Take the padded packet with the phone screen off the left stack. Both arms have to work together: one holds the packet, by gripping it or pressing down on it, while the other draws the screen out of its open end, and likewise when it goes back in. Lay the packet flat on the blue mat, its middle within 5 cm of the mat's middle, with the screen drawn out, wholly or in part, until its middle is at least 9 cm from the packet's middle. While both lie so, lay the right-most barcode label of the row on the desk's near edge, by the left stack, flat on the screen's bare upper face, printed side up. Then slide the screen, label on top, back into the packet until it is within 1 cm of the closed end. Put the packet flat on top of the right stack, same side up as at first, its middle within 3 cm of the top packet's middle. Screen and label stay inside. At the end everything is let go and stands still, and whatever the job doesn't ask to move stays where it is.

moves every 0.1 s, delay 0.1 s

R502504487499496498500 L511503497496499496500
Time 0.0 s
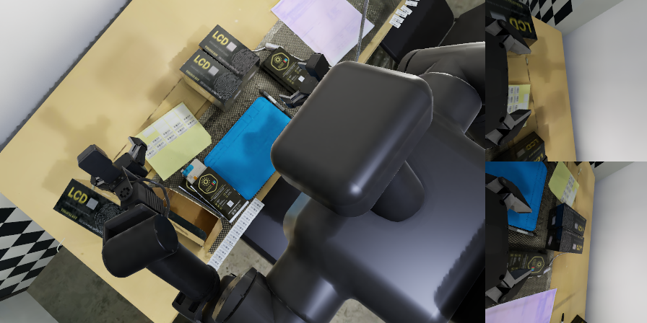C583 R529720336429558541549498587107e635657269 L417689277443558558572500569107e491683190

R505507474498493495500 L521506493493499492500
R509512455496487492500e523480523 L536504492490499487500e477494505
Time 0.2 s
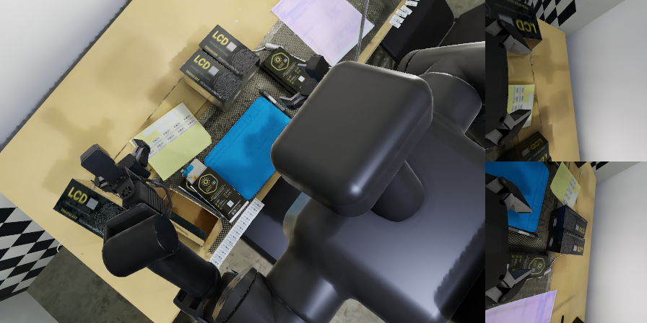C583 R530721333429560538546498589107e637656270 L421691276446563555572500570107e491683192

R511515442495484490500e526478530 L542509483484497484500
R513518436495482488500 L556514477478496479500e435458446
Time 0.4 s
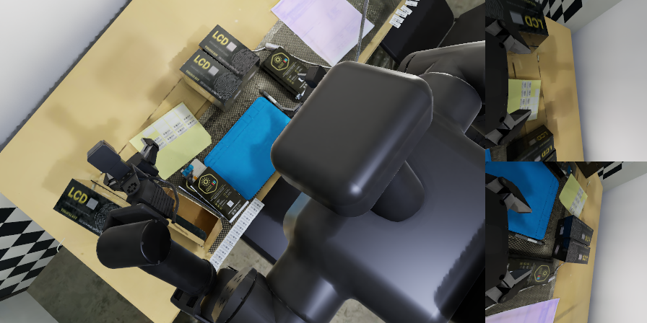C583 R531723324430565530538498592107e641653273 L426691276449568552571499570107e488683192

R513517435495482488500 L570518470473496473500e407423425
R509512450496486492500 L578532456466495468500e395398427
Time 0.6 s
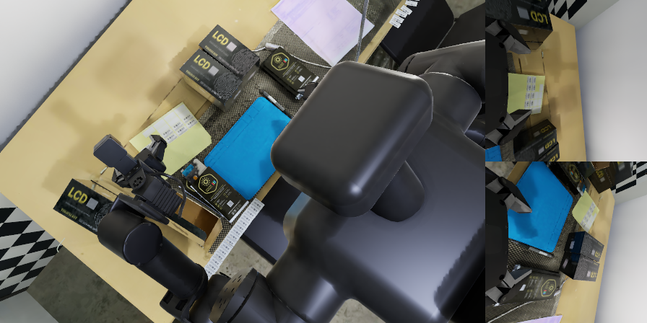C583 R534727312433572520526498597107e644650278 L433689279454572552572496569107e480678188

R506508464497490495500 L579548440459494467500e405394450
R503504482498495497500 L567558433459493472495e434418474
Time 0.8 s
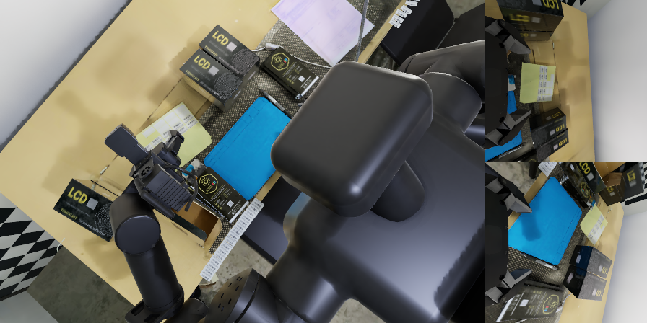C583 R536730303435575512517499598107e645648281 L447691278468584544573491568107e466666179

R501500493 L556558438464493476500e460447492
L543556453473495483492e482477501
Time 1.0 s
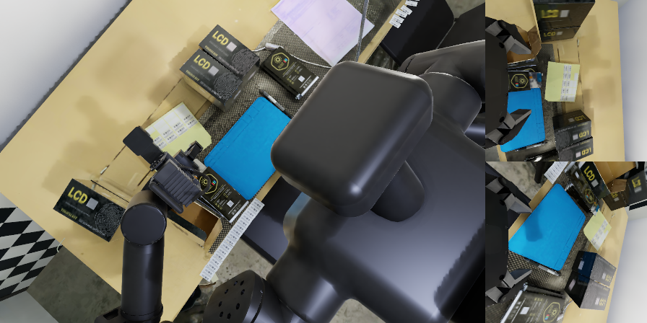C583 R536730299437577509515500599107e646648282 L460701268484596522569494572105e455654175

L529549474485499490494
L521535489493500493494
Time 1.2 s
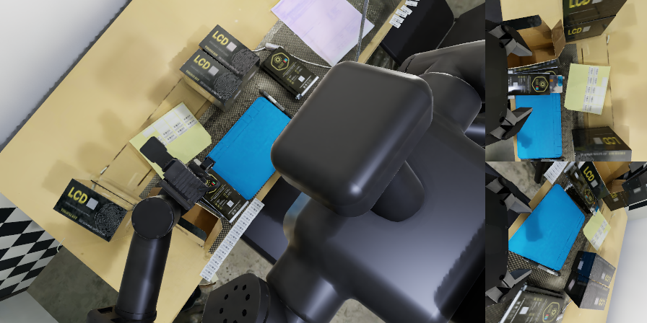C583 R536730299436577509515500599107e646648282 L467712260494600506567500575100e452650175

L517526491495500494500
L509513496498500497500e497498503
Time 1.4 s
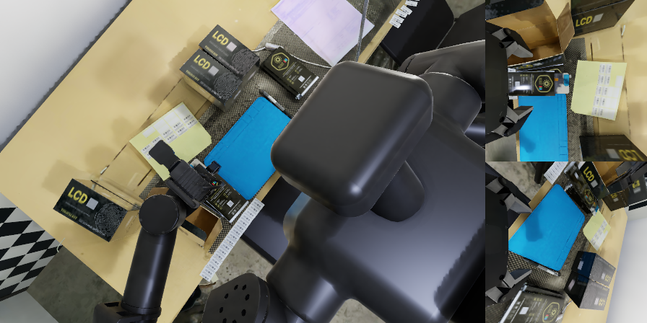C583 R536730299436577509514500599107e646648282 L471719258498600501566500575097e453652176

L504505498e495495502
L498499500
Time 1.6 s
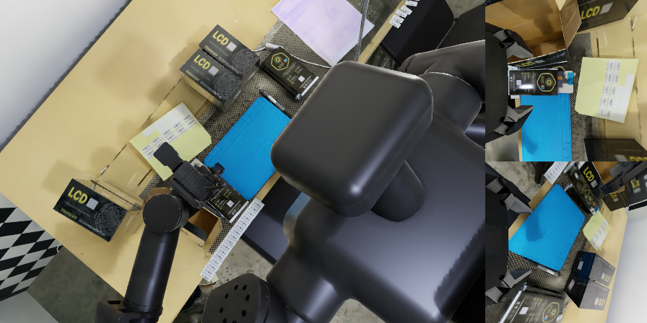C583 R536730299436577509514500599107e646648282 L473721257500600500566500575096e453652177

hold
hold
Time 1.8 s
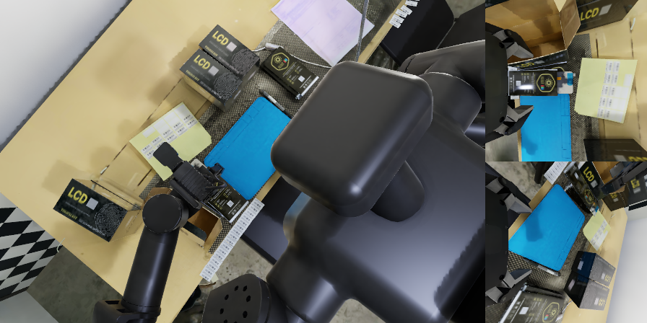C583 R536730299436577509514500599107e646648282 L473721257500600500567500575096e452652177

hold
L495510507
L490520514
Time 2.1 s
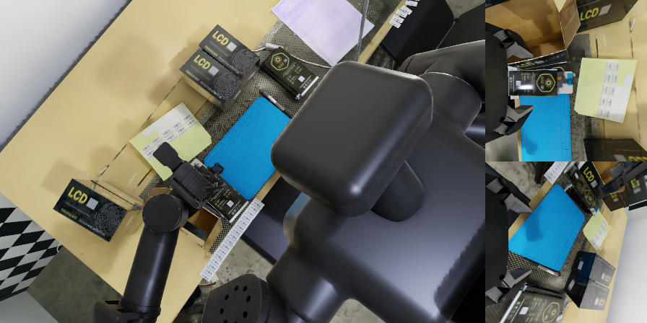C583 R536730299436577509514500599107e646648282 L472721257500600500567500575096e452652177

L489535516
L490545515e499511523
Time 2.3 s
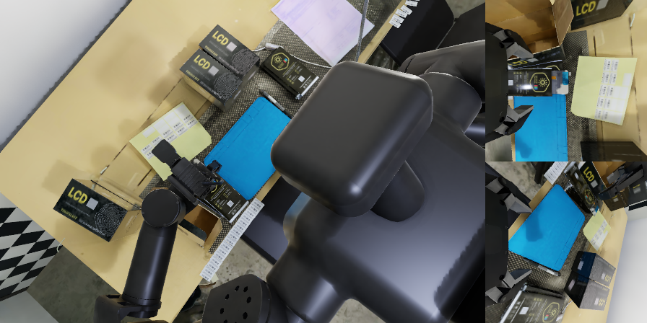C583 R536730299436577509514500599107e646648282 L470727260500600501566500575096e453654180

L496538507e499507517
L497526502
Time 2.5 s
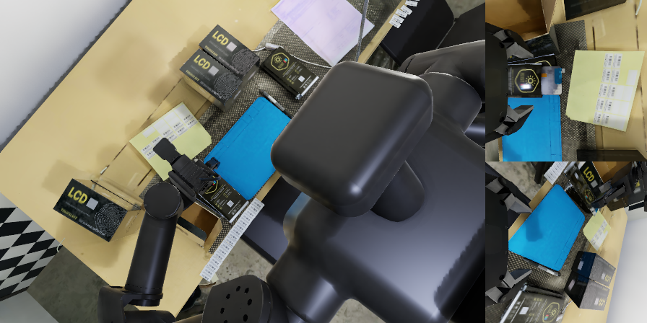C583 R536730299436577509514500599107e646648282 L468735263500600501566499575096e453656184

L499513501499499500480
L501505500499499500480
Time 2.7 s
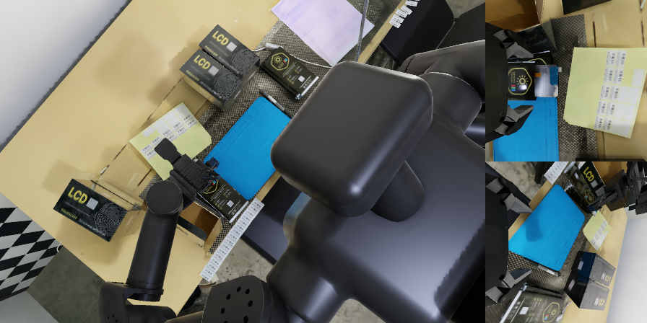C583 R536730299436577509514500599107e646648282 L468739263500600501566500575094e453657186

L502501500500500500484
L502501499500500500491
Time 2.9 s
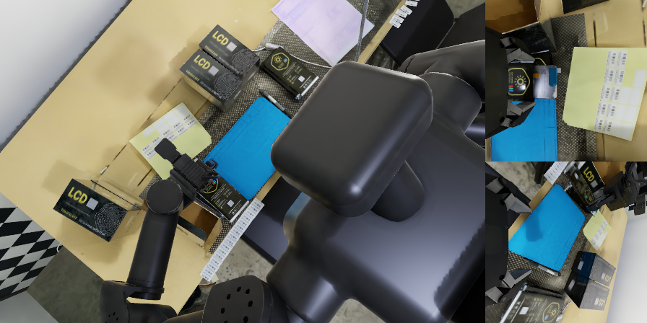C583 R536730299436577509514500599107e646648282 L468740264500600500566500575085e453657186

L502501499499500500491
L501501499499500499491
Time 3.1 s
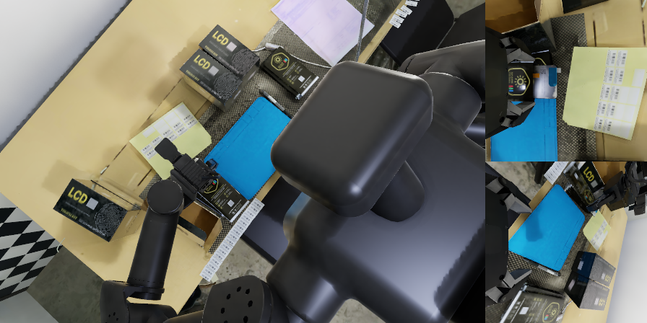C583 R536730299436577509514500599107e646648282 L468740264499600500566500575085e453657186

hold
hold
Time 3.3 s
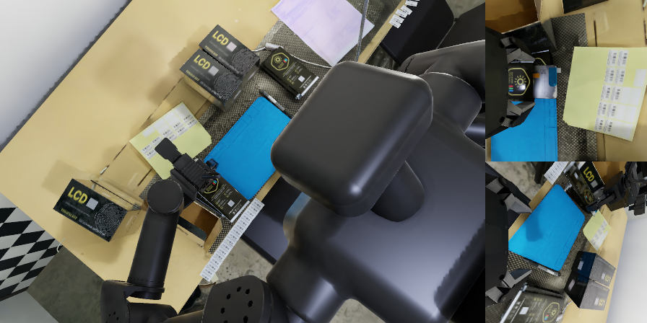C583 R536730299436577509514500599107e646648282 L468740263500600500566500575085e453657186

hold
hold
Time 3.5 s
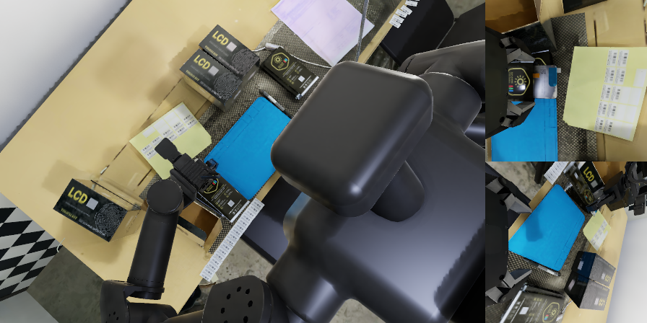C583 R536730299436577509514500599107e646648282 L468740263500600500566500575085e453657186

L503490502
L505478504500499500490
L511480513501491501490
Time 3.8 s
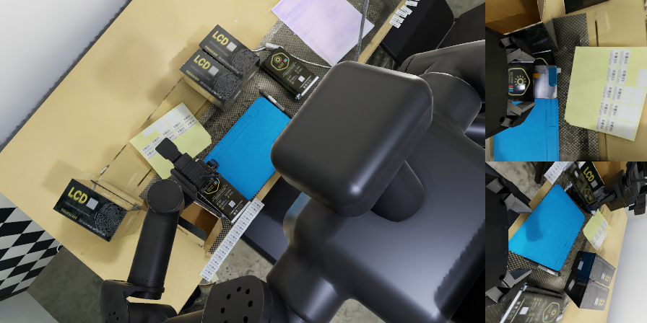C583 R536730299436577509514500599107e646648282 L469738263501600499566501575085e453657186

L516488519501483501490
L532498524501476499490
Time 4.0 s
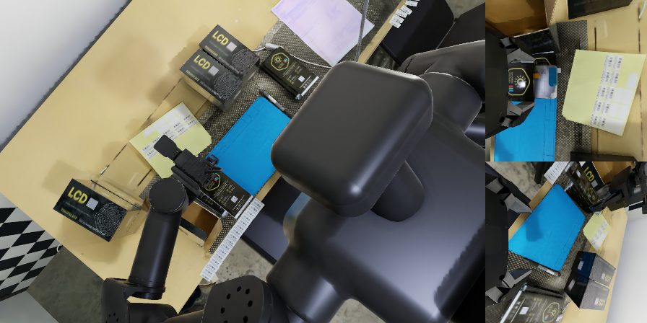C583 R536730299436577509514500599107e646648282 L470734266499600499558501581085e454658187

L537502527501472499490e518524520
L543504528501471498490e521526526
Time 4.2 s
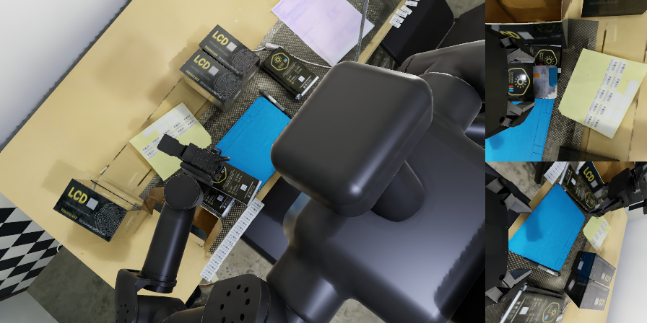C583 R536730299436577509514500599107e646648282 L476734271499600499541501591085e457663189

L541503528500471499490
L542506530501471498490
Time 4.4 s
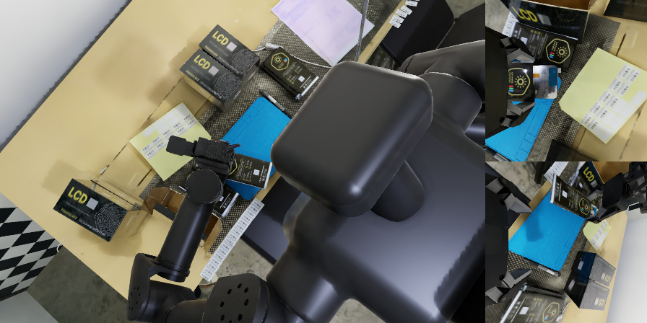C583 R536730299436577509514500599107e646648282 L483735276499600499520501598085e461668195

L540510531501472499490
L531524528500479500490e519512546
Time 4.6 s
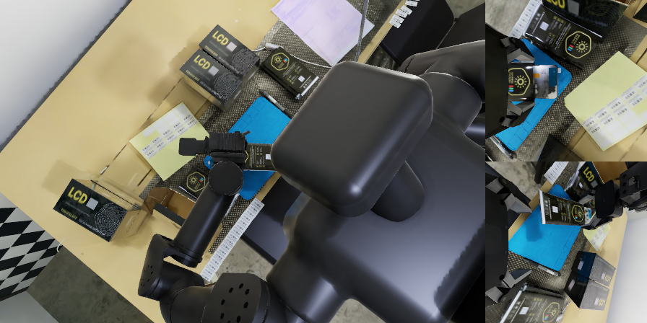C583 R536730299436577509514500599107e646648282 L491737282500600500498500600085e465672203

L525536526500486500490e525513538
L512531516500493501490
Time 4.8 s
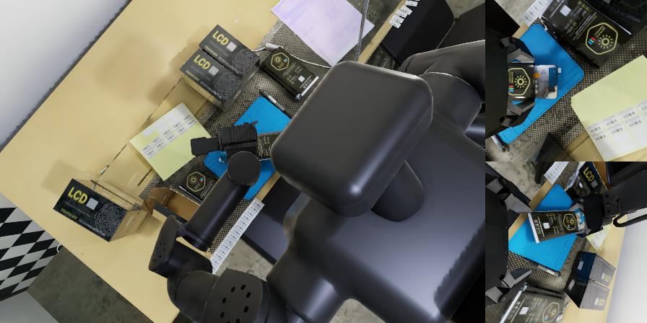C583 R536730299436577509514500599107e646648282 L497743287500600500484500599085e469674211

L508521506
L502510501
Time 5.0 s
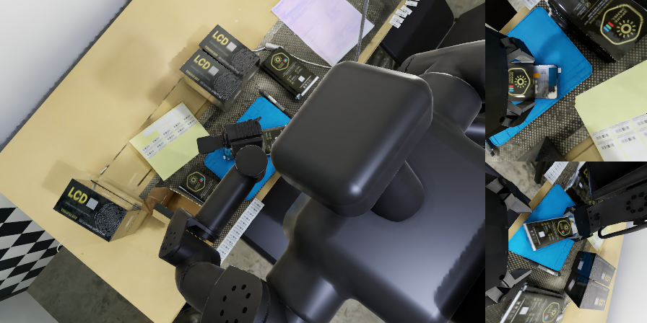C583 R536730299436577509514500599107e646648282 L499749290499600500480500598085e473676215

L501503500e498498503
Le497497503
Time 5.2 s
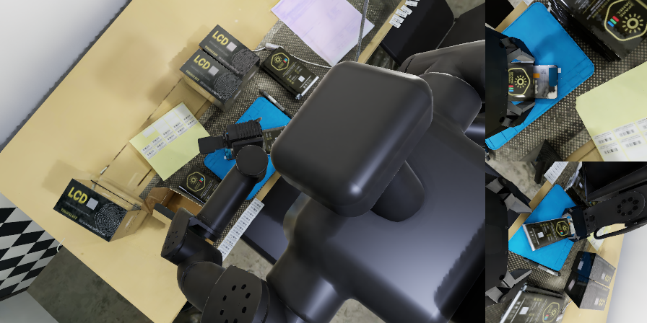C583 R536730299436577509514500599107e646648282 L499750290499600500480500598085e473676215

hold
hold
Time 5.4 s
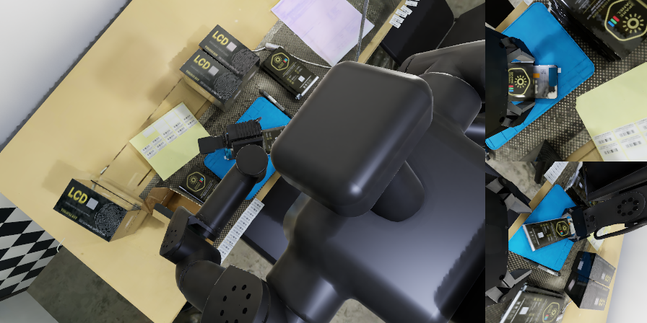C583 R536730299436577509514500599107e646648282 L499750290499600500480500598085e473676216

hold
hold
R494507497500495500500 L501501500500499499514
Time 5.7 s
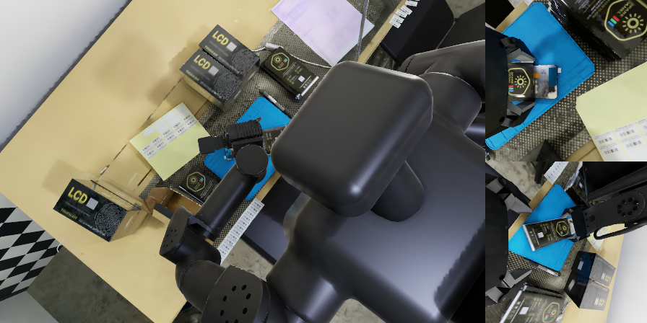C583 R536730299436577509514500599107e646648282 L499750290499600500480500598085e473676216

R488514495500489500500 L501501500500499499513
R478523493501481500500 L491499498500500500511
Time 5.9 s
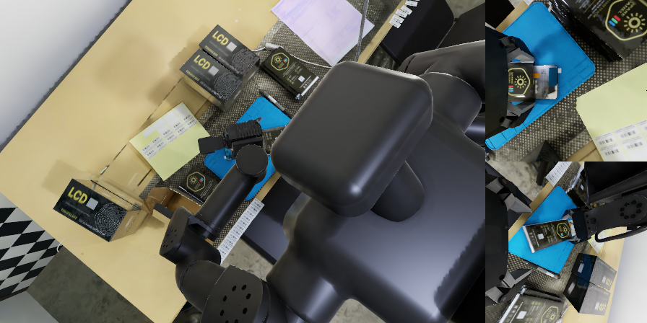C583 R535732298436577505510501600107e645650285 L499751290500600500480500598090e473676216

R471529491501476501500 L481497498e482489499
R469530494501481501500 L477498498500500500486e479487499
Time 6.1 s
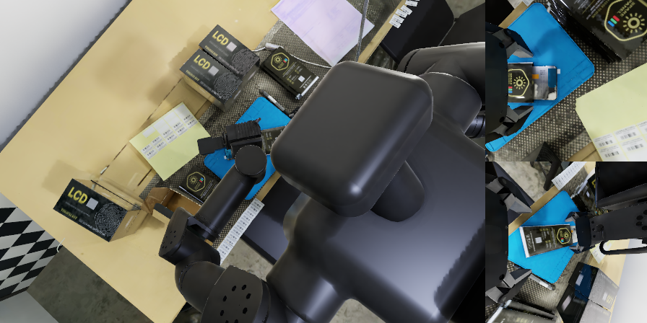C583 R531737295436577496495501600107e642656292 L498751289501600500480501598097e471675216

R471528497502488501500 L477499500501500501485
R476521497501494501492 L488500500501500501488
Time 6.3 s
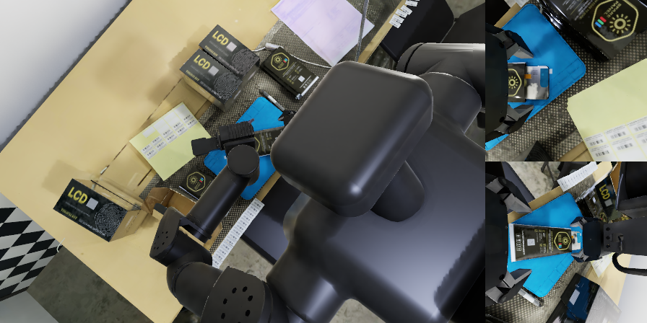C583 R526743294437577488483501599107e636662298 L494751289501600500480500598091e468673215

R481515498500498501492 L495499500
R489507499500500501494 L498499501e494495505
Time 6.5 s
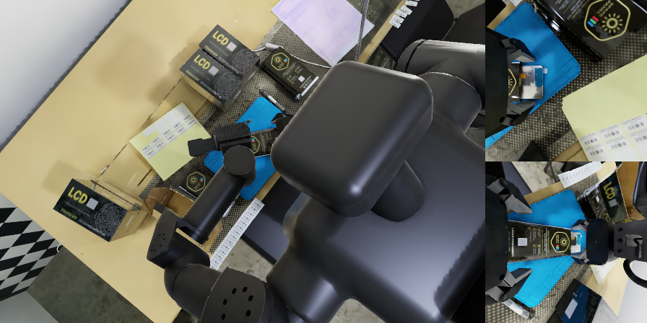C583 R522747294438577487480501598103e632666299 L492751289500600500480500598083e467672215

R495502500 Le494495505
R498500500 L497498502
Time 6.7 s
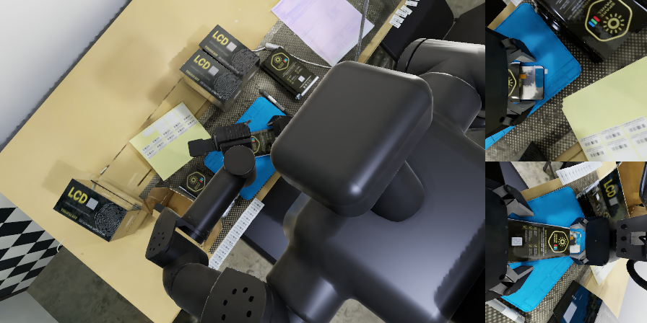C583 R520749293437577486479501598099e631667299 L492751288500600500480500598083e466671215

R498500500 L499498501
R498500500
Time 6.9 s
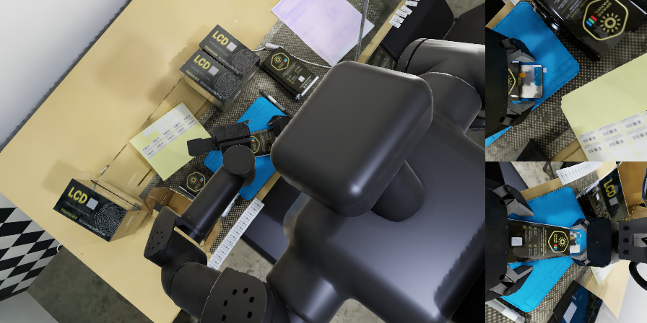C583 R520749293437577486480501598099e631667299 L491751289500600501480499598083e466671216

hold
hold
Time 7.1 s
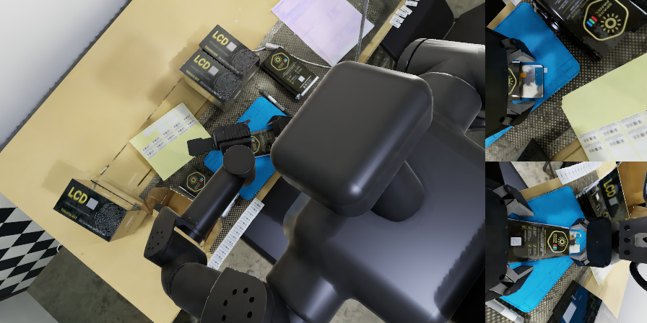C583 R520749293437577487480500598099e631668299 L492751289500600500480500598083e466671216

hold
hold
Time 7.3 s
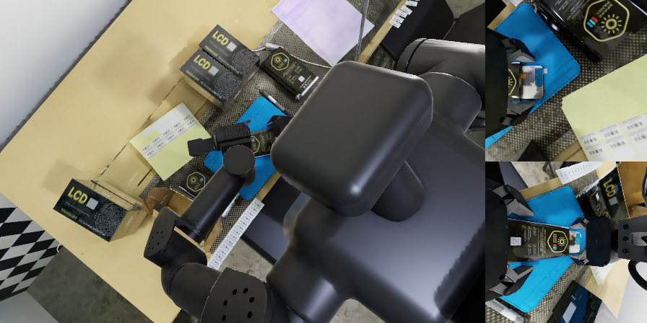C583 R520749293437576487480500598099e631668299 L492751289500600500480500598083e465671216

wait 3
R500500500500500500476 L500500500500500500493
R500500500500500500476 L500500500500500500493
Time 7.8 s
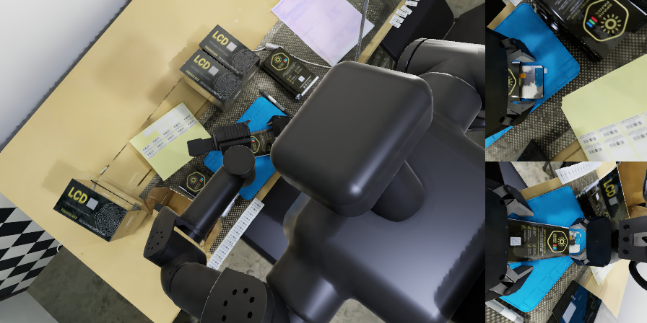C583 R520749293437576487480500598096e631668299 L492751289500600500480500598082e465671216

R500500500500500500481 L500500500500500500494
R500500500500500500491
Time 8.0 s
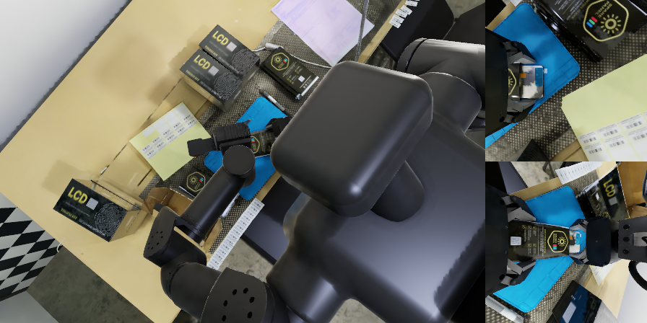C583 R520749293437576487480500598085e631668299 L492751289500600500480500598077e465671216

R500500500500500500491
R500500500500500500491
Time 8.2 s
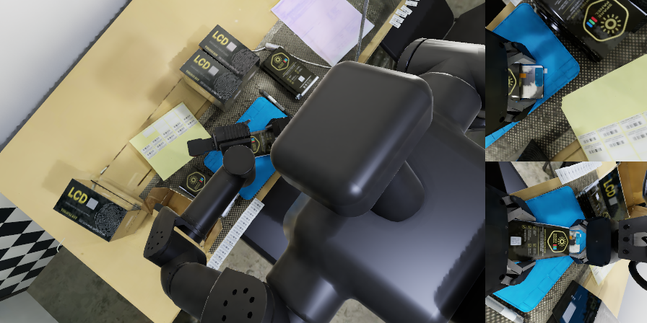C583 R520749293437576487480500598085e631668299 L492751289500600500480500598076e465671216

hold
L500500500500500500486
L500500500500500500486
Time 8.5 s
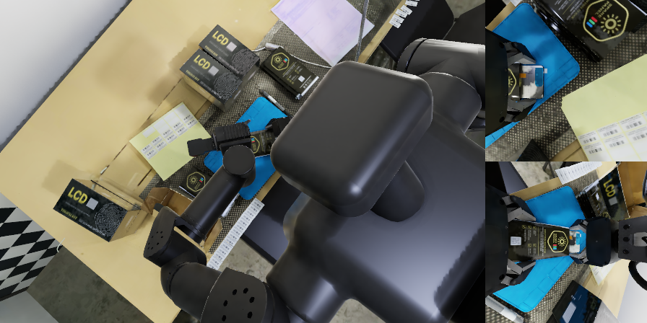C583 R520749293437576487480500598085e631668299 L492751289500600500480500598075e465671216

L500500500500500500489
L500500500500500500490
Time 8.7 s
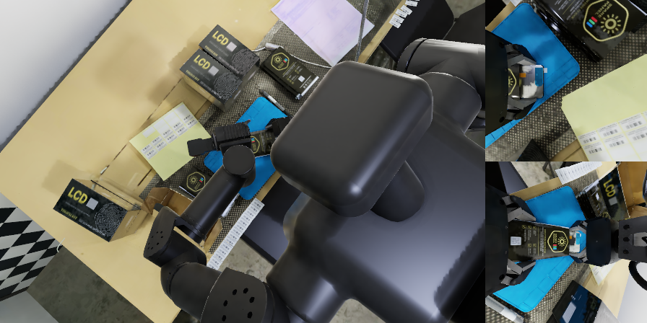C583 R520749293437576487480500598084e631668299 L492751289500600500480500598072e465671216

L500500500500500500490
L500500500500500500491
L498499500
L496499499
L486499498
L477499497e485489495
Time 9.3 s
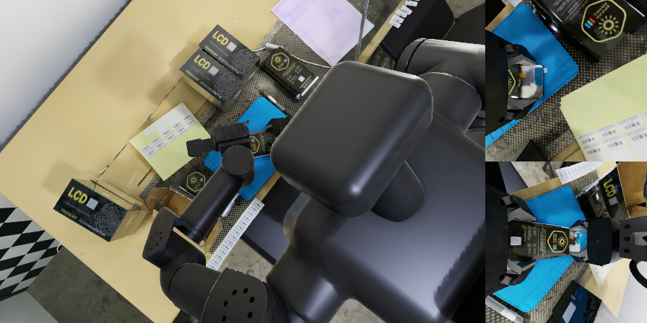C583 R520749293437576487480500598084e631668299 L491751288500600500480500598072e464670215

L472499496e483487495
L472498496
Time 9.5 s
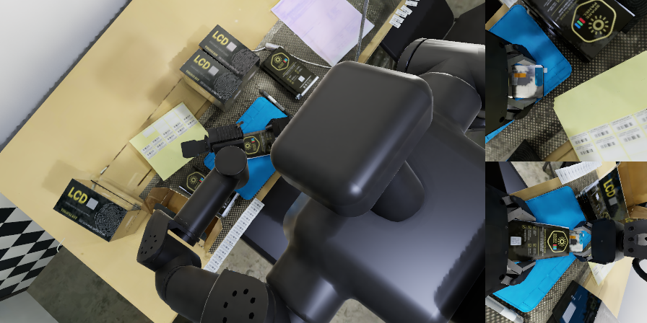C583 R520749293437576487480500598084e631668299 L486751287501600500480500598072e462668214

L484500497
L493501500
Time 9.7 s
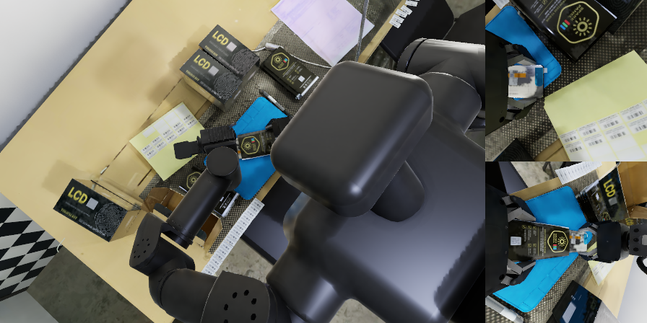C583 R520749293437576487480500598084e631668299 L482750287500600500480500598072e460666213

hold
hold
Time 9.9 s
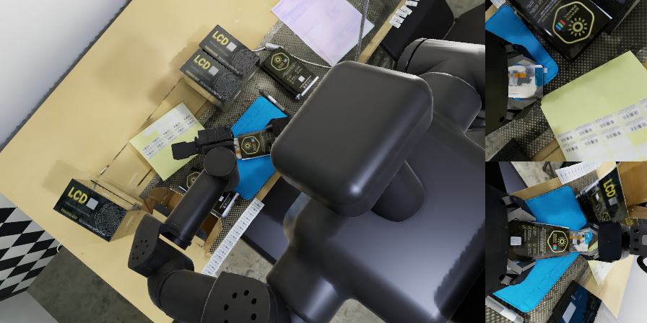C583 R520749293437576487480500598084e631668299 L481751286500600500480500598072e459666212

hold
hold
L500501501500500500514
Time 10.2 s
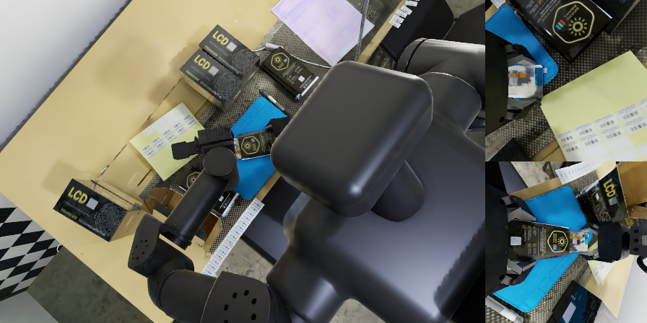C583 R520749293437576487480500598084e631668299 L481751287500600500480500598072e459666212

L500501500500500500512
L501500500500500500510
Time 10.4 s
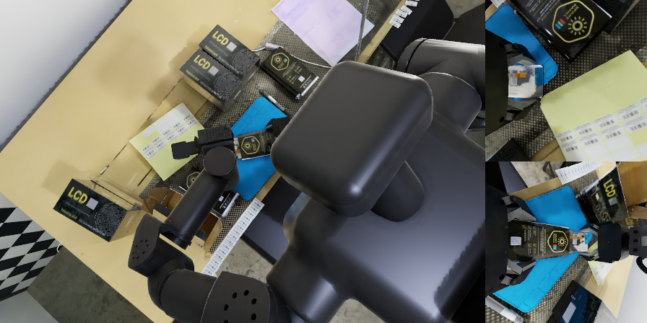C583 R520749293437576487480500598084e631668299 L480751287500600500480500598077e459666212

hold
hold
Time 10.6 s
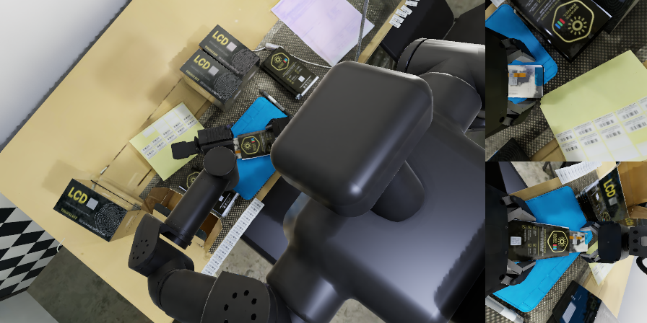C583 R520749293437576487480500598084e631668299 L480751287500600500480500598083e459666212

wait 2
L503488497500498500500
L506477495500496500500
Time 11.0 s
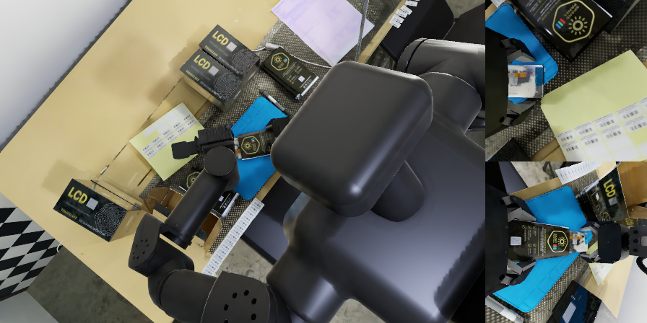C583 R520749293437576487480500598084e631668299 L481750287500600500479500598083e459666212

R500500500500500500514 L512462489502495500487
R500500500500500500512 L516452484504494501487
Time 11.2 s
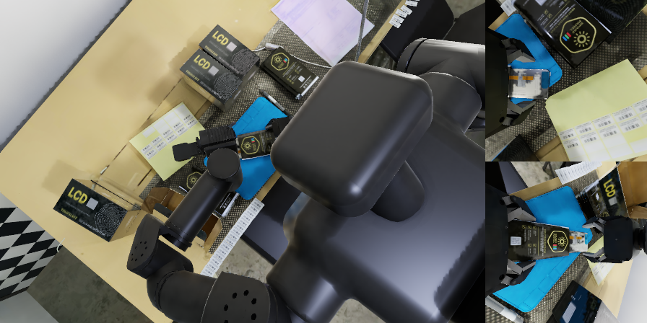C583 R520749293437576487480500598085e631668299 L483744285500600500476499597082e458666211

R500500500500500500509 L525459471513497503477
L531470461520500505484e495495459
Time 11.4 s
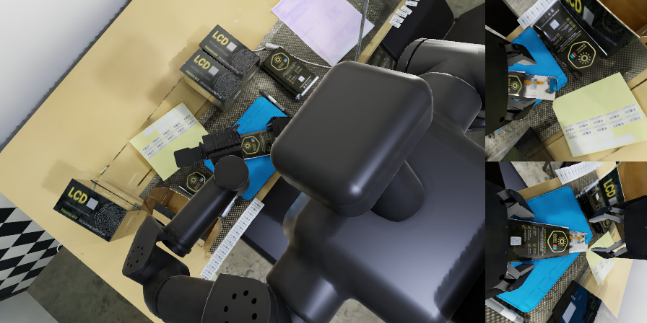C583 R520749293437576487480500598095e631668299 L486734282497600507472493596070e457665207

L538484446521502504478e505499445
L538488445523503506485
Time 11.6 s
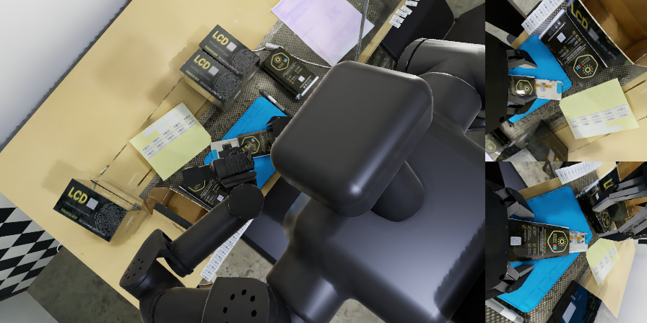C583 R520749293437576487480500598096e631668299 L491728275492597524473474593057e457664198

L541497440523502506479
L544503438522501505486
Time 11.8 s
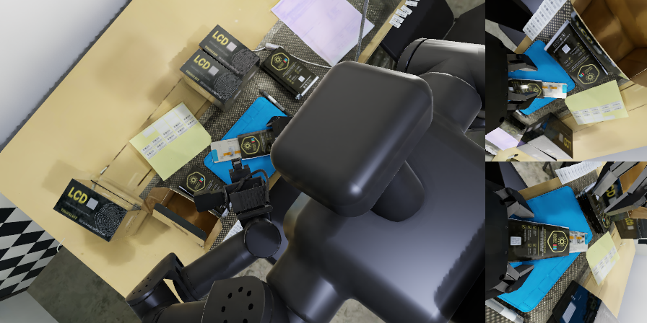C583 R520749293437576487480500598096e631668299 L497724267487589544477454586045e460664186

L543516438520498505485e548497428
L541526440520495506491e554498437
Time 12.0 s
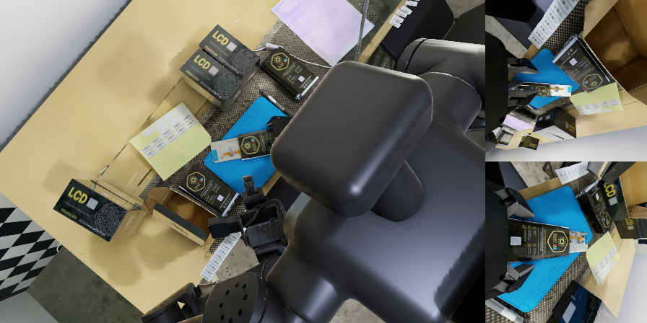C583 R520749293437576487480500598096e631668299 L505724257482578560479437575035e467664173

L538536442518492506492
L536538447520490507500e561503464
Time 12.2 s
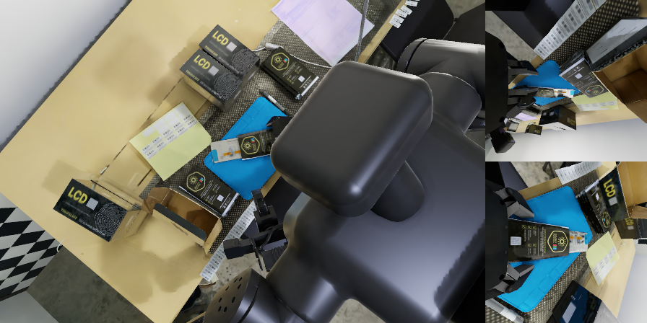C583 R520749293437576487480500598096e631668299 L511729248477568569479427565028e476665163

L531533457518491507500e557502471
L527529461514492505500e552500476
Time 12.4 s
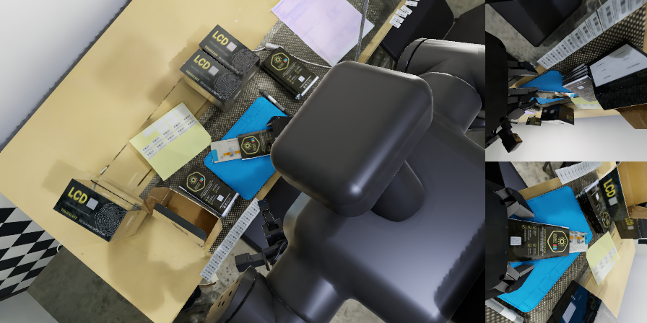C583 R520749293437576487480500598096e631668299 L515734242471558576480419555026e484665158

L518519471507495503500e534499485
L508509485
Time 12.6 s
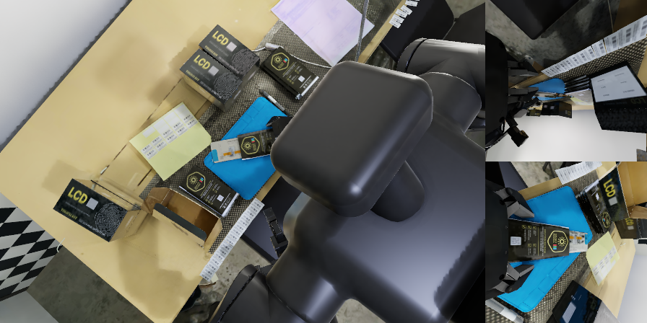C583 R520749293437576487480500598096e631668299 L519739236466550580480413546026e492665154

hold
hold
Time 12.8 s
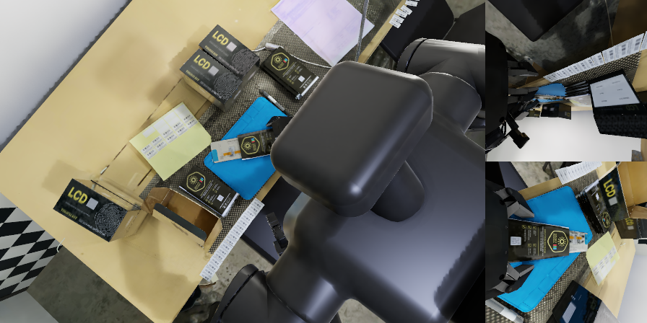C583 R520749293437576487480500598096e631668299 L520740234465550579480413546026e495665153

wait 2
L499505503505499502500
L498509506509498504500
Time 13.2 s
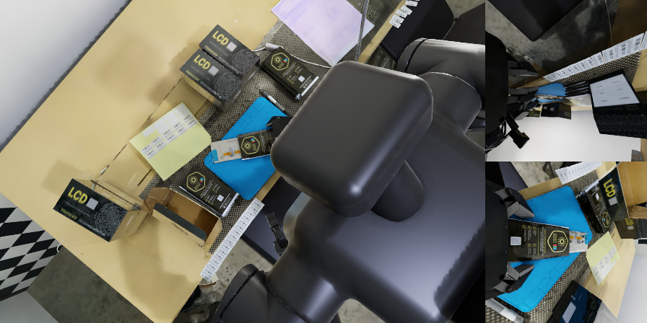C583 R520749293437576487480500598096e631668299 L520740234465548580480412544026e495666153

L496516509514497507500
L495520511518496509500
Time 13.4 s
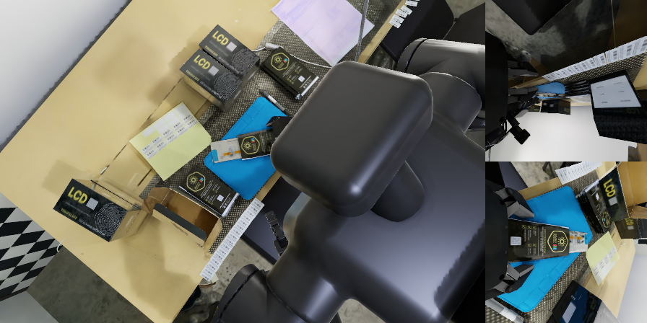C583 R520749293437576487480500598096e631668299 L520742236462540583483408536026e498667155

L492519513513497508500
L491513515508498505500
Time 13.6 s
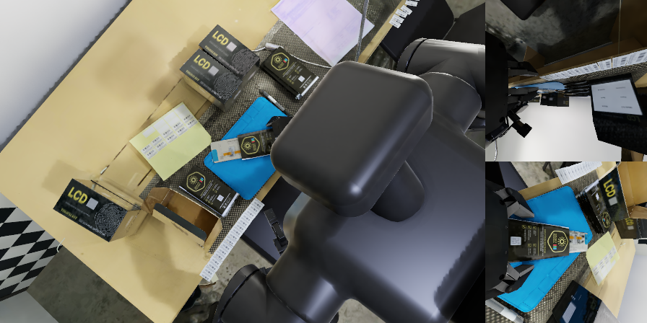C583 R520749293437576487480500598096e631668299 L519745238458527587488404524026e503671158

L492506515504499502500
L491502515
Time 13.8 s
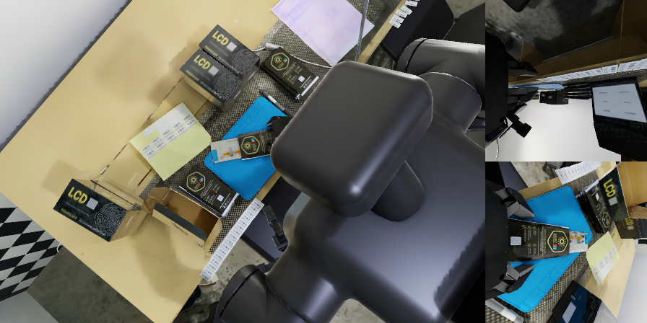C583 R520749293437576487480500598096e631668299 L518748241456522587490402519026e505673160

L494500509
L497499504
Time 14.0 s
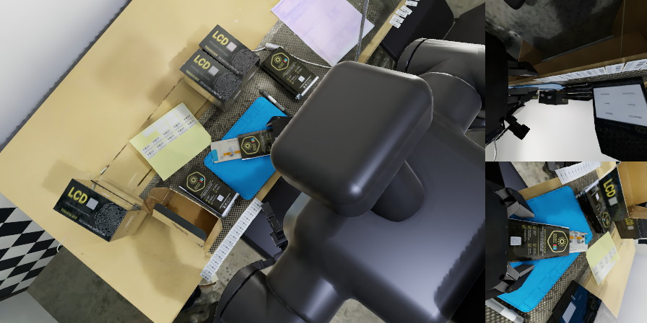C583 R520749293437576487480500598096e631668299 L516748243456521587490402519026e505674161

L499500501500500500474
L499500501500500500474
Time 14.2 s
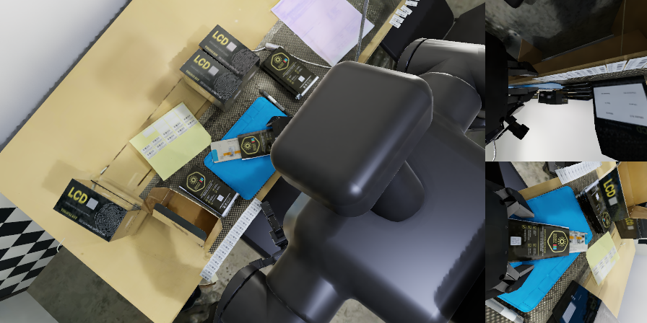C583 R520749293437576487480500598096e631668299 L516748243456521587490402519021e505674162

L499500501500500500484
hold
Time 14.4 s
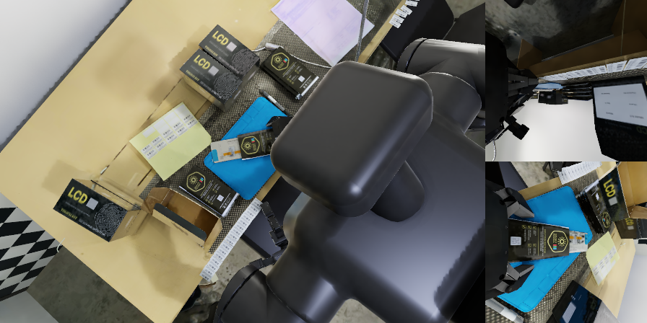C583 R520749293437576487480500598096e631668299 L516748243456521587490402519000e505674162

hold
hold
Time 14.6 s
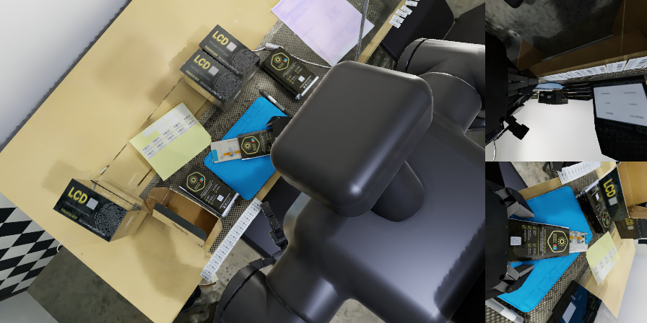C583 R520749293437576487480500598096e631668299 L516748243456521587490402519000e505674161

L499490501
L499480501499501500500
L499477500493503497500
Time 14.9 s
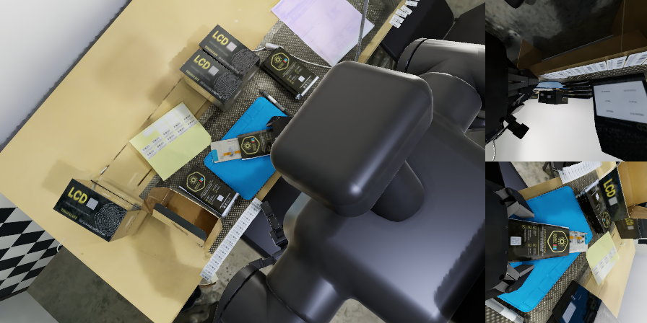C583 R520749293437576487480500598096e631668299 L516745244456522587490402519000e504673161

L499480498487505494500e476482482
L497477499483507492500e468479484
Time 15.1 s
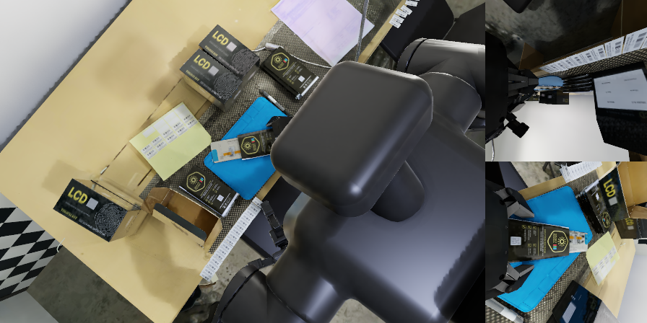C583 R520749293437576487480500598096e631668299 L516742244459529587488404527000e500670158

L496476497479508491500
L496479498484507493500
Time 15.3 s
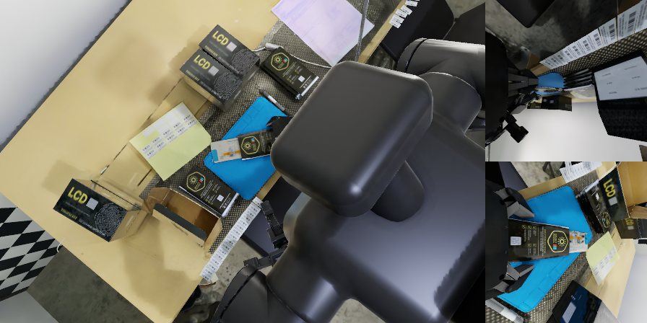C583 R520749293437576487480500598096e631668299 L516738244466544583484410541000e494666155

L496485500491505496500
L498493500496502499500
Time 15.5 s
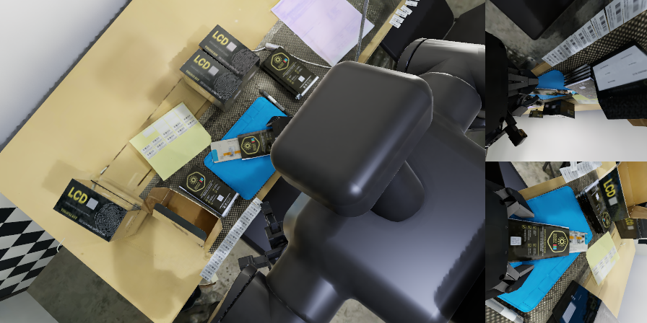C583 R520749293437576487480500598096e631668299 L515734244472554580482416551000e488663154

L498497499
hold
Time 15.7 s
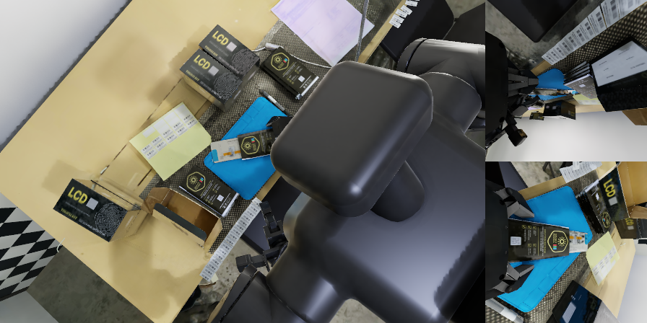C583 R520749293437576487480500598096e631668299 L515732244473556579482417553000e486663154

hold
hold
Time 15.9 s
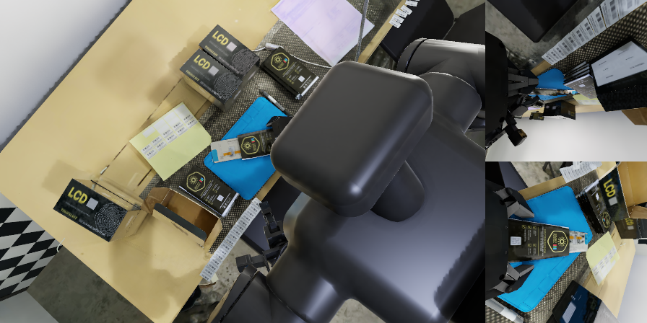C583 R520749293437576487480500598096e631668299 L515732244473556579482417553000e486663154

L496496504494502498500
L493492508489504496500
L481487523487505496500
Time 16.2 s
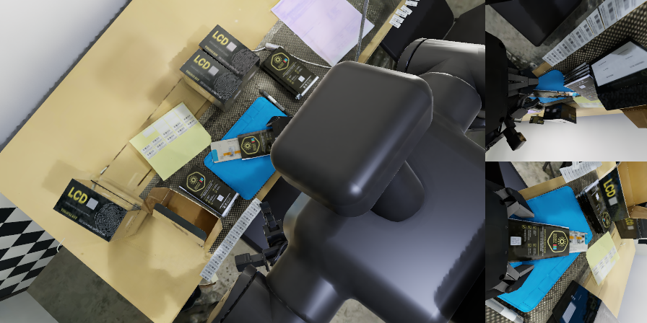C583 R520749293437576487480500598096e631668299 L514732244476561575481421559000e484662155

L474487532485506496500
L464490546494502499500
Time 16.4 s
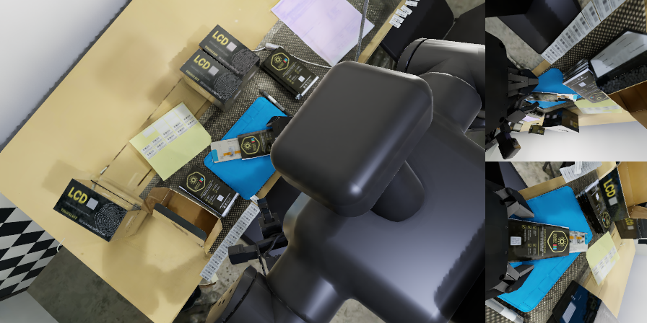C583 R520749293437576487480500598096e631668299 L512731248482571568481430569000e479661157

L459496554502498502500
L460502555505496502500e496516524
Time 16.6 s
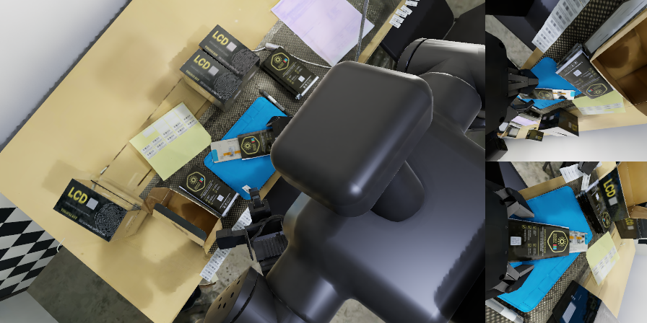C583 R520749293437576487480500598096e631668299 L505730257483574565480433571000e475662161

L461503555506495503500e500517524
L463509552509489505500
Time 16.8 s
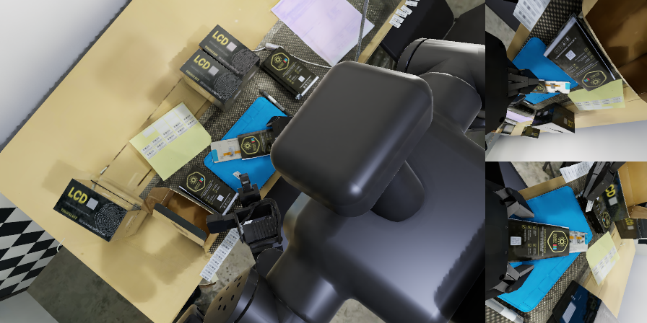C583 R520749293437576487480500598096e631668299 L498731267481572567479430569000e474666166

L468513551512484507500
L478518540514480507500
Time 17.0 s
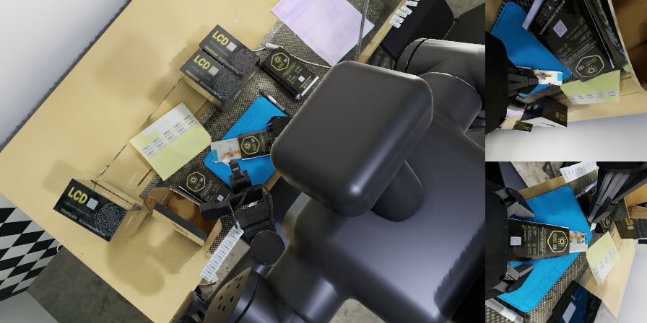C583 R520749293437576487480500598096e631668299 L490732278471565570477424561000e477671172

L488520530515478507500
L496522518511481505500e557526523
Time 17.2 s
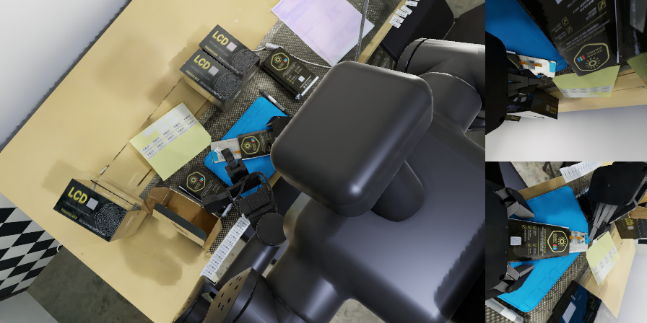C583 R520749293437576487480500598096e631668299 L484735286457555572474416548000e485678179

L499520513508486504500e549517519
L500519505504492501500
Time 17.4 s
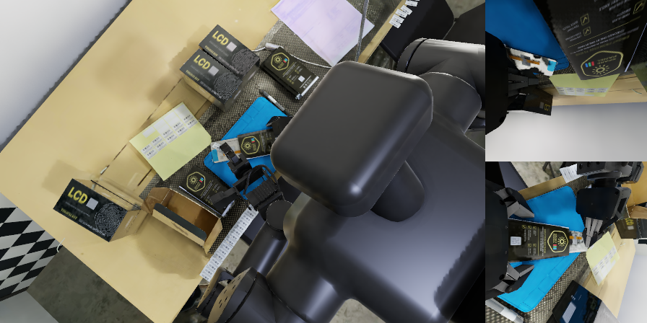C583 R520749293437576487480500598096e631668299 L483739290446547570472412538000e494682184

L502517501
L500509499
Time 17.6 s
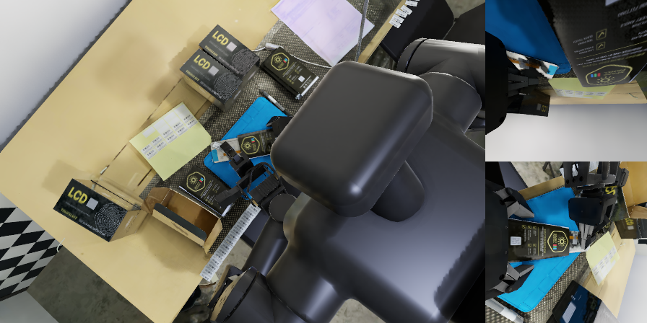C583 R520749293437576487480500598096e631668299 L483742291443545569471411534000e500684186

L500503499
L501501499500500500514
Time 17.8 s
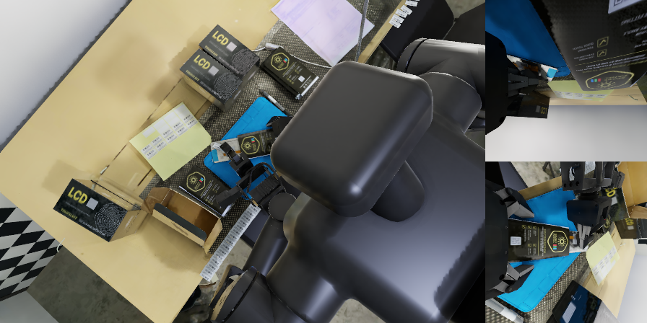C583 R520749293437576487480500598096e631668299 L483743291443545569471411535000e500684186

L501501499500500500508
L501501499500500500505
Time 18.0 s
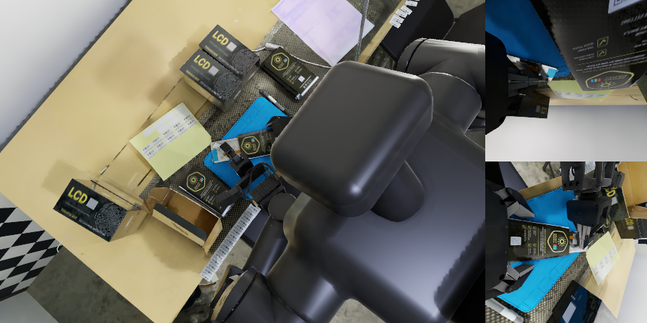C583 R520749293437576487480500598096e631668299 L483743291443545569471411534005e500684186

hold
hold
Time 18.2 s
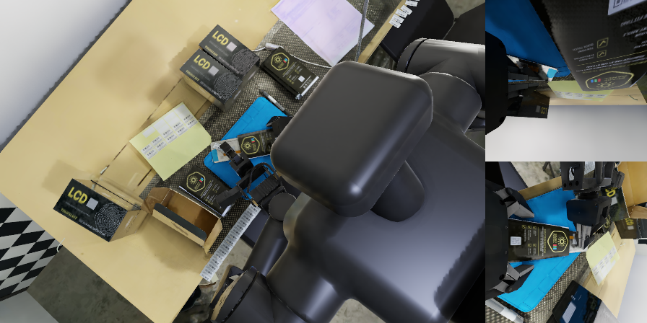C583 R520749293437576487480500598096e631668299 L483743291443545569471411534006e500684186

hold
hold
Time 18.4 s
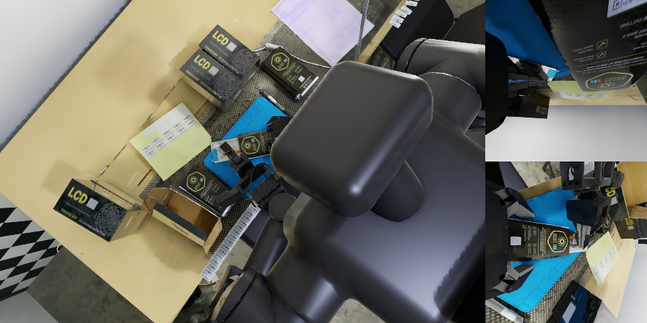C583 R520749293437576487480500598096e631668299 L483744291443545569471411535006e501684186

hold
L506497501
L512494503
L513493502497502498500
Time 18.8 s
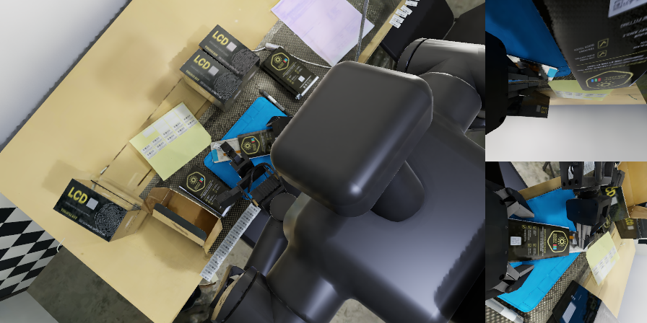C583 R520749293437576487480500598096e631668299 L484743291443545569471411534006e501684186

L510493501495504496500
L502489500490508494505
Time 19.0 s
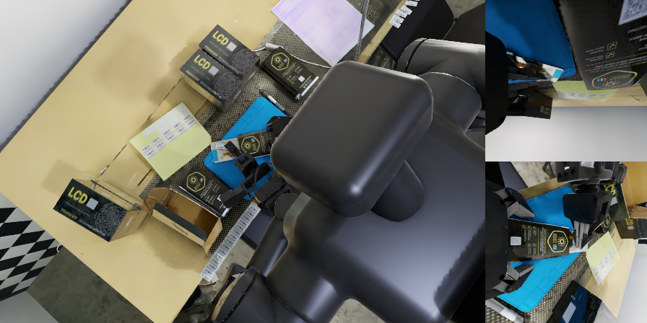C583 R520749293437576487480500598096e631668299 L488742291445549568469413538006e500684186

L499488498485512491505
L491491499481512490521
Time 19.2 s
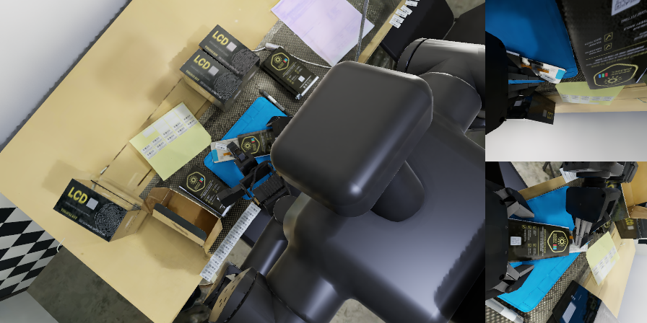C583 R520749293437576487480500598096e631668299 L489741290453559566466419548008e494683186

L487497500477512491519e457488509
L484498502477511492530e462488514
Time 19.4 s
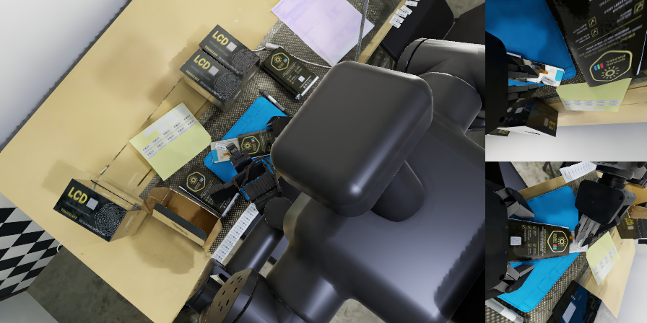C583 R520749293437576487480500598096e631668299 L489741289465573559465432564019e485681187

L483499500476510491521
L483499501476511491531
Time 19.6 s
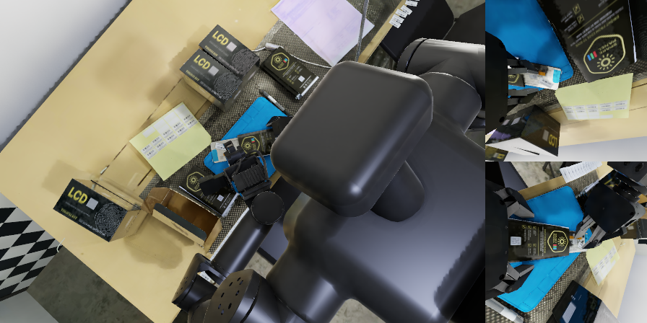C583 R520749293437576487480500598096e631668299 L488743288475585546466448578036e478678190

L482497503477511491521
L482498502477510492529
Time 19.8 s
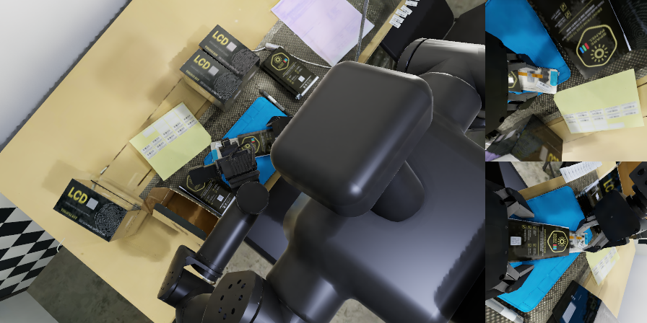C583 R520749293437576487480500598096e631668299 L486744286486594531469466589054e471675195

L482498503477509492520
L485503504483507494520
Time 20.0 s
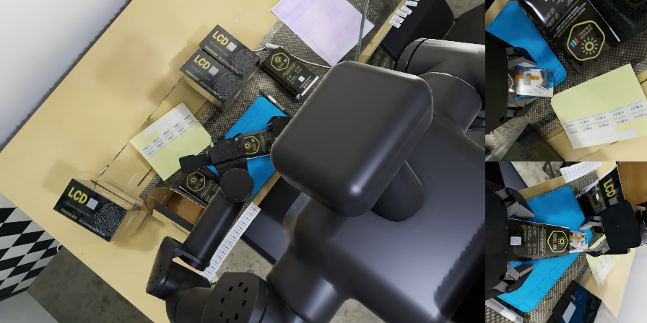C583 R520749293437576487480500598096e631668299 L484744285495599514475485596070e467673201

L487507506489505497511
L494515502494503499500
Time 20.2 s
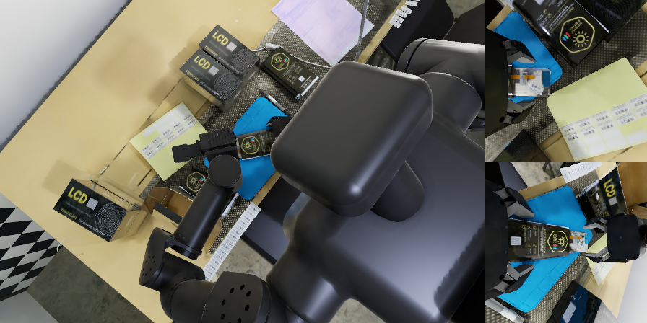C583 R520749293437576487480500598096e631668299 L482746286499600503479497598082e464671206

L496517502
L499512499e497497505
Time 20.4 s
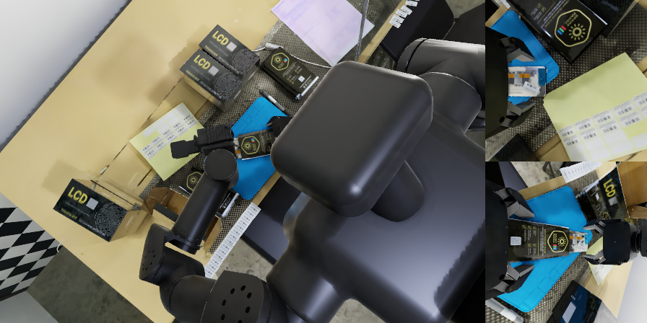C583 R520749293437576487480500598096e631668299 L480748287500600500480500598085e464671208

L501505498e496496503
L498499501
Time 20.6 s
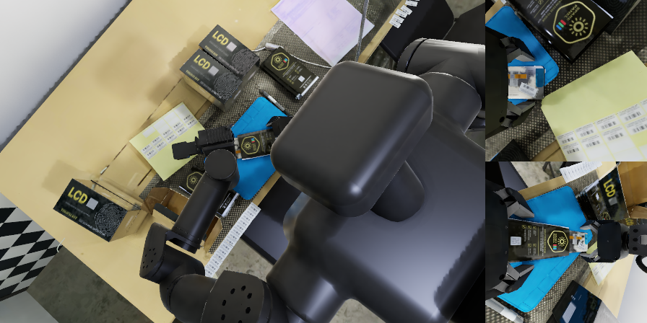C583 R520749293437576487480500598096e631668299 L481751286500600500480500598085e464671209

L498498501
hold
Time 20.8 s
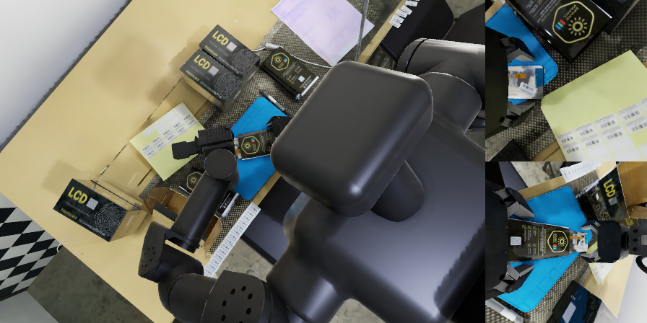C583 R520749293437576487480500598096e631668299 L481751286500600500481500598085e463670209

hold
hold
hold
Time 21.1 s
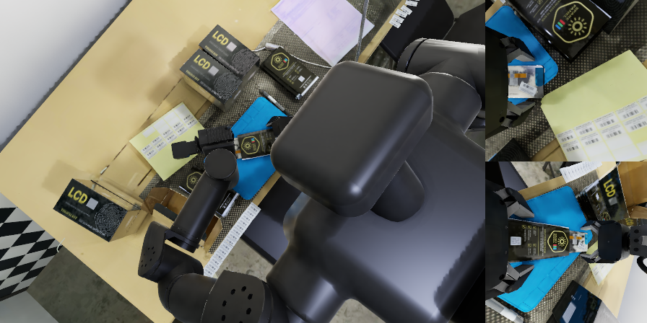C583 R520749293437576487480500598096e631668299 L481751287500600500481500598085e463670209

hold
R500500500500500500479 L500500500500499500490
R500500500500500500479 L500500500500499500490
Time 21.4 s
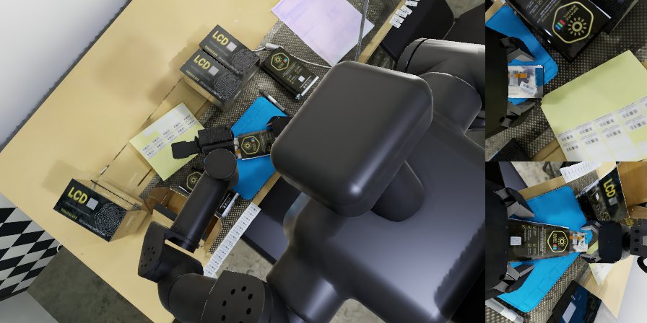C583 R520749293437576487480500598093e631668299 L480750287500600500480500598085e463670209

R500500500500500500484 L500500500500500499492
R500500500500500500491
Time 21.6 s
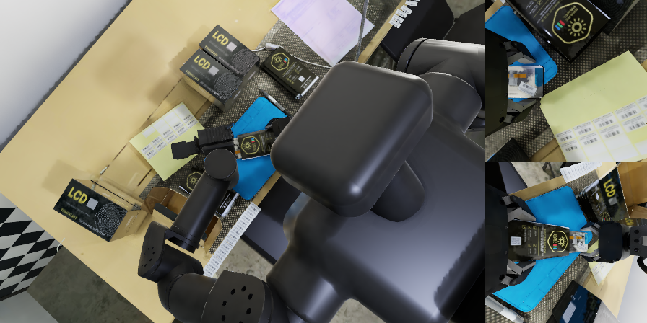C583 R520749293437576487480500598085e631668299 L480750287500600500480500598077e463670209

R500500500500500500491
R500500500500500500491
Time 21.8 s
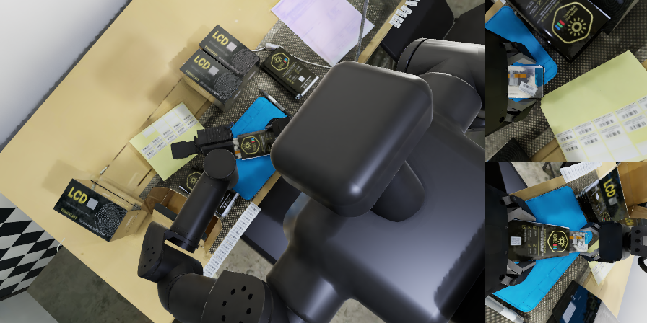C583 R520749293437576487480500598085e631668299 L480750287500600500480500598076e463670209

hold
L500501500500500500486
L501501500500500500486
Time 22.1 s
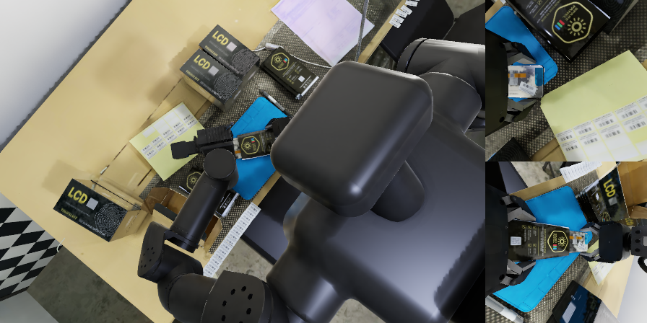C583 R520749293437576487480500598085e631668299 L480750287500600500480500598074e463670209

L501501500500500500489
L501501500500500500491
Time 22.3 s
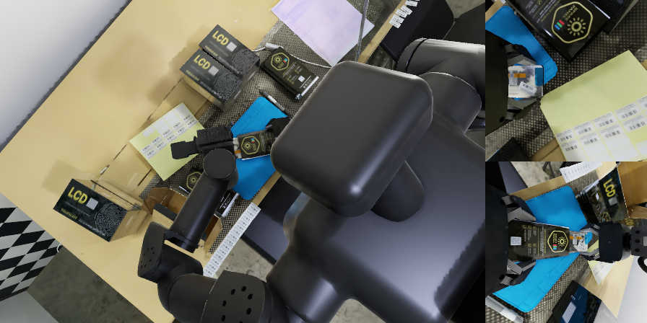C583 R520749293437576487480500598085e631668299 L480750287500600500480500598072e463670209

L501501500500500500491
L501501499500500500491
L503500500
L506499501
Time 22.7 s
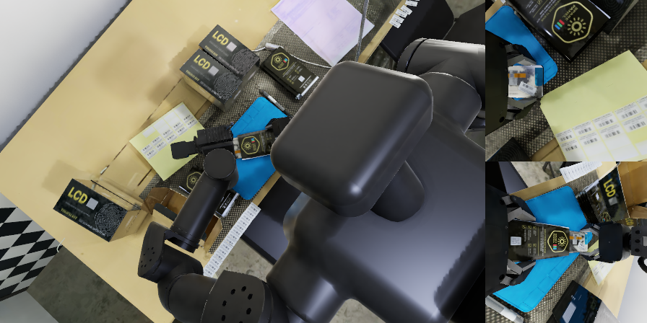C583 R520749293437576487480500598085e631668299 L480750287500600500480500598072e463670209

L516499503
L525499504
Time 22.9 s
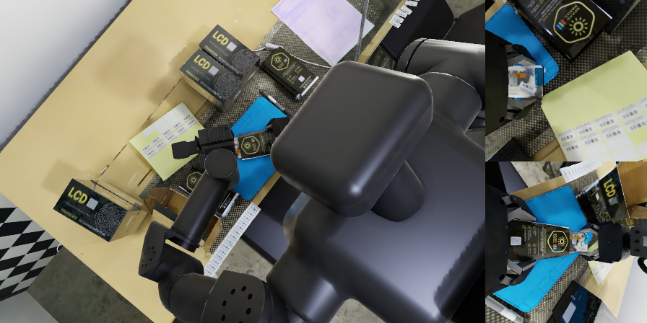C583 R520749293437576487480500598085e631668299 L481750287500600500479500598072e464671210

L529499505e504501515
L528500505e503500517
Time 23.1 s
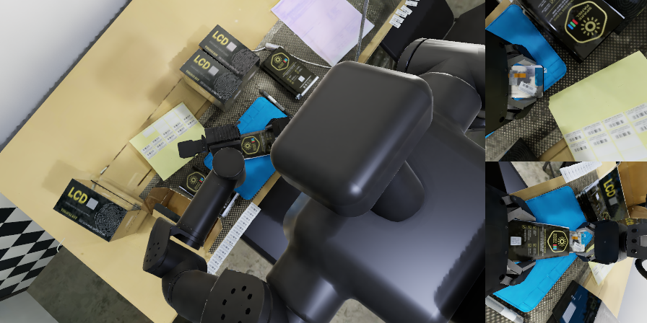C583 R520749293437576487480500598085e631668299 L486750288500600500479500598072e465672212

L515499504500502500514
L506499502500501500508
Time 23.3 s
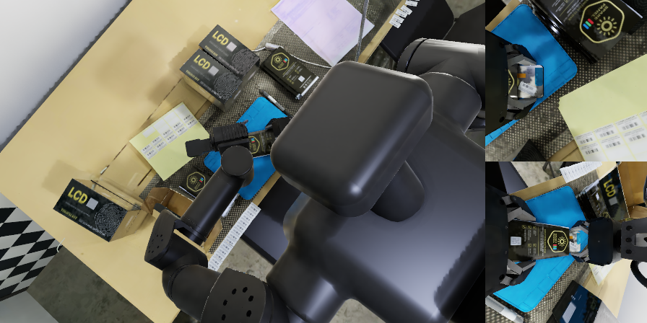C583 R520749293437576487480500598085e631668299 L491750288500600500480500598072e466672214

L499499501500500501506
L499499501
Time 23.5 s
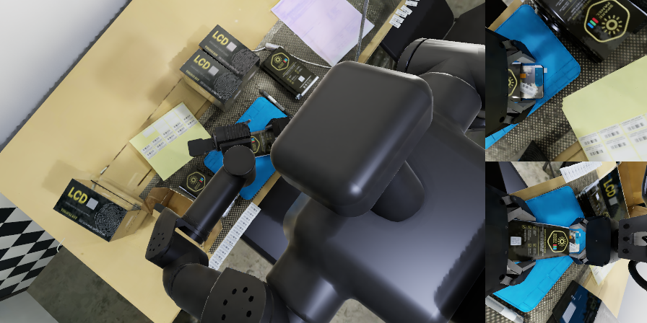C583 R520749293437576487480500598085e631668299 L492751288500600500480500598080e466672215

hold
L498498501
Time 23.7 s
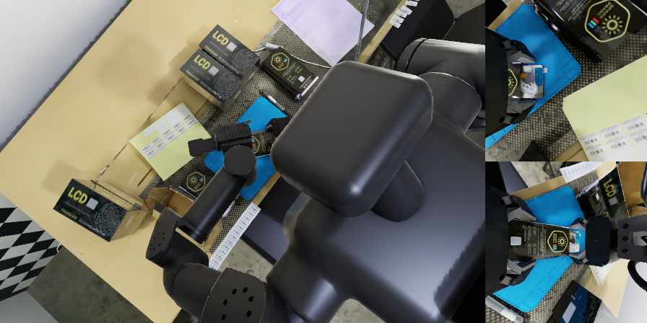C583 R520749293437576487480500598085e631668299 L492751289500600500480500598080e466672215

L493490500500500500484
L488483498500500500484
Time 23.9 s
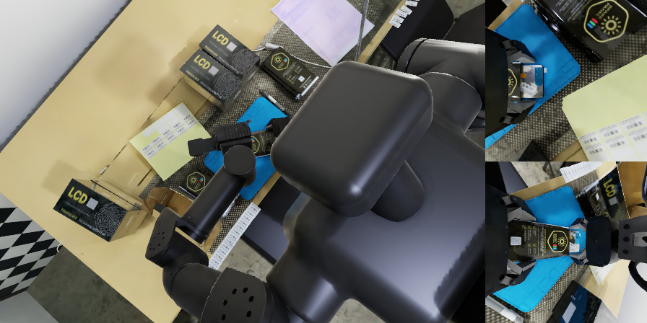C583 R520749293437576487480500598085e631668299 L492750288500600500480500598078e466671215

L475486497501500500460
L465492495501500500462
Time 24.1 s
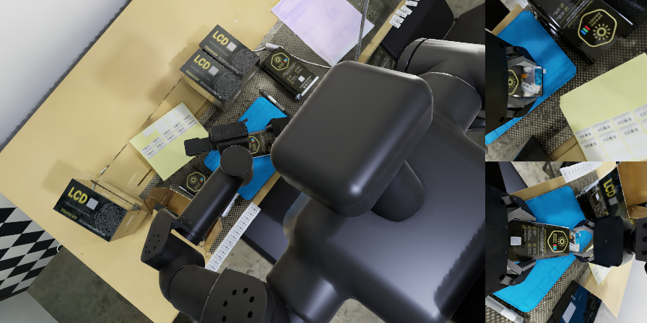C583 R520749293437576487480500598085e631668299 L489747288500600500480500598062e464670214

L470501496500499501463e482485495
L481507498500499501480e488489502
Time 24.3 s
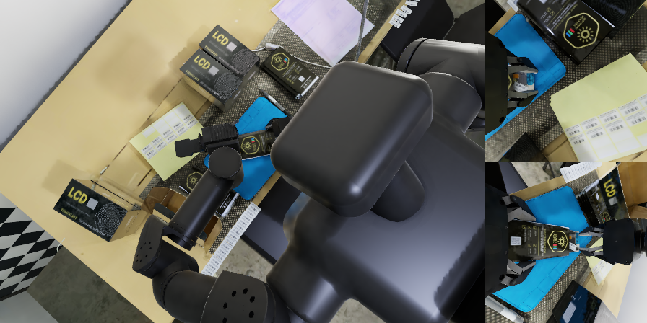C583 R520749293437576487480500598085e631668299 L483746287501600500480500598035e460667212

L495506501500501501491
L504504501
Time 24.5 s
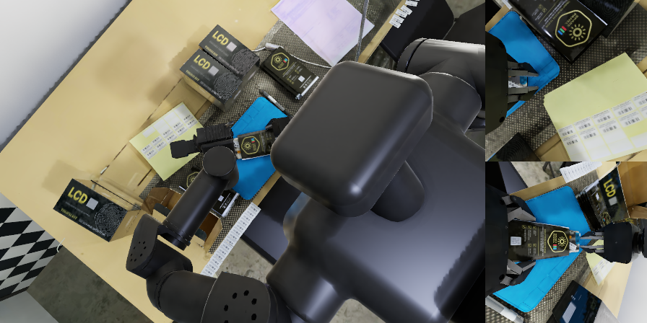C583 R520749293437576487480500598085e631668299 L480747287500600500480500598022e459666212

L517502504
L524501504
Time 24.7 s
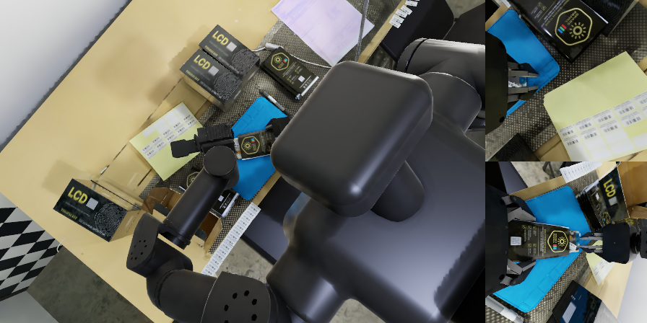C583 R520749293437576487480500598085e631668299 L481748287500600500480500598021e459666213

L530501504
L530501504e507503517
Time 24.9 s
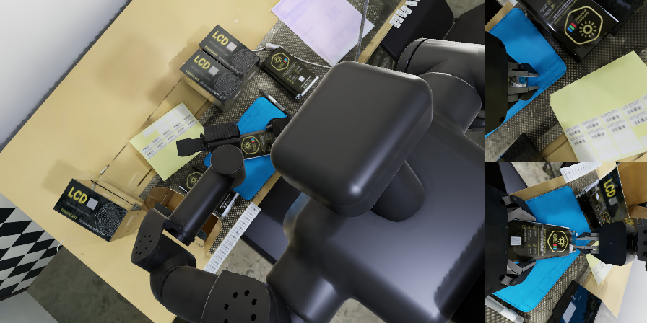C583 R520749293437576487480500598085e631668299 L486748288499600500480500598021e461667215

L524501503e504499516
L514499504
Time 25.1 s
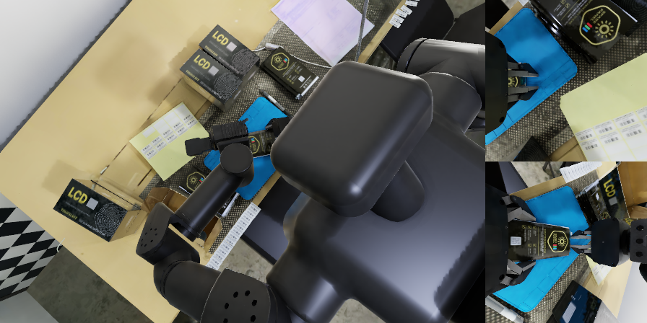C583 R520749293437576487480500598085e631668299 L492748289500600500480500598021e462668218

L506499503
L502499501
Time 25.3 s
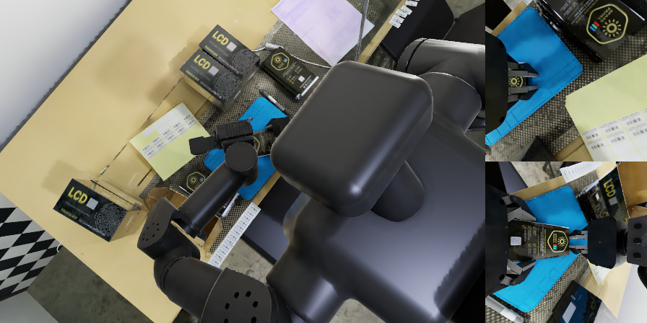C583 R520749293437576487480500598085e631668299 L493748289500600500480500598021e463668220

L502499501
L502499501
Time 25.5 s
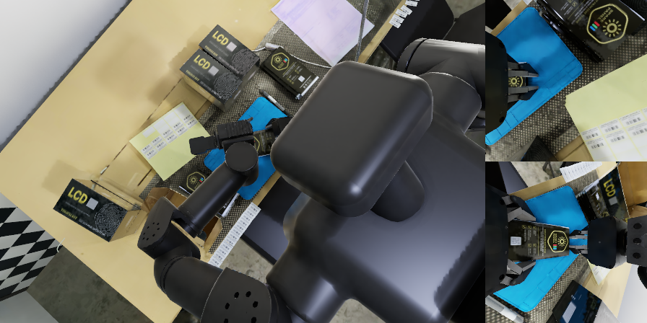C583 R520749293437576487480500598085e631668299 L493748289500600500480500598021e463668220

L502500500
L502500500
L502500500
L502500500
L502500500
L502500500
L494495498
L486491496
R502489503 L481475493500499500516
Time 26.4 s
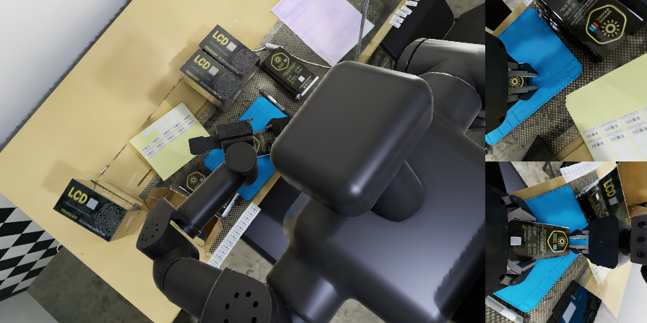C583 R520749293437576487480500598085e631668299 L493747289501600500481500598021e461667219

R504478505 L478463490500498501516
R508469513501503500490 L478455491501499501528e472472492
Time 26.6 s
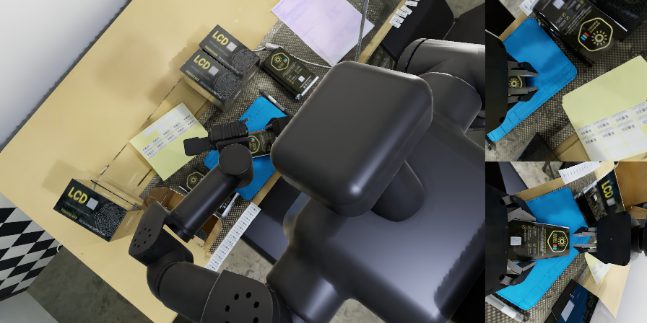C583 R520746294437576487480500598085e632667299 L490742287501600499481501598029e458664217

R511465519500505500490 L478455490500499501520e472468494
R516476536500515499490 L480464493501499502519
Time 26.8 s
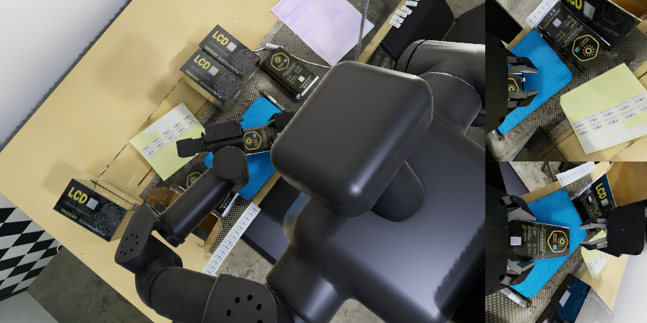C583 R521739296436576488482500598085e634664299 L487733285502600499481501598045e453659215

R520489549501523499490 L485475496501499502510
R524498555500527499490 L491488497500499501506e489484502
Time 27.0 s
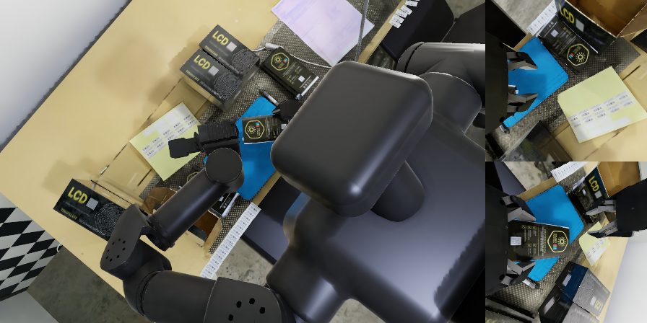C583 R524735304435576496494500600085e637661296 L485726284501600500481500598056e449655214

R524501557500528499490 L494495500e491484507
R524502559501529499490 L494498501
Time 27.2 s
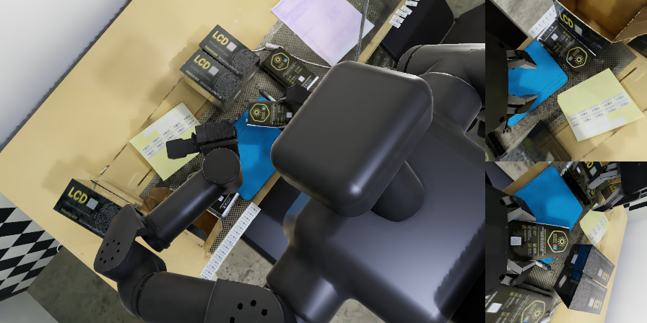C583 R528734315436576508513501599084e638660289 L484725283501600500481501598059e448652215

R524502558500529499490 L496499501
R524503558500529499490 L497500500
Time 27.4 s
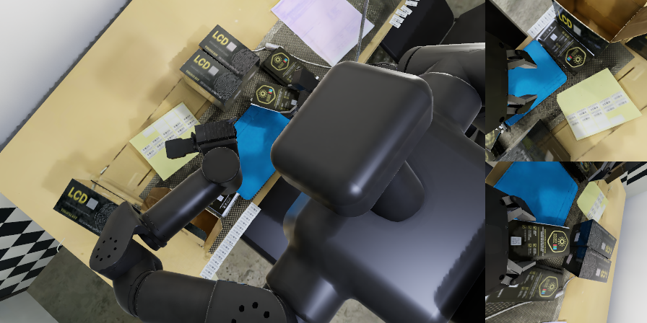C583 R533734327439576521533500594084e636661281 L484724283501600500481500598059e447651215

R522503559501528500490 L497501500e495488507
R517507547501521500490e489511500 L497501500e494486509
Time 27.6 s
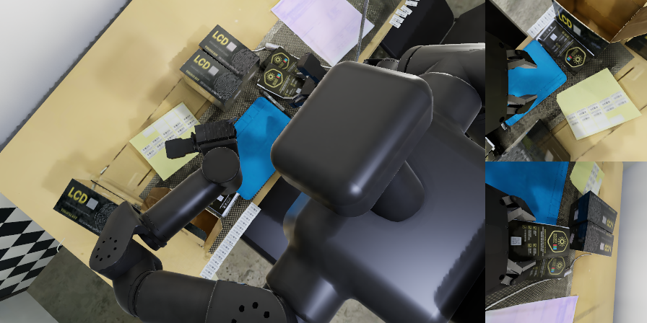C583 R537735338445577533551500586084e633663276 L484725283501600500480500598059e447650216

R514511535500514500490e497507513 L496497502
R509513520501506499490
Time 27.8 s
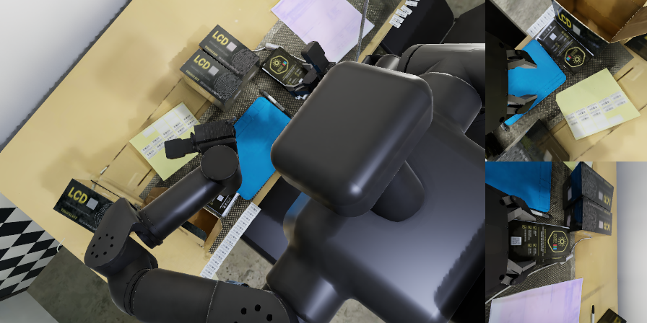C583 R540737346449577540563501578084e630665275 L483724283500600500480500598059e446648217

R504512508
R501508501e504499509
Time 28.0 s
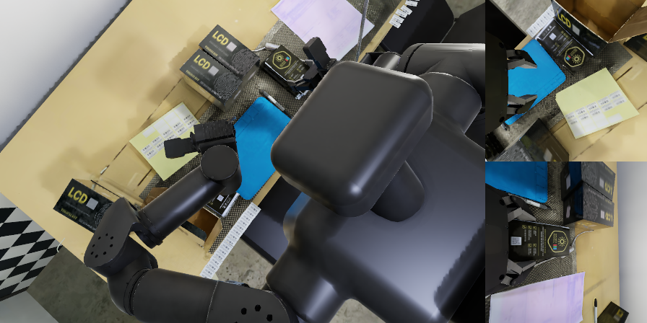C583 R542739350451576542565500576084e630666277 L483724283500600500480500598059e446648217

R500503500e505498509 Le497493505
Le498494504
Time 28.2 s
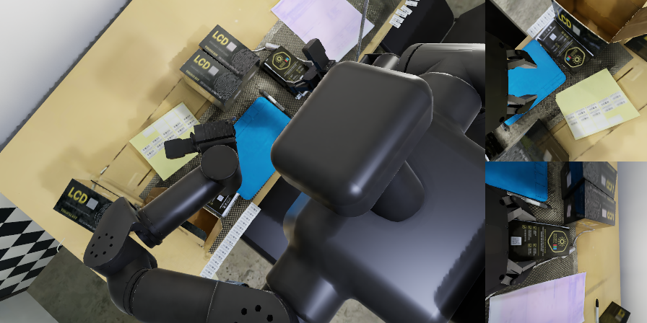C583 R542740350451576542566500575084e630666278 L483724283500600500480500598059e445647218

R502501500
R502501500
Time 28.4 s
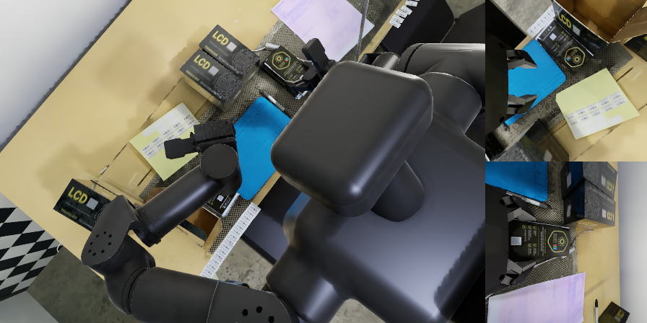C583 R542740350451576542565500576084e631666279 L483724283500600500480500598059e445646218

R502501500
hold
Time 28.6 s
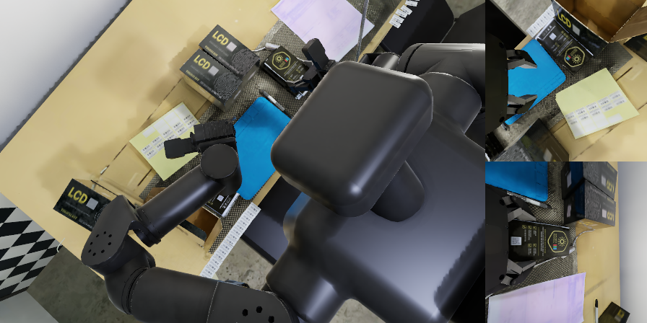C583 R542740350451576542565500576084e631666279 L483724283500600500480500598059e445646218

hold
hold
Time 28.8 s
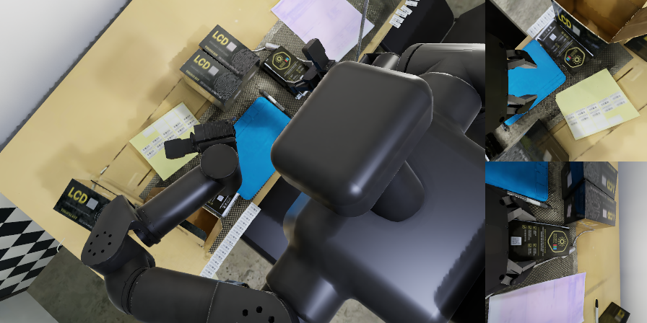C583 R542740350451576542565500576084e631666279 L483724283500600500480500598059e445646218

hold
hold
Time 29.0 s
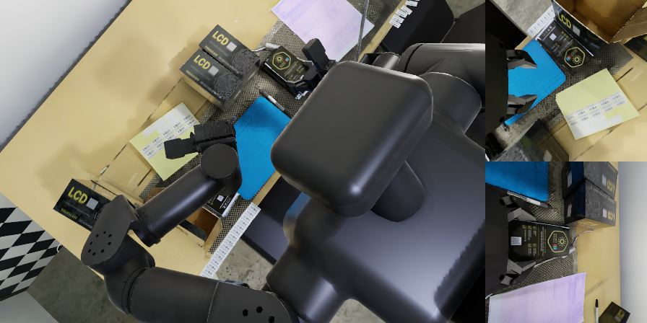C583 R542740350451577542565500576084e631666279 L483724283500600500480500598059e445646218

R500500500500500500516
R500500500500500500516
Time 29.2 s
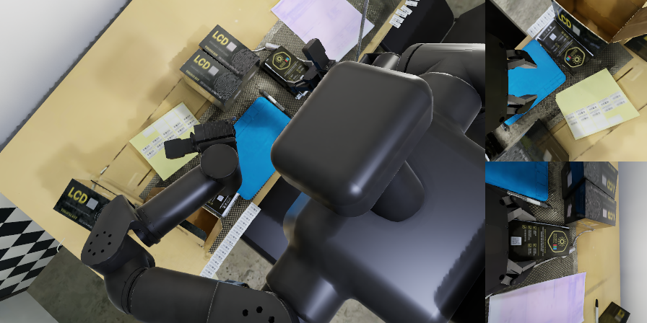C583 R542740350451577542565500576085e631666279 L483724283500600500480500598059e445646218

R500500500500500500513
hold
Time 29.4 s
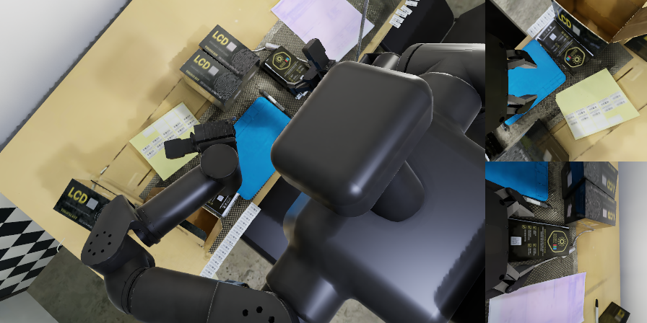C583 R542740350451577542565500576098e631666279 L483724283500600500480500598059e445646218

hold
hold
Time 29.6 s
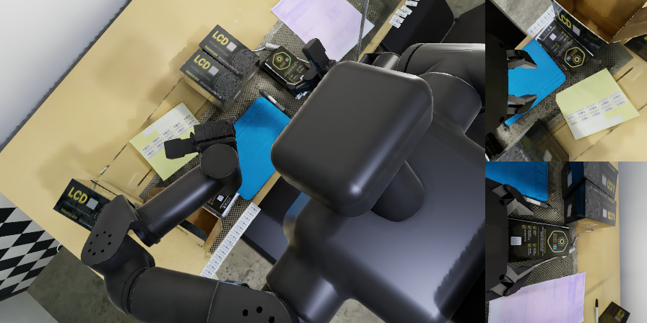C583 R542740350451577542565500576099e631666279 L483724283500600500480500598059e445646218

hold
R501489499
R501478497
R497462492
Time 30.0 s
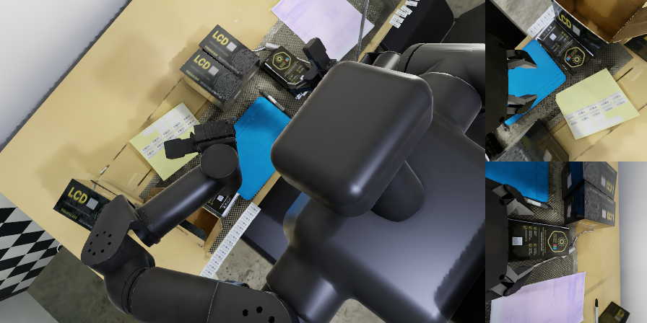C583 R542738349452577542565500576099e631665279 L483724283500600500480500598059e445646218

R493454485e512489501
R492460487e511490505
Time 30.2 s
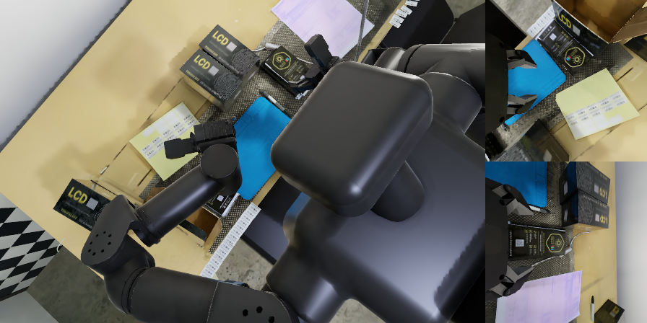C583 R542730347452577542566500575099e633664278 L483724283500600500480500598059e445646218

R495472490
R498486495
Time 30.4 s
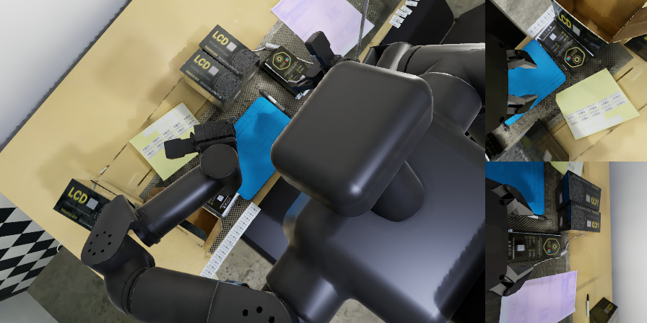C583 R540723345452577542565500576099e635662279 L483724283500600500480500598059e445646218

R499494499
R500499500
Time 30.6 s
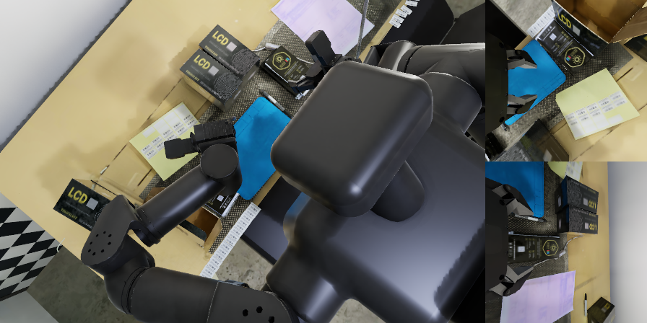C583 R540721344452577542565499576099e635662278 L483724283500600500480500598059e445646218

hold
hold
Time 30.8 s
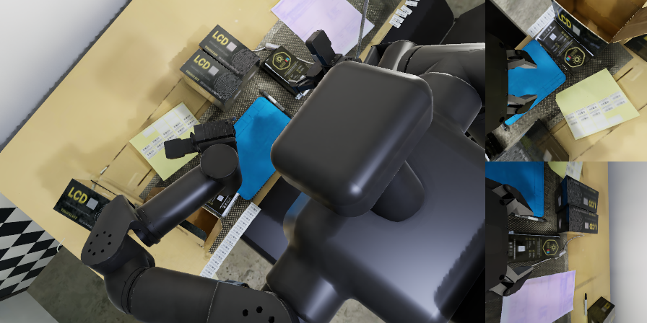C583 R540720344452577542565499576099e635662278 L483724283500600500480500598059e445646218

hold
hold
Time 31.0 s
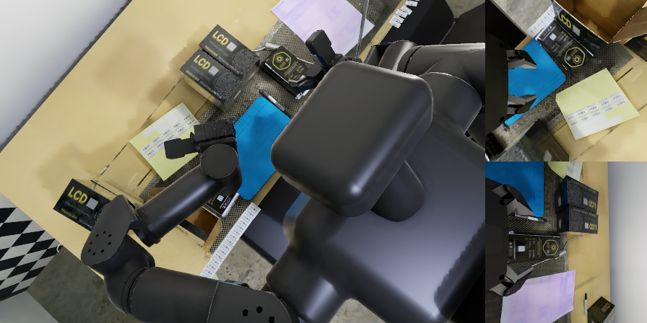C583 R540720344452577542565499576099e635662278 L483724283500600500480500598059e445646218

hold
hold
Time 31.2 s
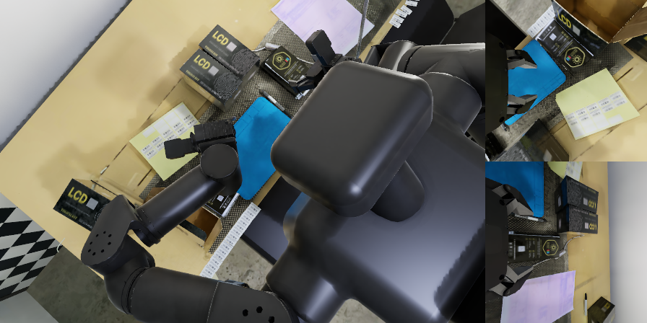C583 R540720344452577542565499576099e635662278 L483724283500600500480500598059e445646218

hold
hold
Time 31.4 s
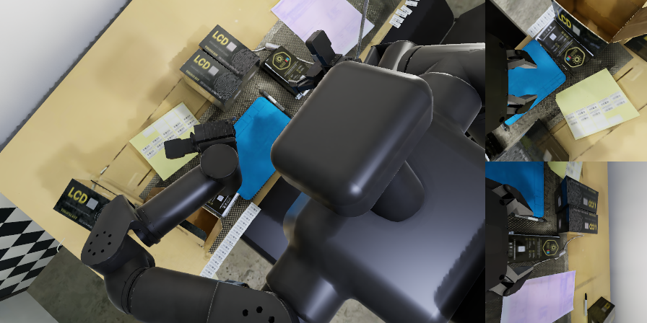C583 R540720344452577542565500576099e635662278 L483724283500600500480500598059e445646218

hold
hold
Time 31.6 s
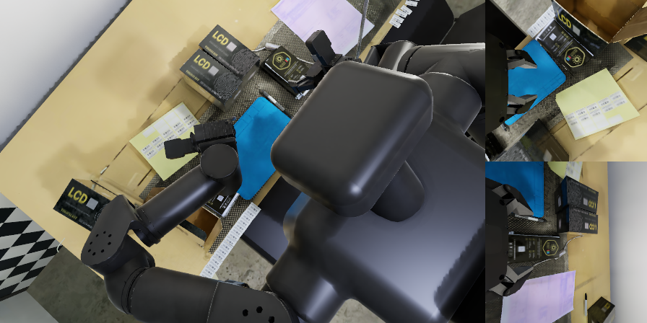C583 R540720344452577542565500576099e635662278 L483724283500600500480500598059e445646218

hold
hold
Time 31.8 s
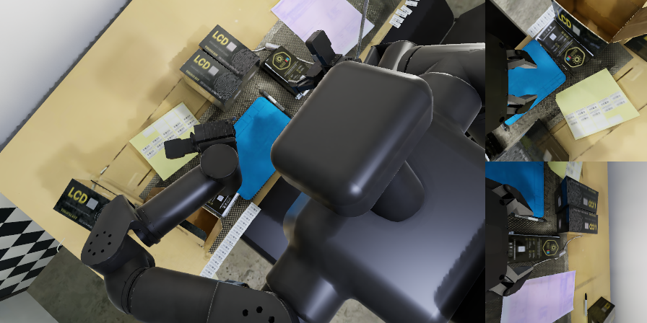C583 R540720344452577542565500576099e635662278 L483724283500600500480500598059e445646218

done
